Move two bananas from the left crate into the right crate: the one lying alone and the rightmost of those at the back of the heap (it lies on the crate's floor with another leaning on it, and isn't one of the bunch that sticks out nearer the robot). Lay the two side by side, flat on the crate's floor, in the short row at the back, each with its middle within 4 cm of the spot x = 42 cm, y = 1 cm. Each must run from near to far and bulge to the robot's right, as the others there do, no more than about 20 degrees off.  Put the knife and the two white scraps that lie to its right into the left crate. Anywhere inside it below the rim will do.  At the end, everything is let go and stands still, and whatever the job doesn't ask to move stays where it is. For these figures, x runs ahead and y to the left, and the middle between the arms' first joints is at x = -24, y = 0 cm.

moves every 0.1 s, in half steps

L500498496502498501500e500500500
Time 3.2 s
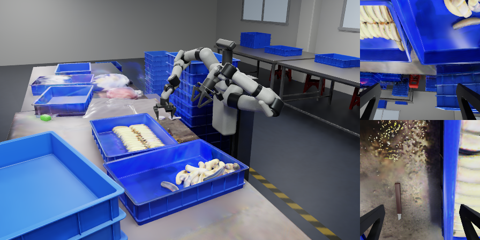C520 R476674729498600501405499469090e507587796 L520619629444582486533506406089e613617618

L492494486507494503500e498502499
L486488469515486506500e497506497
L480484450522476508500e495510496
L477480431528468511500e493514497
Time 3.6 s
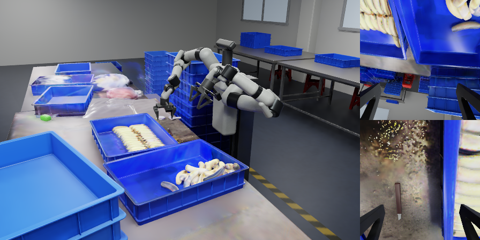C520 R476674729498600501405499469090e507587796 L517618622444582489544518412089e613619618

L474480417534464513500e491516496
L472484404539458515500e489518496
L475490392544454514500e489522496
L477504385548452514500e484524496
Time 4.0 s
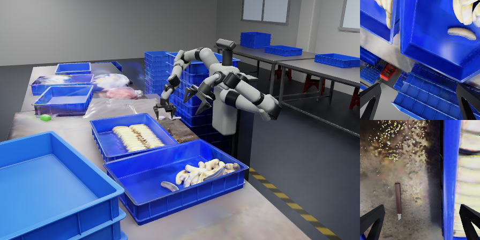C520 R476674729498600501405499469090e507587796 L512618603441581495565544438089e610622617

L478516378550450515500e481526495
L478532376551450513500e476528495
L479550379552450509500e471528493
L478566389553452507500e468528494
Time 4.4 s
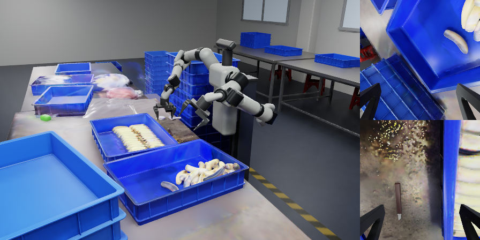C520 R476674729498600501405499469090e507587796 L508629579438578504577562485089e605628616

L476584399552452503500e465526495
L476598416550454498500e461526496
L473606434546460496500e459524495
L472612451543464493500e458520497
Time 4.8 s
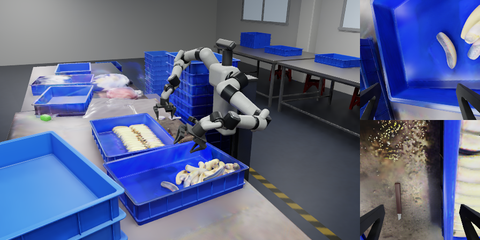C520 R476674729498600501405499469090e507587796 L503652564439578513578555531089e598633615

L472614468538466489500e458518497
L470608482533470487500e460514500
L472600496528476487500e460512498
L475588503523480485500e462508499
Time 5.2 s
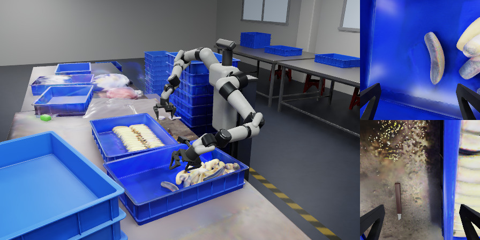C520 R476674729498600501405499469090e507587796 L499676563445581522575535557089e591636615

L478574507518484487500e466506500
L482558508512488490500e472504500
L488542504509490493500e479502499
L491522501504494495500e485500499
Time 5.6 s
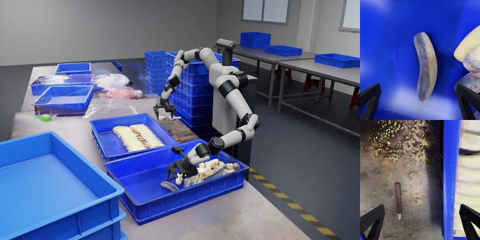C520 R476674729498600501405499469090e507587796 L496688566450583527573523564089e586637615

L494506493e492498499
L497498492
L498500493
L500500496
L500500496
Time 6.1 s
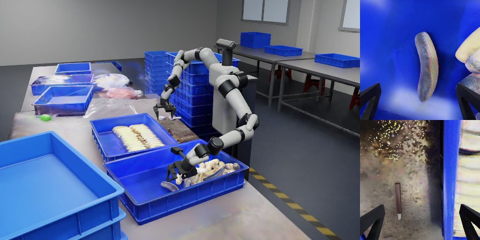C520 R476674729498600501405499469090e507587796 L496688565451583526573523565089e585637615

L500500496
L500500496
hold
hold
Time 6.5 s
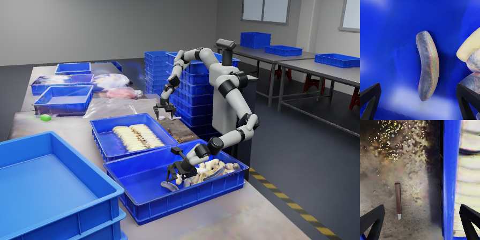C520 R476674729498600501405499469090e507587796 L495688565450583526572523565089e585637615

L497512501500500500460
L496524505500500500460
L496540509502502501472
L496548511502502501492
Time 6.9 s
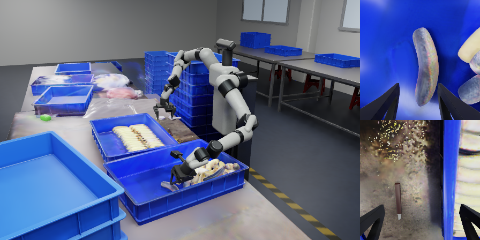C520 R476674729498600501405499469090e507587796 L495694566451583526572522566045e584638616

L497542507
L494532504
L496524500
L497520503
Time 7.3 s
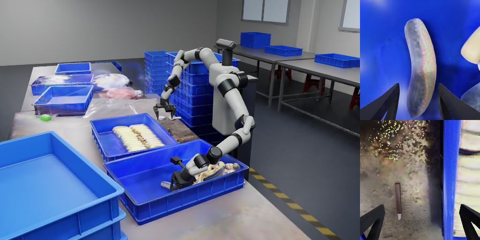C520 R476674729498600501405499469090e507587796 L495701566451583526572522566045e581640616

L497514503
L497512501
L497506501499502502467
L497500503499502502467
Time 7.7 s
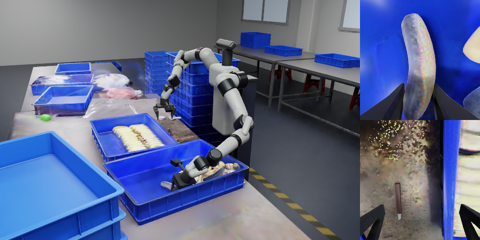C520 R476674729498600501405499469090e507587796 L495703566451583526572522566033e580640617

L497498503499502502480
L497500503499502502480
L499500504499502502480
L495472507
L493446508
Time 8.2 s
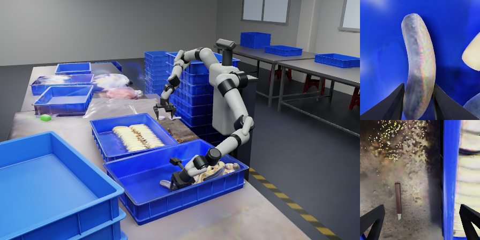C520 R476674729498600501405499469090e507587796 L493702568450582527572523565033e581640617

L493430508
L500424500
L501454503
L504486500
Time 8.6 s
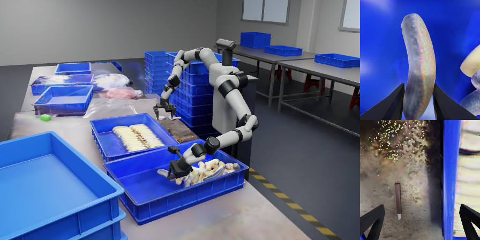C520 R476674729498600501405499469090e507587796 L491689569448582525572526565033e585639616

L509506499
L509504499
L506500500
L506502500
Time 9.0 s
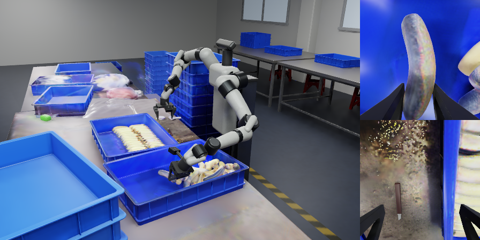C520 R476674729498600501405499469090e507587796 L492690569449582526572524565033e585639616

hold
hold
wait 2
L485488516502494501490
L471476532503490503490
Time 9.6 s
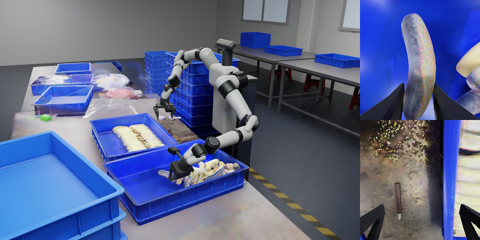C520 R476674729498600501405499469090e507587796 L492689571450583526570522568033e586640617

L444456558503484510490
L431448568503476510490
L419446585505472510490
L417452590507468511490
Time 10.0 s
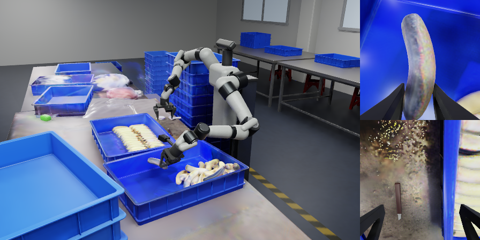C520 R476674729498600501405499469090e507587796 L479680585443580519556522580033e585644620

L409462598508468507490
L406462597509468505490
L403462594509466505490
L401464593509464505490
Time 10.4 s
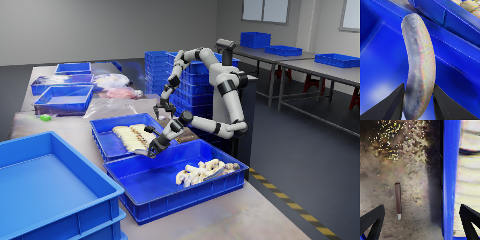C520 R476674729498600501405499469090e507587796 L462677605440579510535515593033e572648625

L401472597509464504490
L399476597512464502490
L402486596513464500490
L402492600513464499490
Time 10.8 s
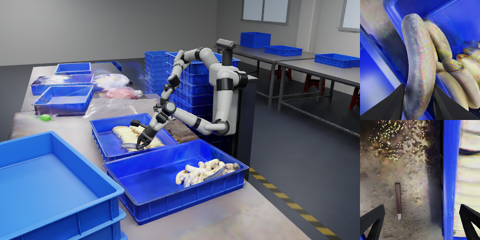C520 R476674729498600501405499469090e507587796 L443676624440580500509506599033e550651640

L400504606514466497490
L401512604512466496490
L417534584509474493490
L432550562507482492490
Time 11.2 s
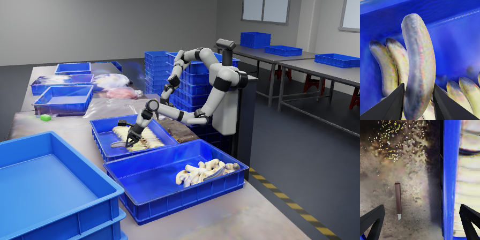C520 R476674729498600501405499469090e507587796 L426683643446584495489498599033e530647663

L453548529503488493490
L468542522500494494490
L478510509
L485488507
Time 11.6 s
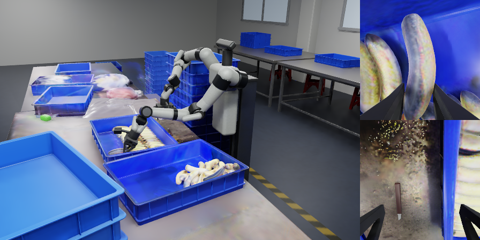C520 R476674729498600501405499469090e507587796 L423693645451587494485498599033e523641669

L490484498
L493488497
L493488497
L493488497
L494490500
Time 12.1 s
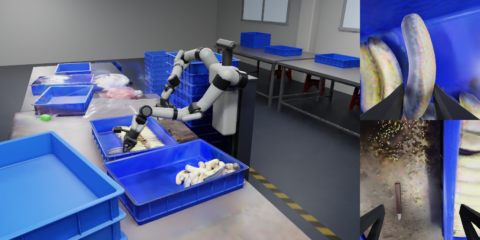C520 R476674729498600501405499469090e507587796 L422692645451587493484499599033e523641669

L496492500
hold
hold
hold
L495520496
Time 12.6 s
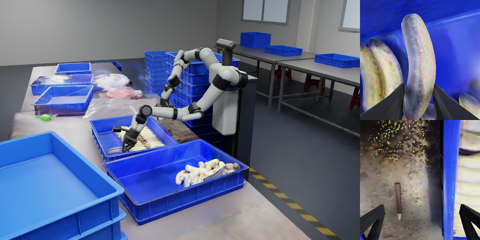C520 R476674729498600501405499469090e507587796 L421691645449586493484499599033e523641669

L493538495
L499548497
L503542499
L500528500
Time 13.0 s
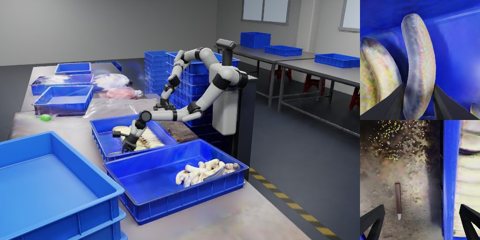C520 R476674729498600501405499469090e507587796 L420699644449586493484499599033e522639669

L499520502
L499516504
L501516503
L504512501
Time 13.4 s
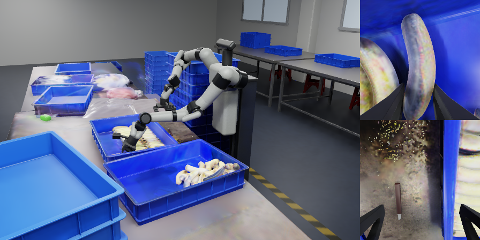C520 R476674729498600501405499469090e507587796 L420701644449586492484499599033e522639669

L504508501
L504508500
L504508501
L504508501
L506508500
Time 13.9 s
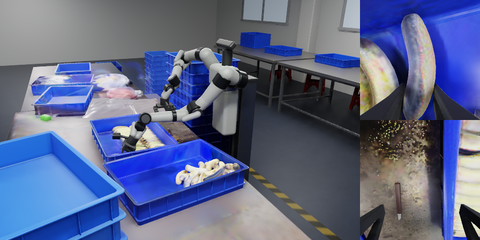C520 R476674729498600501405499469090e507587796 L419701644449586492484499599033e521638669

L504506501
L504504501
L504504500
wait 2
L502502501501500498514
L501502503501500498508
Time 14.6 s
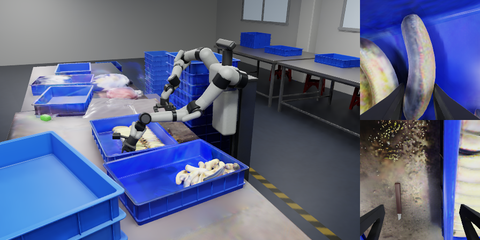C520 R476674729498600501405499469090e507587796 L419701644449586493484499599037e521638669

L500502500500500500506
L503502497
hold
hold
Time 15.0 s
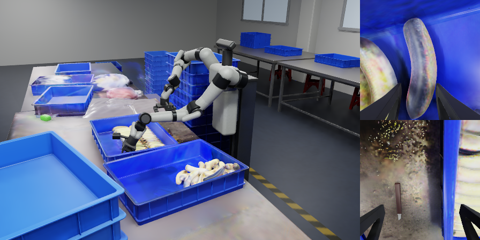C520 R476674729498600501405499469090e507587796 L419701644449586493484499599040e522639669

L503480503
L507456505
R503496475496500499460 L509418505500504504500
R508494450493498495460 L512392502500506506500
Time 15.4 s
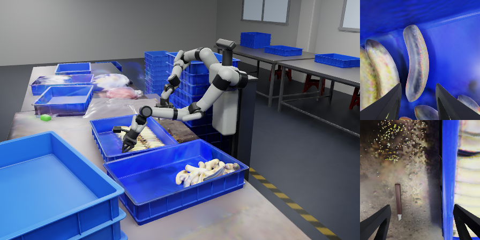C520 R476674728499600501405499469075e507587796 L421692646449586494485498599040e523641670

R514488407486496492468e459516457 L538388474499512504500
R520488384483494489489e449524442 L557392451497518501500
R514480366481494493500 L577418409494520498500
R515478358479494492500 L588440392494522498500
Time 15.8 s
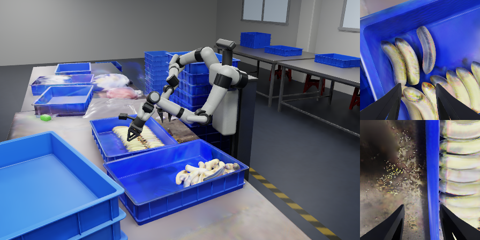C520 R479671704506599489406502466042e497595784 L433670637447585503499496600040e533643649

R528484359478498490500 L596464382493524495500
R535490362476502489500 L600474371489522494500
R540490361474506490500 L598480377494522493500
R542492362473508492500 L593478383495524496500
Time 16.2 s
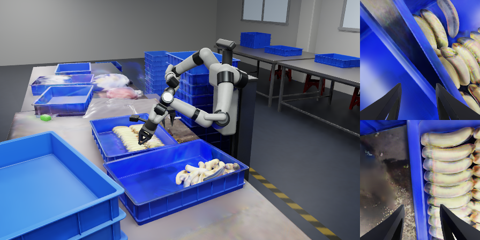C520 R484668676510595472405501469042e490610768 L453665614451587509516499599040e553634622

R548494362471512491500e497598411 L596482382493526495500e614422408
R552492363469516491500e513606409 L598488387496526494500e611420427
R555492365467522492500 L601490386496524494500
R558494364465524491500 L598488387496526494500
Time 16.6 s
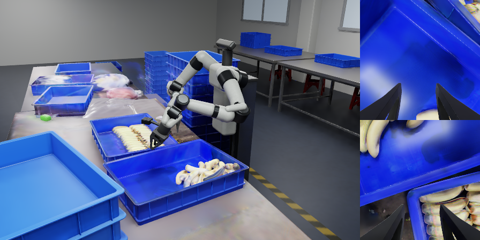C520 R494666649509586450402499482042e495632750 L471660591455588515533501594040e573620608

R559506366467530490500 L600494394497526490500
R552512368472534489500 L604498390497524490500
R550532373481542482500e615584383 L596496399498522493500
R545546380489548479500 L587498411499522491500
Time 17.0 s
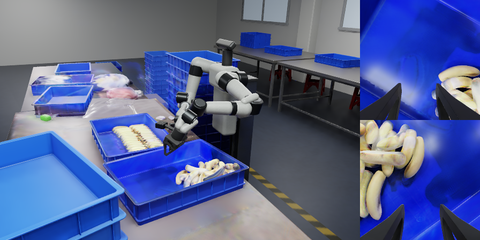C520 R501673624497578437401505511042e514651728 L490658569461590521549501587040e585610605

R535562408500548472500 L566502437501518492500
R520568435507546471500 L548498452500512496500
R507562458511538476500 L523496479498508499500
R505548470510530480500 L508498495
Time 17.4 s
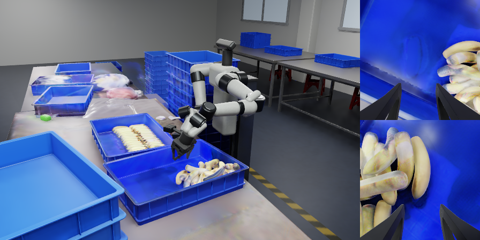C520 R506687612494582444410520539042e533655711 L498658561464591523554500584040e587608604

R502530477506520485500e547486454
R497522484504516489500e538486461
R507510488501508492500
R504504495 Le499488497
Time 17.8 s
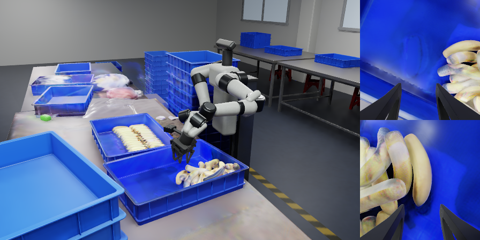C520 R506691609494584447415524547042e540653705 L498658561464591523554500584040e587608604

Le499488497
R496498499
R496498499
R496498499
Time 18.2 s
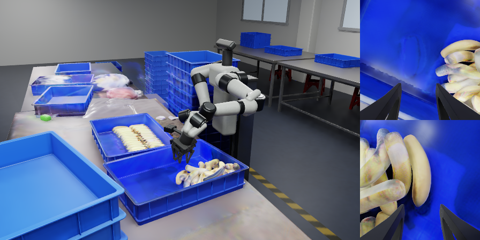C520 R506691609493584447415524548042e540653705 L498658562465591524555499583040e588607604

hold
hold
hold
hold
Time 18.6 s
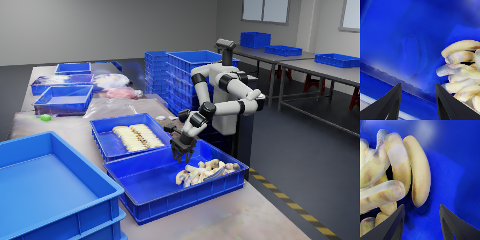C520 R505690609493584447415523548042e539653705 L498658561465591524555499583040e588606604

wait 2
R501522498500498500500
R501544496500494500500
R504552495
R505548493
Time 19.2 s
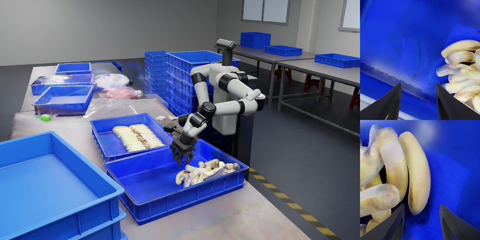C520 R505697608494584446415523546042e538653706 L498658561465591524555499583040e588606604

R505536491
R502526490
R500514489
R499508491
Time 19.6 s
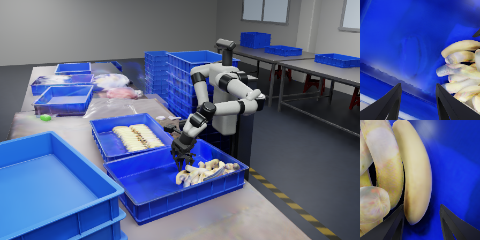C520 R506703606494585447414523546042e537653705 L498658561465591524555499583040e588606604

R500502494499498497470e507498492
R501502498499498497470e508498495
R504500500499500497484
R507502498499500497486
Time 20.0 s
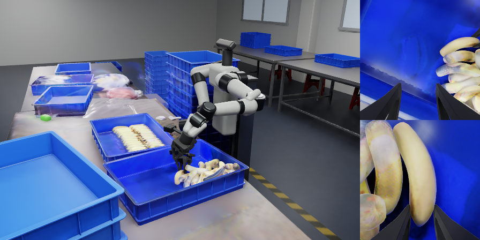C520 R504703606492584447414521546027e537652704 L498658561465591524555499583040e588606604

R508502501500500496487
R506500500500500496486
R492494505
R474486512
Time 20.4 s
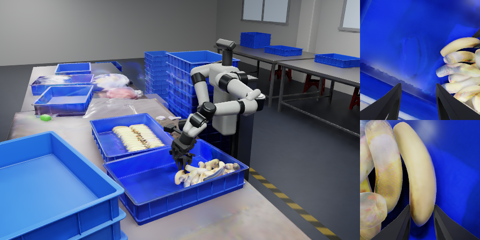C520 R504703606495584447415524546027e537652704 L498658561465591524555499583040e588606604

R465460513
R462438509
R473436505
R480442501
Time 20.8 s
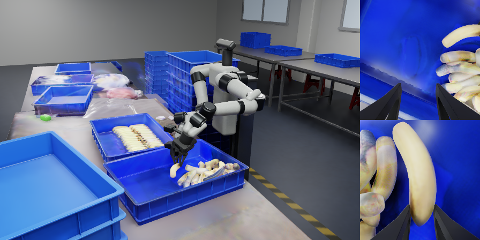C520 R499694609495585448415524547027e535651704 L498658561465591524555499583040e588606604

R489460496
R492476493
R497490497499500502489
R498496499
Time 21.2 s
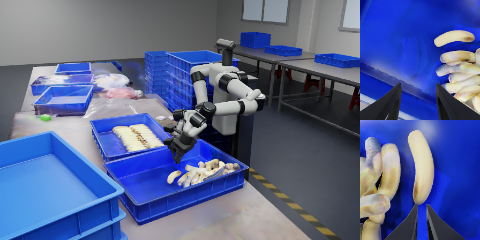C520 R498691609495585447415524546011e534650703 L498658561465591524555499583040e588606604

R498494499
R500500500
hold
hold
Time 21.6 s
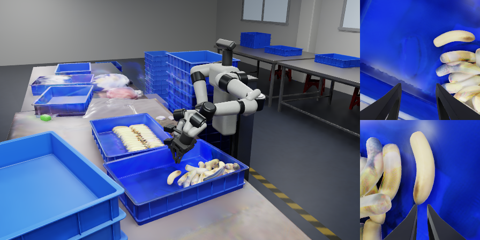C520 R498690609495585447415524546012e534650703 L498658561465591524555499583040e588606604

hold
R496502488499506502531
R495502474497512501531
R494518464497514503517
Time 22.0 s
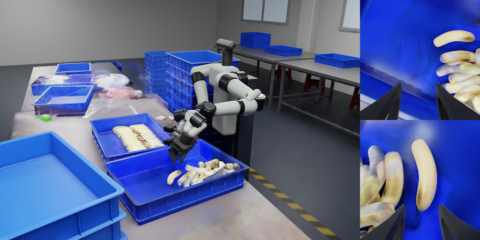C520 R498690605491583446416523549041e535649701 L498658561465591524555499583040e588606604

R494538466497516503500
R498548482500510500500
R501546496
R498536499
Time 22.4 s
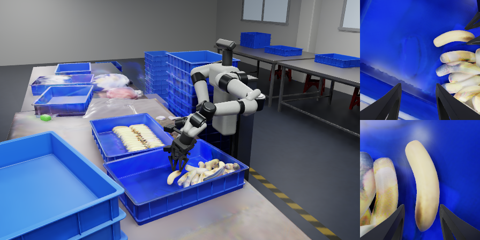C520 R497699601488583446419524554042e536647699 L498658561465591524555499583040e588606604

R498530499
R500522500
R499518502
R499512502500500500471
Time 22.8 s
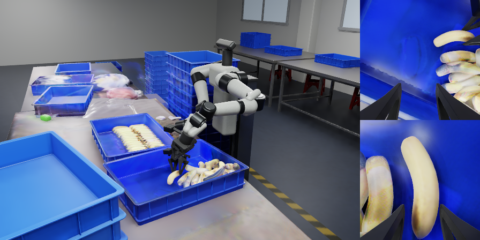C520 R497702601487583445419524554036e535647699 L498658561465591524555499583040e588606604

R501510503500500500471
R502506501500500500483
R500506500500500500483
R500504500500500500483
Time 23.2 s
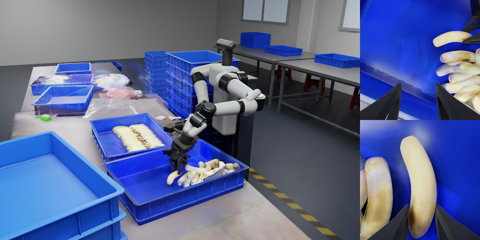C520 R497702601487583445419524554031e535647699 L498658561465591524555499583040e588606604

R501480503
R501452503
R498430499
R495424496
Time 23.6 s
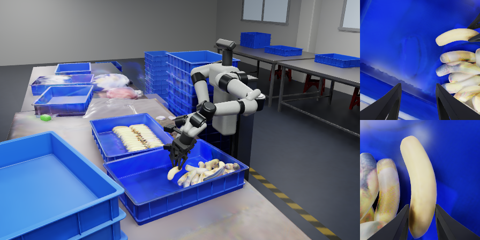C520 R497696602487583446419523554031e536647699 L498658561465591524555499583040e588606604

R495448496
R495478496
hold
hold
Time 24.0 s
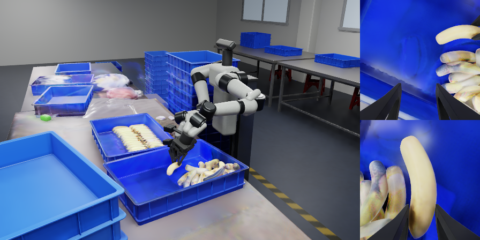C520 R497689601487582445419523554031e537646698 L498658561465591524555499583040e588606604

hold
R486478510497504503490
R471458519493506506490
R444436535488512508490
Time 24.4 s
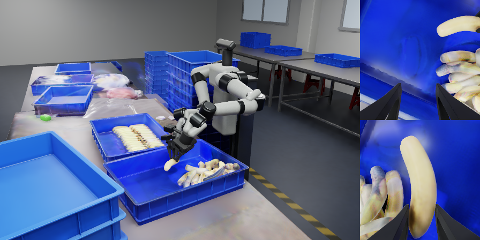C520 R492683603483580443421524556031e537648699 L498658561465591524555499583040e588606604

R431428547488516510490
R410444562490520509490
R396462572493522506490
R388484582499524504490
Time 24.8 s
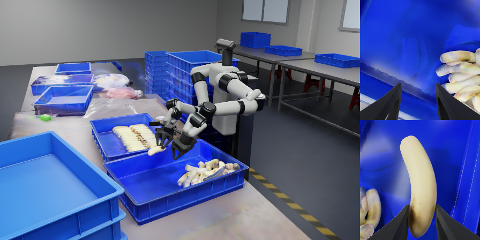C520 R473673616471575441429524566031e535650703 L498658561465591524555499583040e588606604

R389486578501522503490e474500507
R387492577501522503490
R386492575499524502490
R386494575499524502490
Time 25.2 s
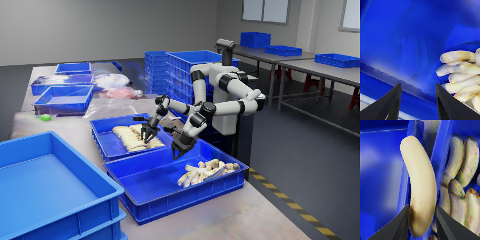C520 R451673633462576448442524578031e529649704 L498658561465591524555499583040e588606604

R387502577502524501490
R386512575503526499490
R390524570503526497490
R414546553503526493490
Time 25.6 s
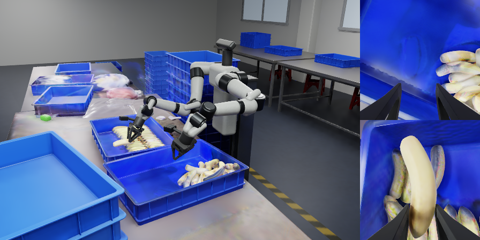C520 R428680650455579459460523589031e520645704 L498658561465591524555499583040e588606604

R432554534504524491490
R456548515504518491490e458462497
R466532511502512494490e462468505
R478508502
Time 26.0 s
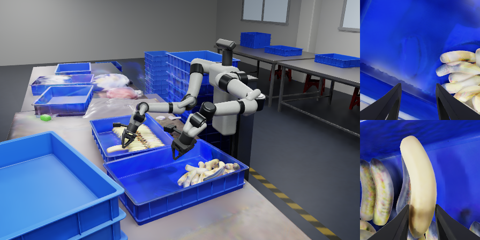C520 R420690654456583466473524593031e513638703 L498658561465591524555499583040e588606604

R490498505
R497494497
R497494497
R499496497
R499496497
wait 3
R496518500500506500490
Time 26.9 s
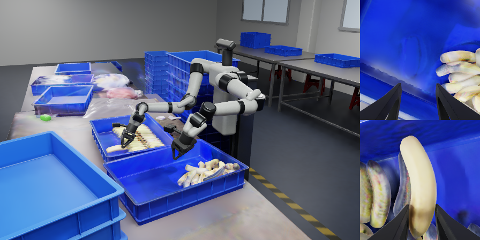C520 R419690654456583466473523593031e512638703 L498658561465591524555499583040e588606604

R491538501500510500490
R495544502503508499490
R497534501503506499490
R495518502
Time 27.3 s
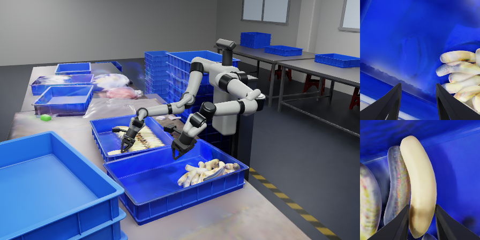C520 R418698654454583468477524594031e510636703 L498658561465591524555499583040e588606604

R495516502
R499518504e491504514
R500514506e492506514
R499512508
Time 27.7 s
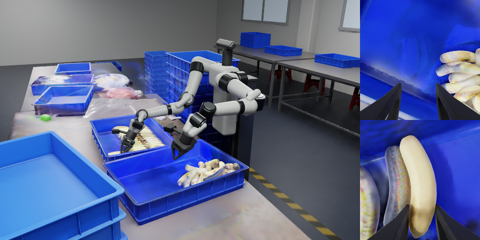C520 R417700653454583468478524594031e509635705 L498658561465591524555499583040e588606604

R500508506
hold
R498500506
R498502506
R500504504
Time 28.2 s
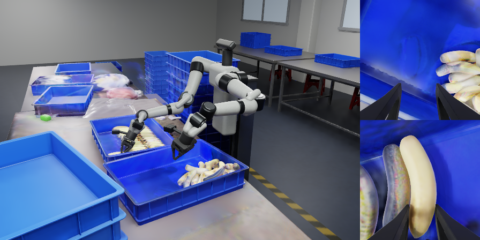C520 R418700653454583469477523595031e508635705 L498658561465591524555499583040e588606604

R498502506
hold
hold
hold
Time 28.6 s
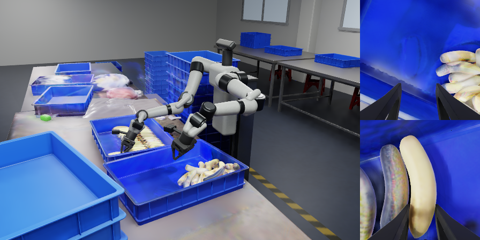C520 R417701654454583469478523595031e508635705 L498658561465591524555499583040e588606604

hold
hold
R500500500500500500514
R502500501500500500511
R500500500500500500509
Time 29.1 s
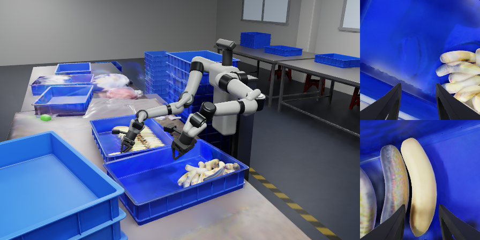C520 R417701654454583469478523595040e508635705 L498658561465591524555499583040e588606604

hold
hold
hold
R505480504500488504500
R510458508500478506500
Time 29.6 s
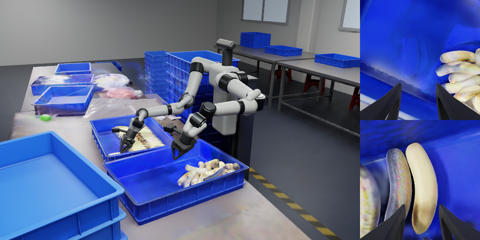C520 R417696653453581466472523593040e509638707 L498658561465591524555499583040e588606604

R517428517500464511500
R523414530503452514500
R526412540511442517500
R527418547518438515500
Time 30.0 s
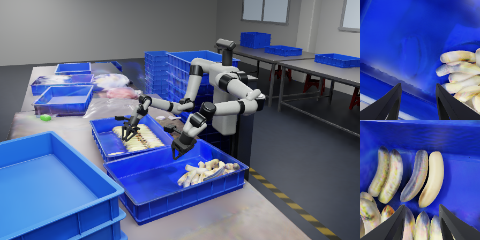C520 R424679658461579452438516577040e508646722 L498658561465591524555499583040e588606604

R524430550525436512500
R521442551530438511500
R524462556537440510500
R525474559540442509500
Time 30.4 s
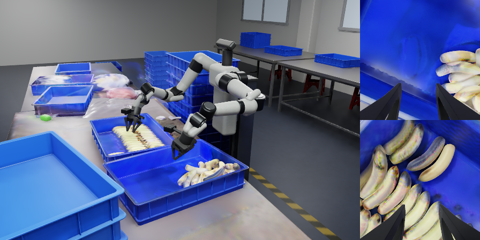C520 R432670666478587456409498542040e493633746 L498658561465591524555499583040e588606604

R532480574545446506500
R539480590548450508500e465358581
R550480611549460506500
R553478627548472508500
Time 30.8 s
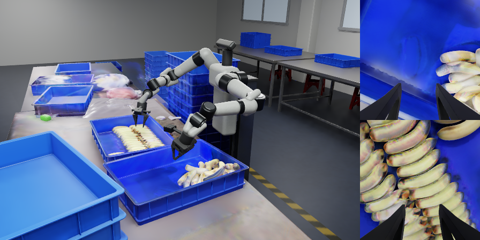C520 R443669684487597482401488506040e487609762 L498658561465591524555499583040e588606604

R555482632546484509500
R561488632544490508500
R562492630540496507500
R562494630538502506500
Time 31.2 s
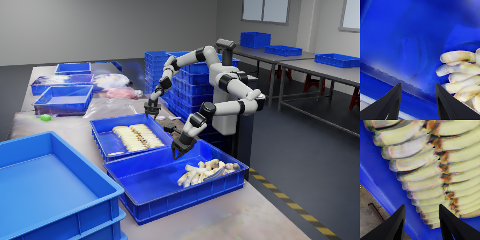C520 R457668711483598512401484494040e491593773 L498658561465591524555499583040e588606604

R556494628533502508500
R560500625531500508500
R560514625528500504500
R559520621525498501500
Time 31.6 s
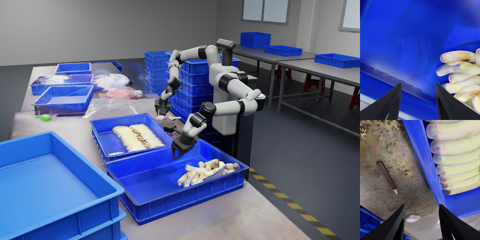C520 R470671737481593533402483489040e498584782 L498658561465591524555499583040e588606604

R555546609511492493500
R556572600500488487500
R541588573486484482500
R537600548478482474500e540492536
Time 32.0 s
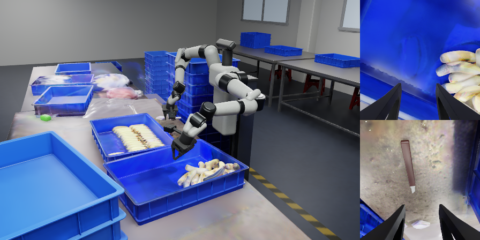C520 R481687753488596527403494478040e507582792 L498658561465591524555499583040e588606604

R519580535480488480500e523498519
R510558525486492486500
R503528510492494493500
R503512510
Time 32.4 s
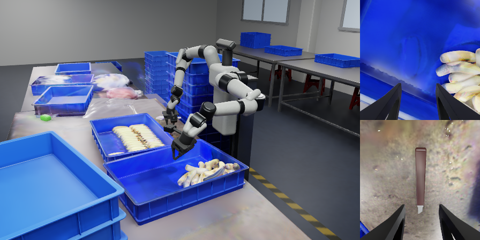C520 R483696757495598517404500473040e510582795 L498658561465591524555499583040e588606604

R500502504
hold
hold
hold
hold
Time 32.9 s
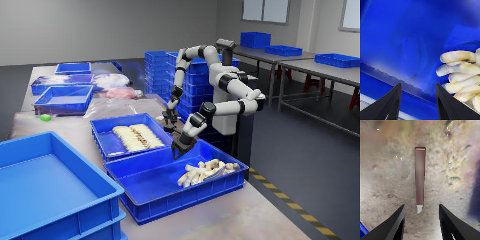C520 R483696757495598517404500473040e510583795 L498658561465591524555499583040e588606604

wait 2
R501522503
R502542505
R504550501
R503542486497500501500
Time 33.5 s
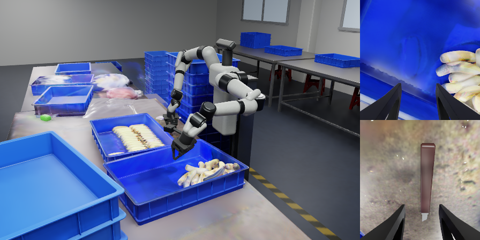C520 R483704760496598519403501474040e508587794 L498658561465591524555499583040e588606604

R499532487
R502526490
R498518493
R495514492
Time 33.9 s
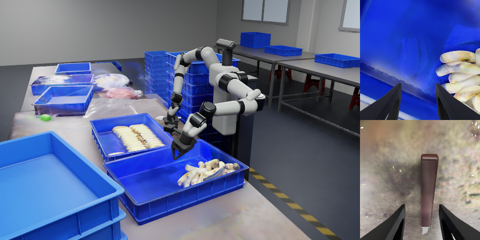C520 R484708760496598519403500474040e506590793 L498658561465591524555499583040e588606604

R495508490497500501460
R498502489497500501460
R498500489497498501476
R495500490497498501488
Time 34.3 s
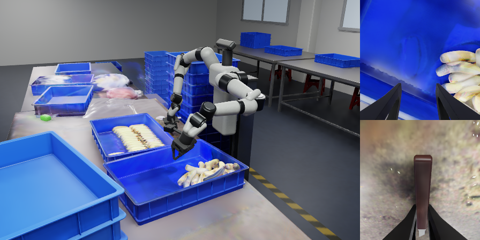C520 R484709760496598519403501475013e506591793 L498658561465591524555499583040e588606604

R497500490497498501488
R497500490497500501488
R502476490
R504450491
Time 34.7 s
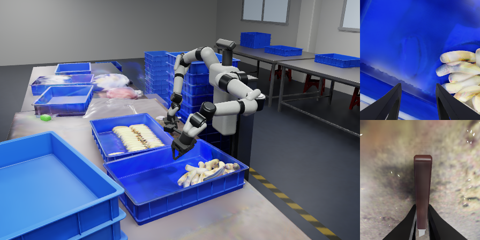C520 R484707757495599517404500473013e507590793 L498658561465591524555499583040e588606604

R513434494
R519432507
R517460506
R502484505
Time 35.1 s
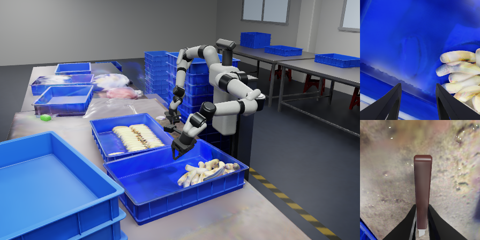C520 R487697756495599516404499473013e511582795 L498658561465591524555499583040e588606604

R500498506
R503498508
R502498507
R502498507
R502500505
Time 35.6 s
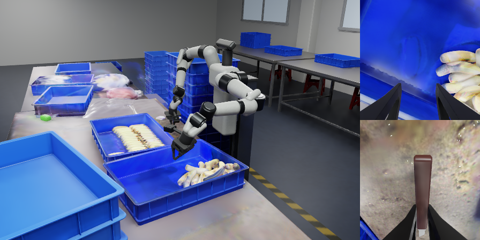C520 R487697757495598516404499474013e511582795 L498658561465591524555499583040e588606604

R500500504
hold
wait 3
R503488475494490498490
R505474453490482498490
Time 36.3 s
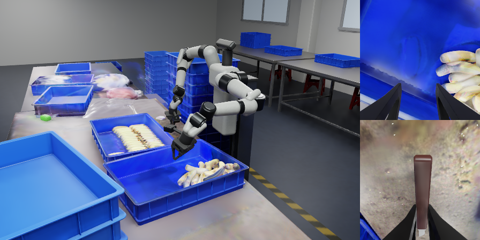C520 R487696755496599515404500471013e511581795 L498658561465591524555499583040e588606604

R505454414479470499490
R507444391474462496490
R505438378473458498490
R505442374475460499490
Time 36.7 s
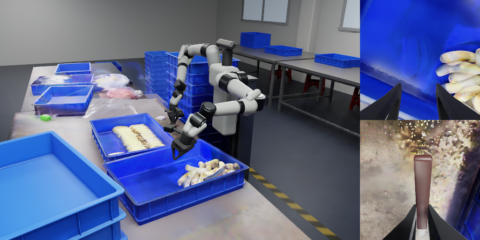C520 R489686735497600498414496449013e512577794 L498658561465591524555499583040e588606604

R505448361476462502490
R506452355476462502490
R510462354480464503490
R508470355481470504490
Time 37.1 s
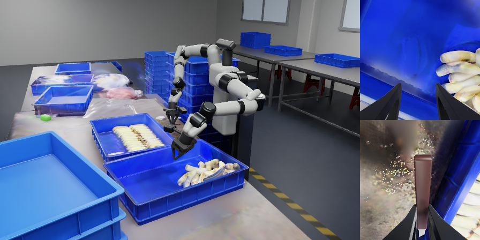C520 R488676707497598481429484431013e504578786 L498658561465591524555499583040e588606604

R511478352483472504490
R507484357488476504490
R509490356490480505490
R506492353491482507490
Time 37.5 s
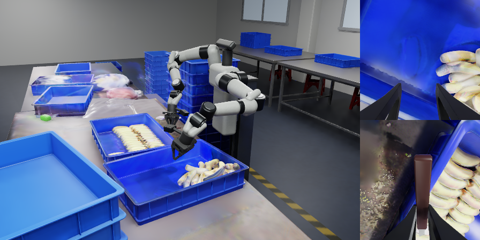C520 R488673679496596472441475423013e493586769 L498658561465591524555499583040e588606604

R511498352491482507490
R507498351492484510490
R507498351491486512490
R510496350491486512490
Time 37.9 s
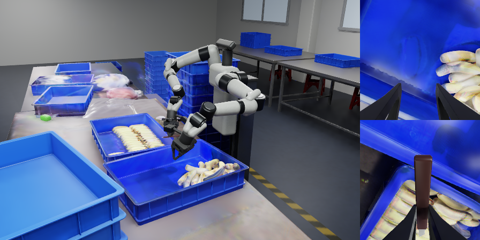C520 R487673654492594468449468420013e487593750 L498658561465591524555499583040e588606604

R510496348492486510490
R510496348492486510490
R515518354493486508490
R519538360493486508490
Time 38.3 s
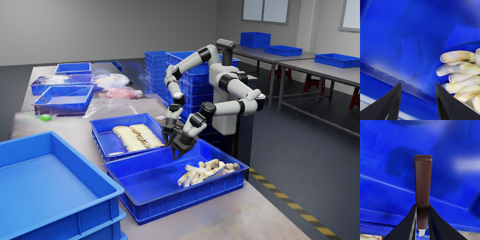C520 R484676622485592463459460418013e491601724 L498658561465591524555499583040e588606604

R519570398494490504490
R522588431496492500490
R520586465
R514570480
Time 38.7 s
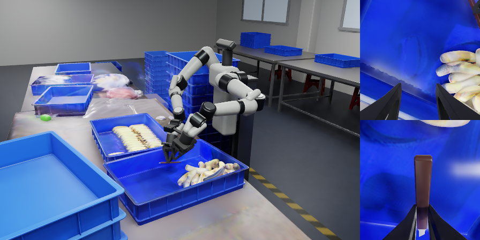C520 R485693612486591462462460417013e499612711 L498658561465591524555499583040e588606604

R510550485
R513534482
R515524484
R511520487
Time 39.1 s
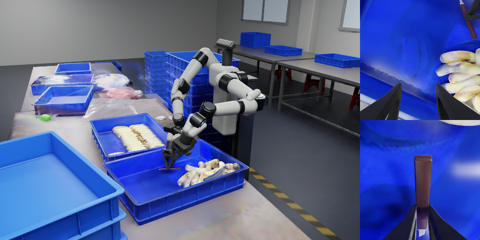C520 R486700611486591462462459417013e502616709 L498658561465591524555499583040e588606604

R509510488
R508500490
R506494489
R506494489
R506494489
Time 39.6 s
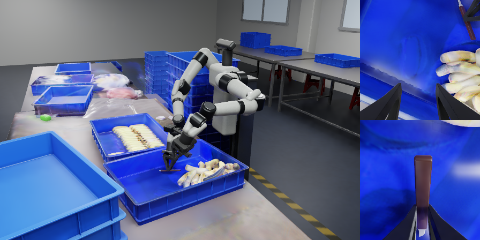C520 R486701610486591462462459417013e503617708 L498658561465591524555499583040e588606604

R506494489
R505496493
hold
hold
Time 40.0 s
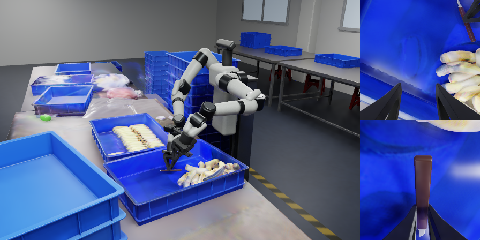C520 R486701609486591461463458417013e503617707 L498658561465591524555499583040e588606604

hold
R500500500500500500520
R500500500500500500520
R500500500500500500517
hold
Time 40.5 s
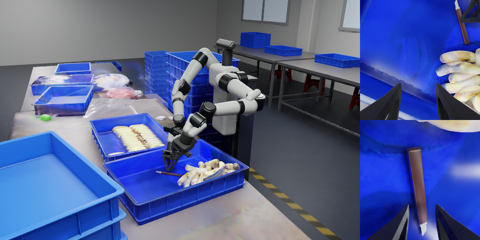C520 R486701609486591461463458417032e503617708 L498658561465591524555499583040e588606604

hold
hold
hold
R501474503
R500448506
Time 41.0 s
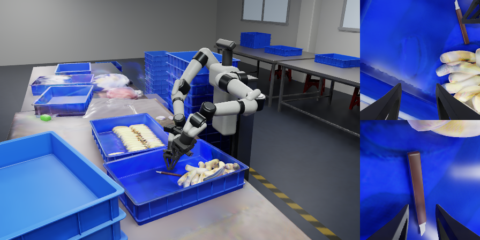C520 R488698609487590459464458417032e501615709 L498658561465591524555499583040e588606604

R494406515
R486384531504504501500
R478390571508514501540
R480410604511518498540
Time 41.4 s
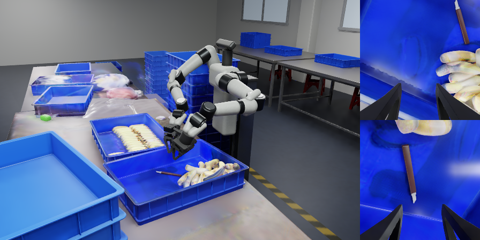C520 R489676616486591461460459418056e494603718 L498658561465591524555499583040e588606604

R478454637515522495540
R474484653517528496523
R479502659519528494511
R486502655517526494500
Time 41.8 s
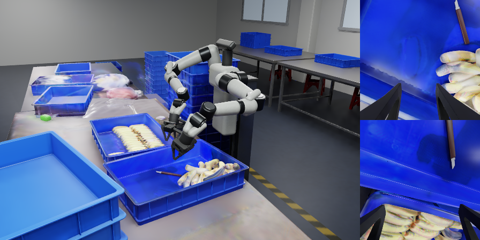C520 R488673645486596474445471422088e488595737 L498658561465591524555499583040e588606604

R484496650515528495500
R484498650517528496500e500478603
R488500651517528494500
R491500655516528491500
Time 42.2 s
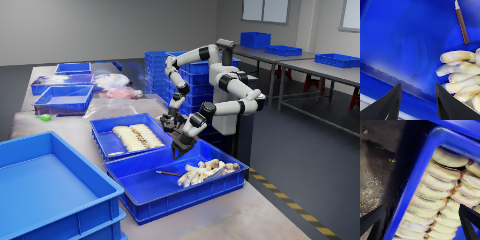C520 R487672674486598487431481430088e488590756 L498658561465591524555499583040e588606604

R492504657518530492500
R489502654517532494500
R491502648515534495500
R492504651515536495500
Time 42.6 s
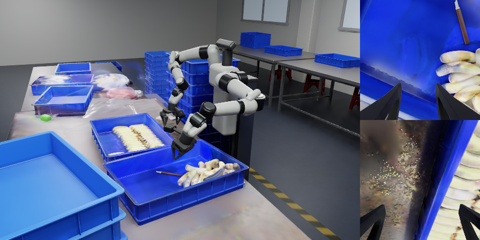C520 R486674704490600500417492445088e495584775 L498658561465591524555499583040e588606604

R494508652515540495500
R494508652515540495500
R497512651515542495500
R500514652515544493500
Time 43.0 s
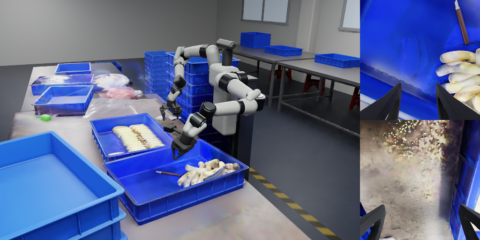C520 R485676733495599513405499469088e506579790 L498658561465591524555499583040e588606604

R501516646513546494500e563470549
R502520648513548494500e561472542
R495520650514550497500
R492518647514550497500
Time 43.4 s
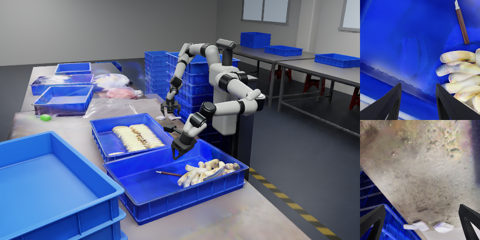C520 R485680762505597522400505502088e517575798 L498658561465591524555499583040e588606604

R502526646513554494500
R503528644512554496500
R501528644514554497500
R504530643514556497500
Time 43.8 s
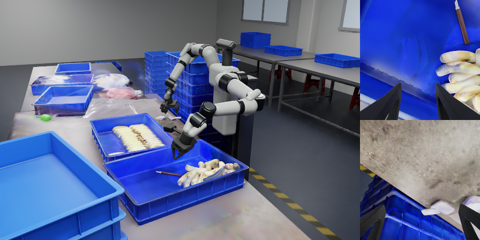C520 R485686787516595527406506535088e521575802 L498658561465591524555499583040e588606604

R503532640514558497500
R506534641512560496500
R507532629511554498500
R506530615511548498500
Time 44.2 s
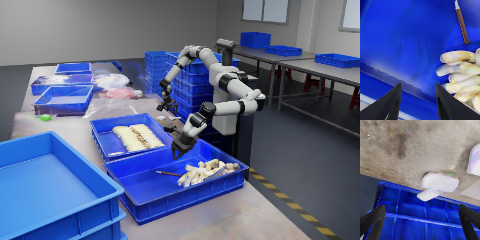C520 R485693819529592527431501572088e518580802 L498658561465591524555499583040e588606604

R504524585508538497500
R502520556503528497500
R502514518499514497500
R501506498
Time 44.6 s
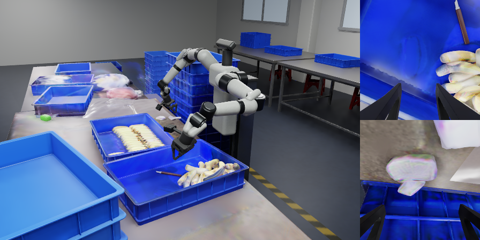C520 R485696830534591526443498582088e515584802 L498658561465591524555499583040e588606604

R501502492
R501500492
R500500494
R500500494
R500498496
hold
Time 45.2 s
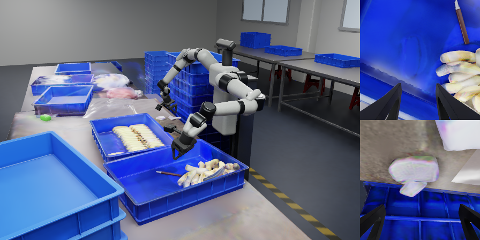C520 R485696829534591525444498583088e515585802 L498658561465591524555499583040e588606604

hold
hold
R496518488500488500500
R493536478500478500500
R493548478500478500500
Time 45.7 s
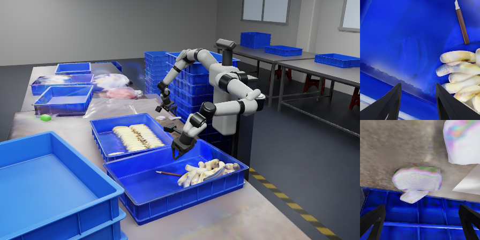C520 R484699826532591526438499578088e514586801 L498658561465591524555499583040e588606604

R499550485500486500500
R501540496500492500500
R502532505
R497522507
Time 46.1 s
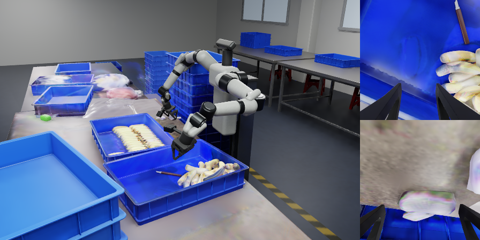C520 R485707825532591527434501575088e512591801 L498658561465591524555499583040e588606604

R496518505
R497510503502498501460
R497504503502498501460
R496500505504500501469
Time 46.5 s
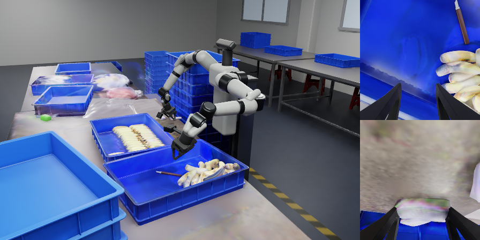C520 R485709824531591527434501575054e511593800 L498658561465591524555499583040e588606604

R496500505504500501490
R496500505502498501490
R499502504500498500490
R502476501
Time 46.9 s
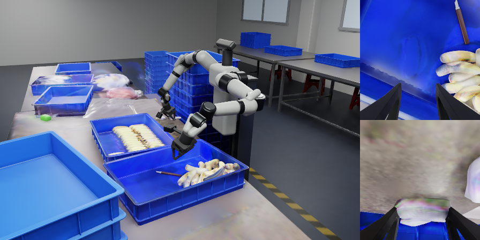C520 R484709825531591528433500575054e511592800 L498658561465591524555499583040e588606604

R503452497
R500434487
R498428489
R504456491
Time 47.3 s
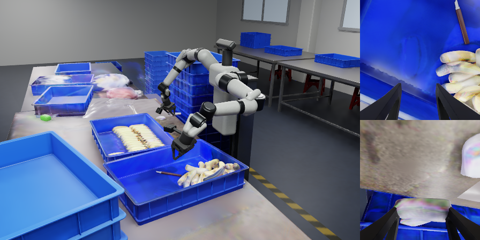C520 R483698822530591528433499574054e514585801 L498658561465591524555499583040e588606604

R503484497
R507496503
R508498501
R507498503
R507498503
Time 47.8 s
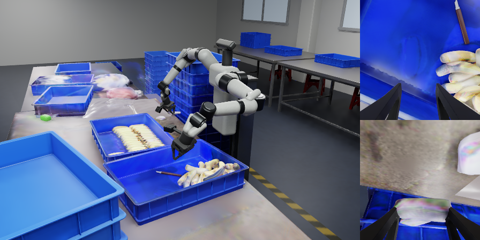C520 R483697822530591528433499574054e515584801 L498658561465591524555499583040e588606604

R506498502
hold
hold
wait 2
R501492475497490501490
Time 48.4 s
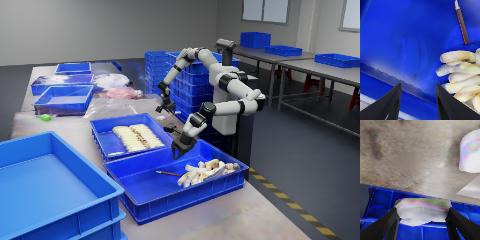C520 R484696821530591528432500574053e516583802 L498658561465591524555499583040e588606604

R504484450492478503490
R501472413487462506490
R496460398486454510490
R497458377481448512490
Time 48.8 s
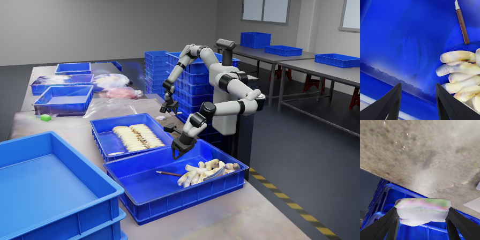C520 R487691803521594526415505552053e521577803 L498658561465591524555499583040e588606604

R497456373479444511490
R500456370481446510490
R501456368481448510490
R504460365482448508490
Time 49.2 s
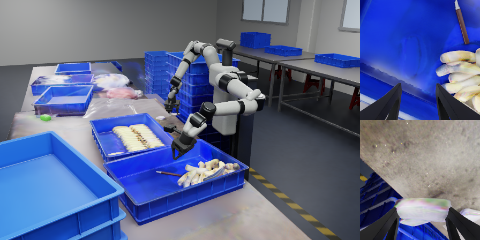C520 R489683777507598519401504515053e526572803 L498658561465591524555499583040e588606604

R506464365483448506490
R505468361485450507490
R508470353485450507490
R508474353486450508490
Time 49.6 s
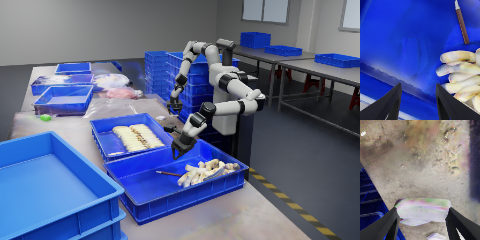C520 R490677753498599510401500484053e524572801 L498658561465591524555499583040e588606604

R509476358489452507490
R514478356490454505490
R513478353491456507490e414512423
R510480350493458508490e410512404
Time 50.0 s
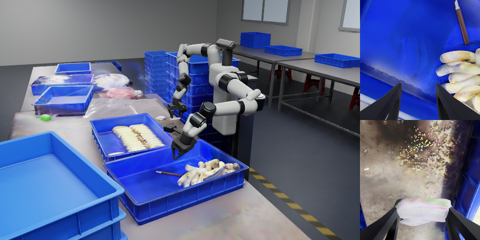C520 R493672722492600501413494452053e507576788 L498658561465591524555499583040e588606604

R507484351494460511490
R509490352495462509490
R517494353495464507490
R517496353497468507490
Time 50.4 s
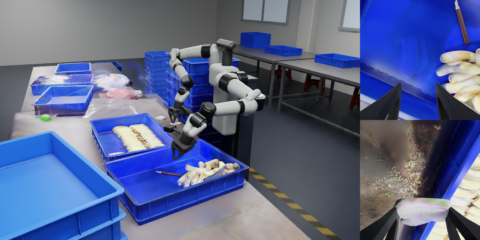C520 R494670694486599496427487432053e493581766 L498658561465591524555499583040e588606604

R518498351499468508490
R519500349499470508490
R520500350499472508490
R520496350501472509490
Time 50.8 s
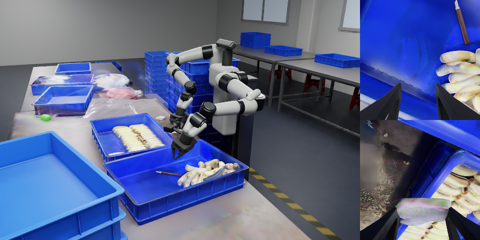C520 R496671666481598495442484420053e490585740 L498658561465591524555499583040e588606604

R523496348501470509490
R524496346499470508490
R525496349499472508490
R526520358499474508490
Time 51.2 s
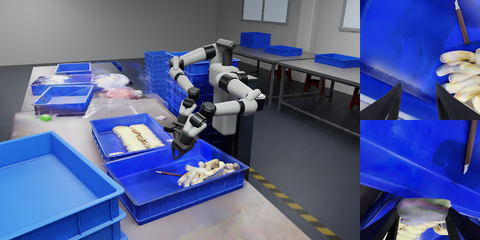C520 R497672637475596491458481411053e496587717 L498658561465591524555499583040e588606604

R527544365500476506490
R529580406501484503490
R527596440500490500490
R525588467499494497490
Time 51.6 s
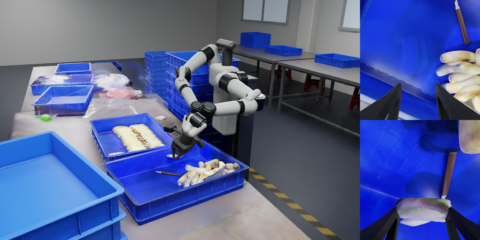C520 R500688622473596491467482407053e505598702 L498658561465591524555499583040e588606604

R515568478
R513550483
R513538483
R512528485
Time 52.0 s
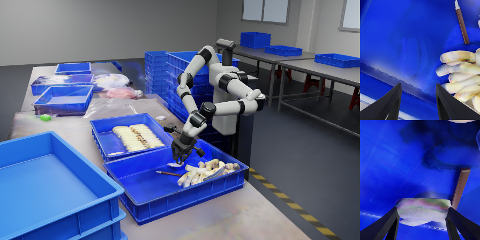C520 R500698620473596491467482407053e508606700 L498658561465591524555499583040e588606604

R508522486e507530498
R507510488e502522501
R508504495
R505500498
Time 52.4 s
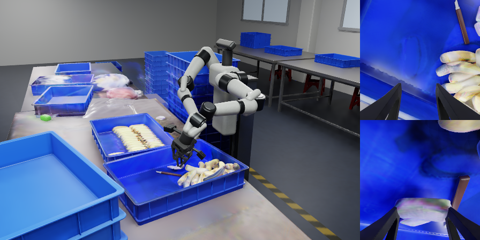C520 R501700619472595489469480407053e509609700 L498658561465591524555499583040e588606604

R504498495
R504498495
hold
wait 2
R503498499500500500526
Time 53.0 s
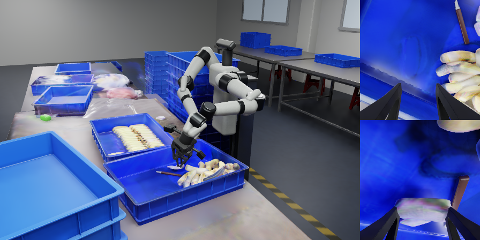C520 R500700619473596489468480407057e509609700 L498658561465591524555499583040e588606604

R503500499500500500526
R501498498500500500518
hold
hold
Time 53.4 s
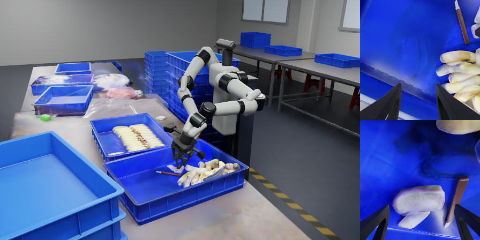C520 R501700619473596489468480407077e509609700 L498658561465591524555499583040e588606604

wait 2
R499474504
R498450506
R495410513
R485392529
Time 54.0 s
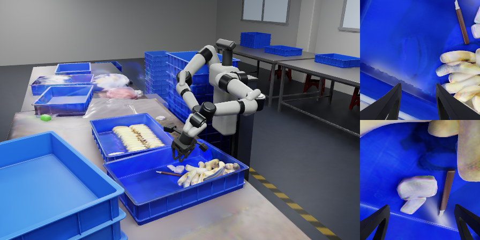C520 R504687619476596488469481407077e505601703 L498658561465591524555499583040e588606604

R468398567504510501511
R462416601504516500511
R452456632507520498506
R452484644506524496500
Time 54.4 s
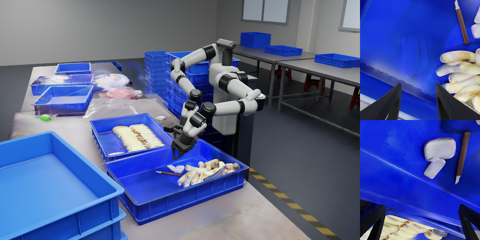C520 R500673639477597493460484410088e496588717 L498658561465591524555499583040e588606604

R456498646506526496500e456488612
R459500643506524496500
R463502644504524495500
R464504647504524495500
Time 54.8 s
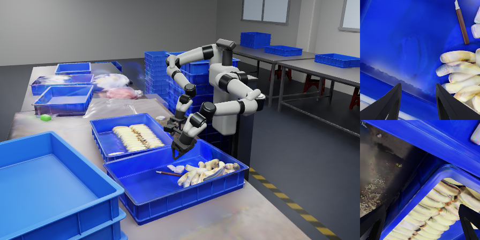C520 R494673667482598500446490417088e490585739 L498658561465591524555499583040e588606604

R464502647506526496500
R465498645506526496500
R465500643504526495500
R467504644504528495500
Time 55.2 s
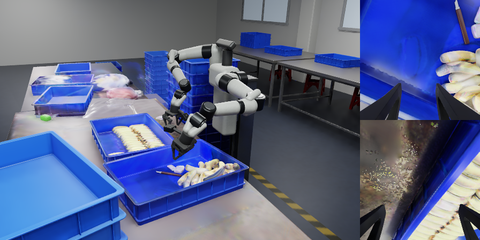C520 R488673695487599507431496427088e492580762 L498658561465591524555499583040e588606604

R469506644504530495500
R472506643505530498500
R470508642504532500500
R473510639503534497500
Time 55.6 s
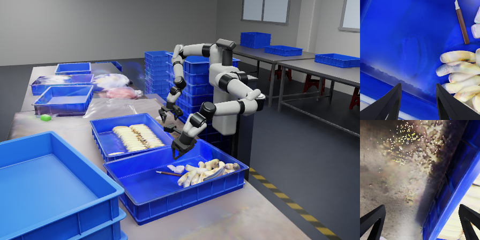C520 R483675723492599513418501443088e502575782 L498658561465591524555499583040e588606604

R473514639503536497500
R472516641504538500500
R471520645506540500500
R472520641506540500500
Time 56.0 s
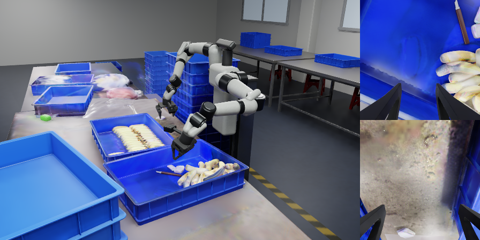C520 R477678750497598518406503466088e514572794 L498658561465591524555499583040e588606604

R477526641506542500500
R479528642506544500500
R477528641506544500500
R474528638506544502500
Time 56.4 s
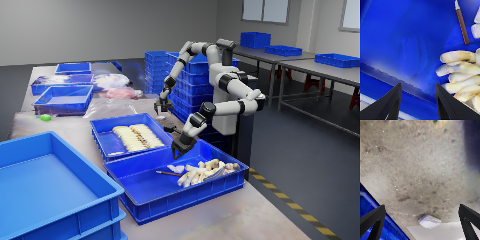C520 R472684778504598522400505496088e520573799 L498658561465591524555499583040e588606604

R478532637506546502500
R480536638507548503500
R481538636507548503500
R481540634508548501500
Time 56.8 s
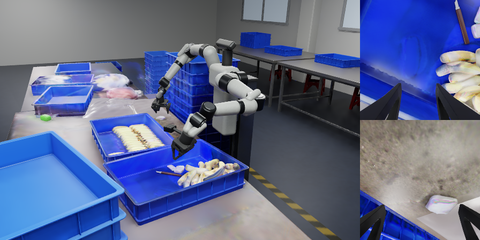C520 R467690805510597524405502530088e518577800 L498658561465591524555499583040e588606604

R486536623508544501500
R486536606506538502500
R489532575504528501500
R493524557504520500500
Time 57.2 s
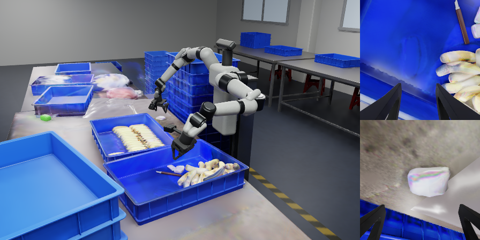C520 R463695825514596525415499553088e513583799 L498658561465591524555499583040e588606604

R499516525501510498500
R500508504
R501504496
hold
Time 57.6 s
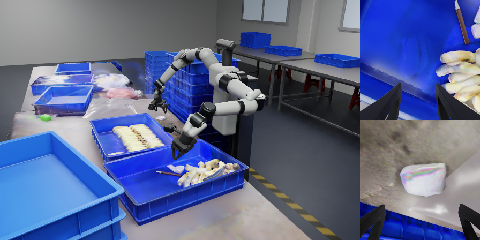C520 R463697828516596524417499556088e512586799 L498658561465591524555499583040e588606604

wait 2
R499516504500490500500
R499534508500478500500
R501546509502480501500
R502546507502486501500
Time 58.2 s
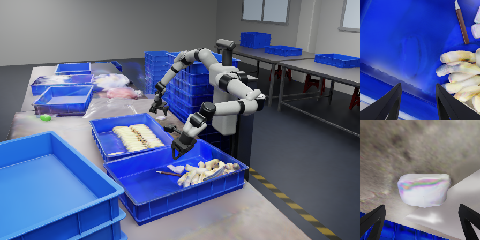C520 R463703829513596525412500547088e510589799 L498658561465591524555499583040e588606604

R500538504502492501500
R497528501
R496520500
R497516501
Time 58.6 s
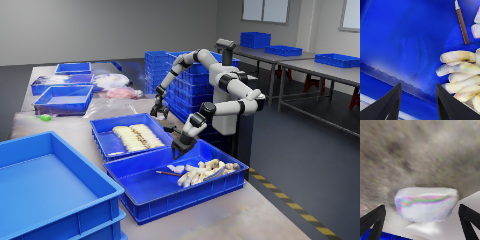C520 R463708829513596525411500545088e509592798 L498658561465591524555499583040e588606604

R497510501502500501460
R497504501502500501460
R495500502502498501470
R497498503502498501490
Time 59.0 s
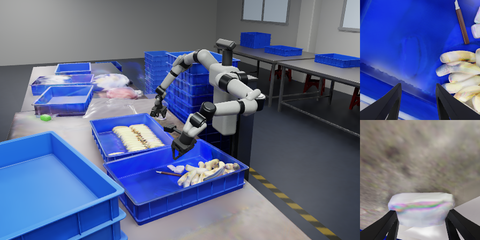C520 R463710829513596525411500545053e508593797 L498658561465591524555499583040e588606604

R499498504502500501491
R497498501500500500491
hold
R498474499
R501452496
R500434487
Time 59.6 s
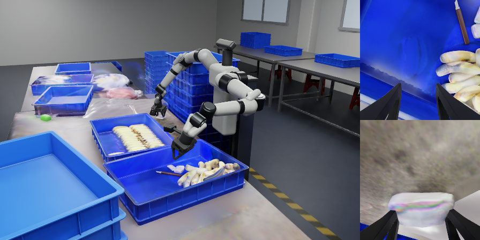C520 R463707827513596525410500544053e509591798 L498658561465591524555499583040e588606604

R504428491
R505456493
R501484498
R507498503
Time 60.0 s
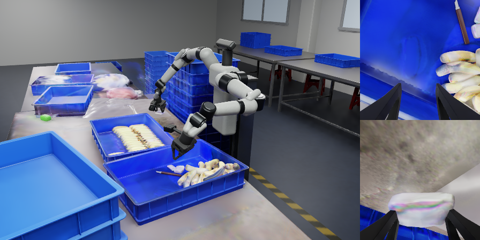C520 R461697825511596525410499544053e512584799 L498658561465591524555499583040e588606604

R510500502
R509500504
R509500504
R507500503
R504500501
hold
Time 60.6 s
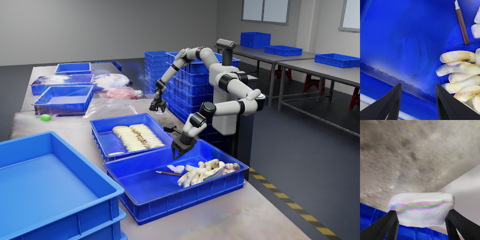C520 R462697825512596525411500545053e513584799 L498658561465591524555499583040e588606604

hold
hold
R507492475497492501490
R513486449495484502490
R518472413490474503490
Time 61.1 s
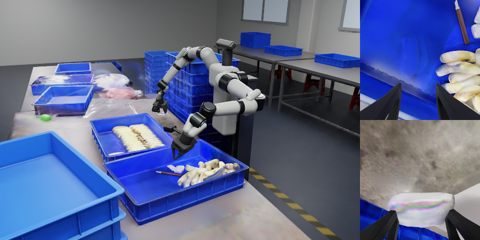C520 R467696818513596523407503538053e516581800 L498658561465591524555499583040e588606604

R515456392490468505490
R517452376487466506490
R518454372487464506490
R521456371490464505490
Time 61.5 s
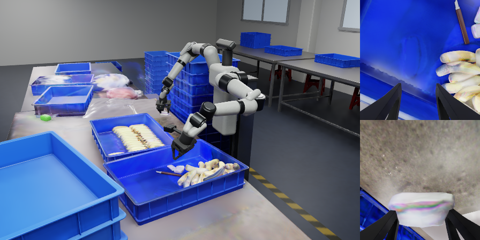C520 R473689793506598517401504513053e522573801 L498658561465591524555499583040e588606604

R522458367490466505490
R526460364489466502490
R528464363489466502490
R527468361490466503490
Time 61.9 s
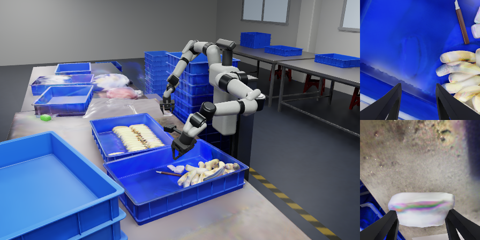C520 R479681767502599511401503490053e524570800 L498658561465591524555499583040e588606604

R528470357493466502490
R530474358493468502490
R534476354493468502490
R532478354495470502490
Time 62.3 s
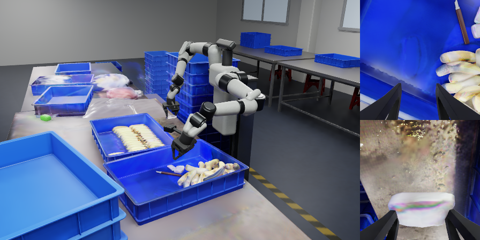C520 R486676740500600508405502469053e514573793 L498658561465591524555499583040e588606604

R529480349494470504490
R536486349497472503490
R543492352497474501490
R545494348497474501490
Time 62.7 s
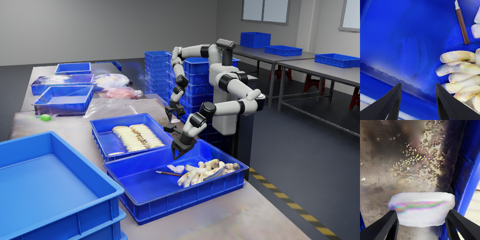C520 R492673711496600506412499453053e497580776 L498658561465591524555499583040e588606604

R542496349500476500490
R539500350502478501490
R546500351502480501490
R550500350502480501490
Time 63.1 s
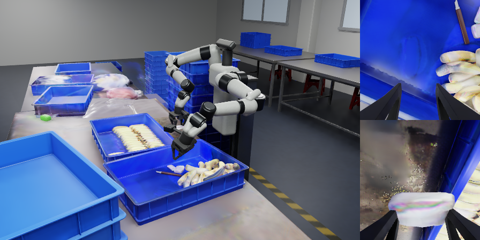C520 R498673682493600507418499442053e489588748 L498658561465591524555499583040e588606604

R548498349502480501490
R546496351503480503490e533488346
R544494350502480505490e550478350
R546516355501480503490
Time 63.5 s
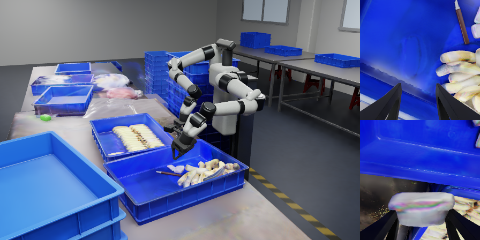C520 R505674654490599510425499434053e494589719 L498658561465591524555499583040e588606604

R548544366502480501490
R538580405502486501490
R535598436500492500490
R525592467
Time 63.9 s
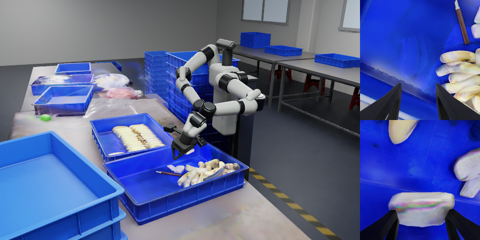C520 R510690638489599511430501429053e505598702 L498658561465591524555499583040e588606604

R515572478
R508554484
R512542485
R512530485
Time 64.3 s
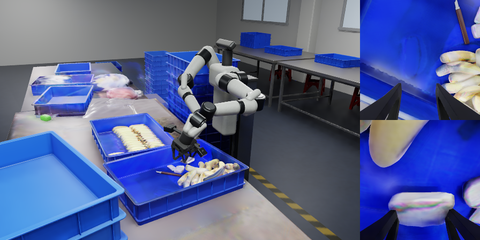C520 R511701637489599511430501429053e508607700 L498658561465591524555499583040e588606604

R507522488
R504510489
R502500488
R500496489
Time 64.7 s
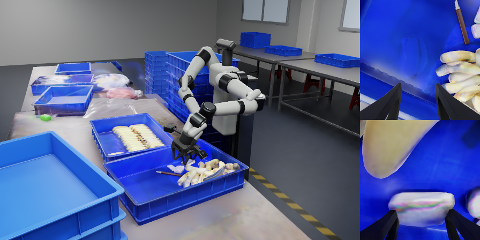C520 R511704636490599511430501429053e509609699 L498658561465591524555499583040e588606604

R502496490e499506502
R501498492
R506500496
R505498498
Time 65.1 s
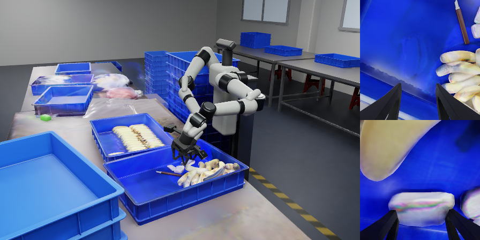C520 R511704635488599510431499428053e510609699 L498658561465591524555499583040e588606604

hold
hold
hold
hold
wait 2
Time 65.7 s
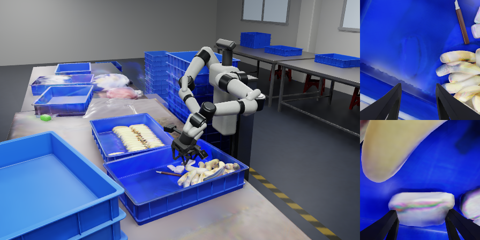C520 R512703635489599509431499428053e510609699 L498658561465591524555499583040e588606604

hold
R500500500500500500526
R500500500500500500526
R500500500500500500518
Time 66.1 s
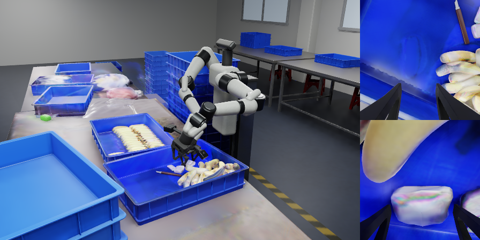C520 R512703635489599509431499428076e510609699 L498658561465591524555499583040e588606604

hold
hold
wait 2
R500476500
R500452500
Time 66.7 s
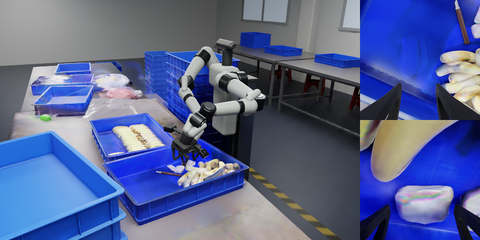C520 R513701634490599509431499427077e509607700 L498658561465591524555499583040e588606604

R492416499
R487396506
R483384523
R481384544
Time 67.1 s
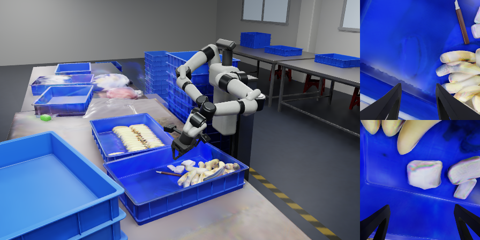C520 R514682635490599508432499427077e505595702 L498658561465591524555499583040e588606604

R476410570
R471436583
R475464576
R477476560
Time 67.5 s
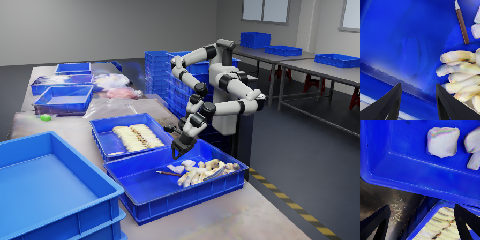C520 R512668650490599510432501427077e497584714 L498658561465591524555499583040e588606604

R484486526
R490496509
R494498500
R494500498
R494500500
R496500500
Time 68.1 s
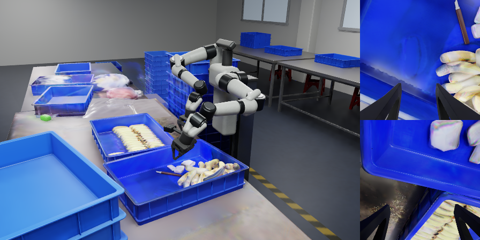C520 R511666653490599510431500427077e496583717 L498658561465591524555499583040e588606604

R496500500
R496500500
hold
hold
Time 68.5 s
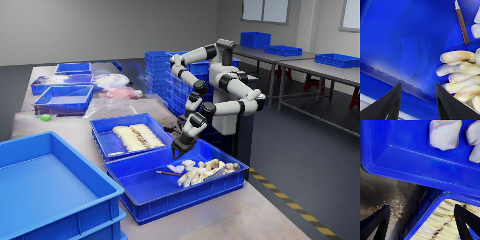C520 R511666653489599510431500427077e496583717 L498658561465591524555499583040e588606604

hold
hold
hold
hold
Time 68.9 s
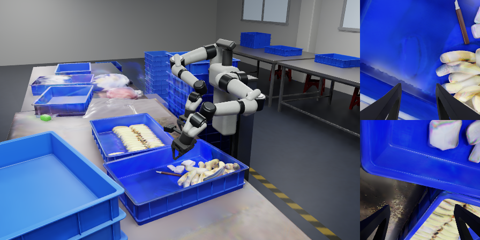C520 R511666653489599510431500427077e496583717 L498658561465591524555499583040e588606604

hold
hold
hold
hold
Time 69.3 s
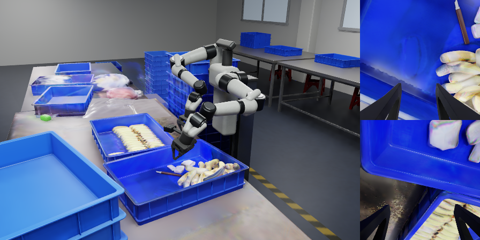C520 R511666653489599510431500427077e496583717 L498658561465591524555499583040e588606604

done
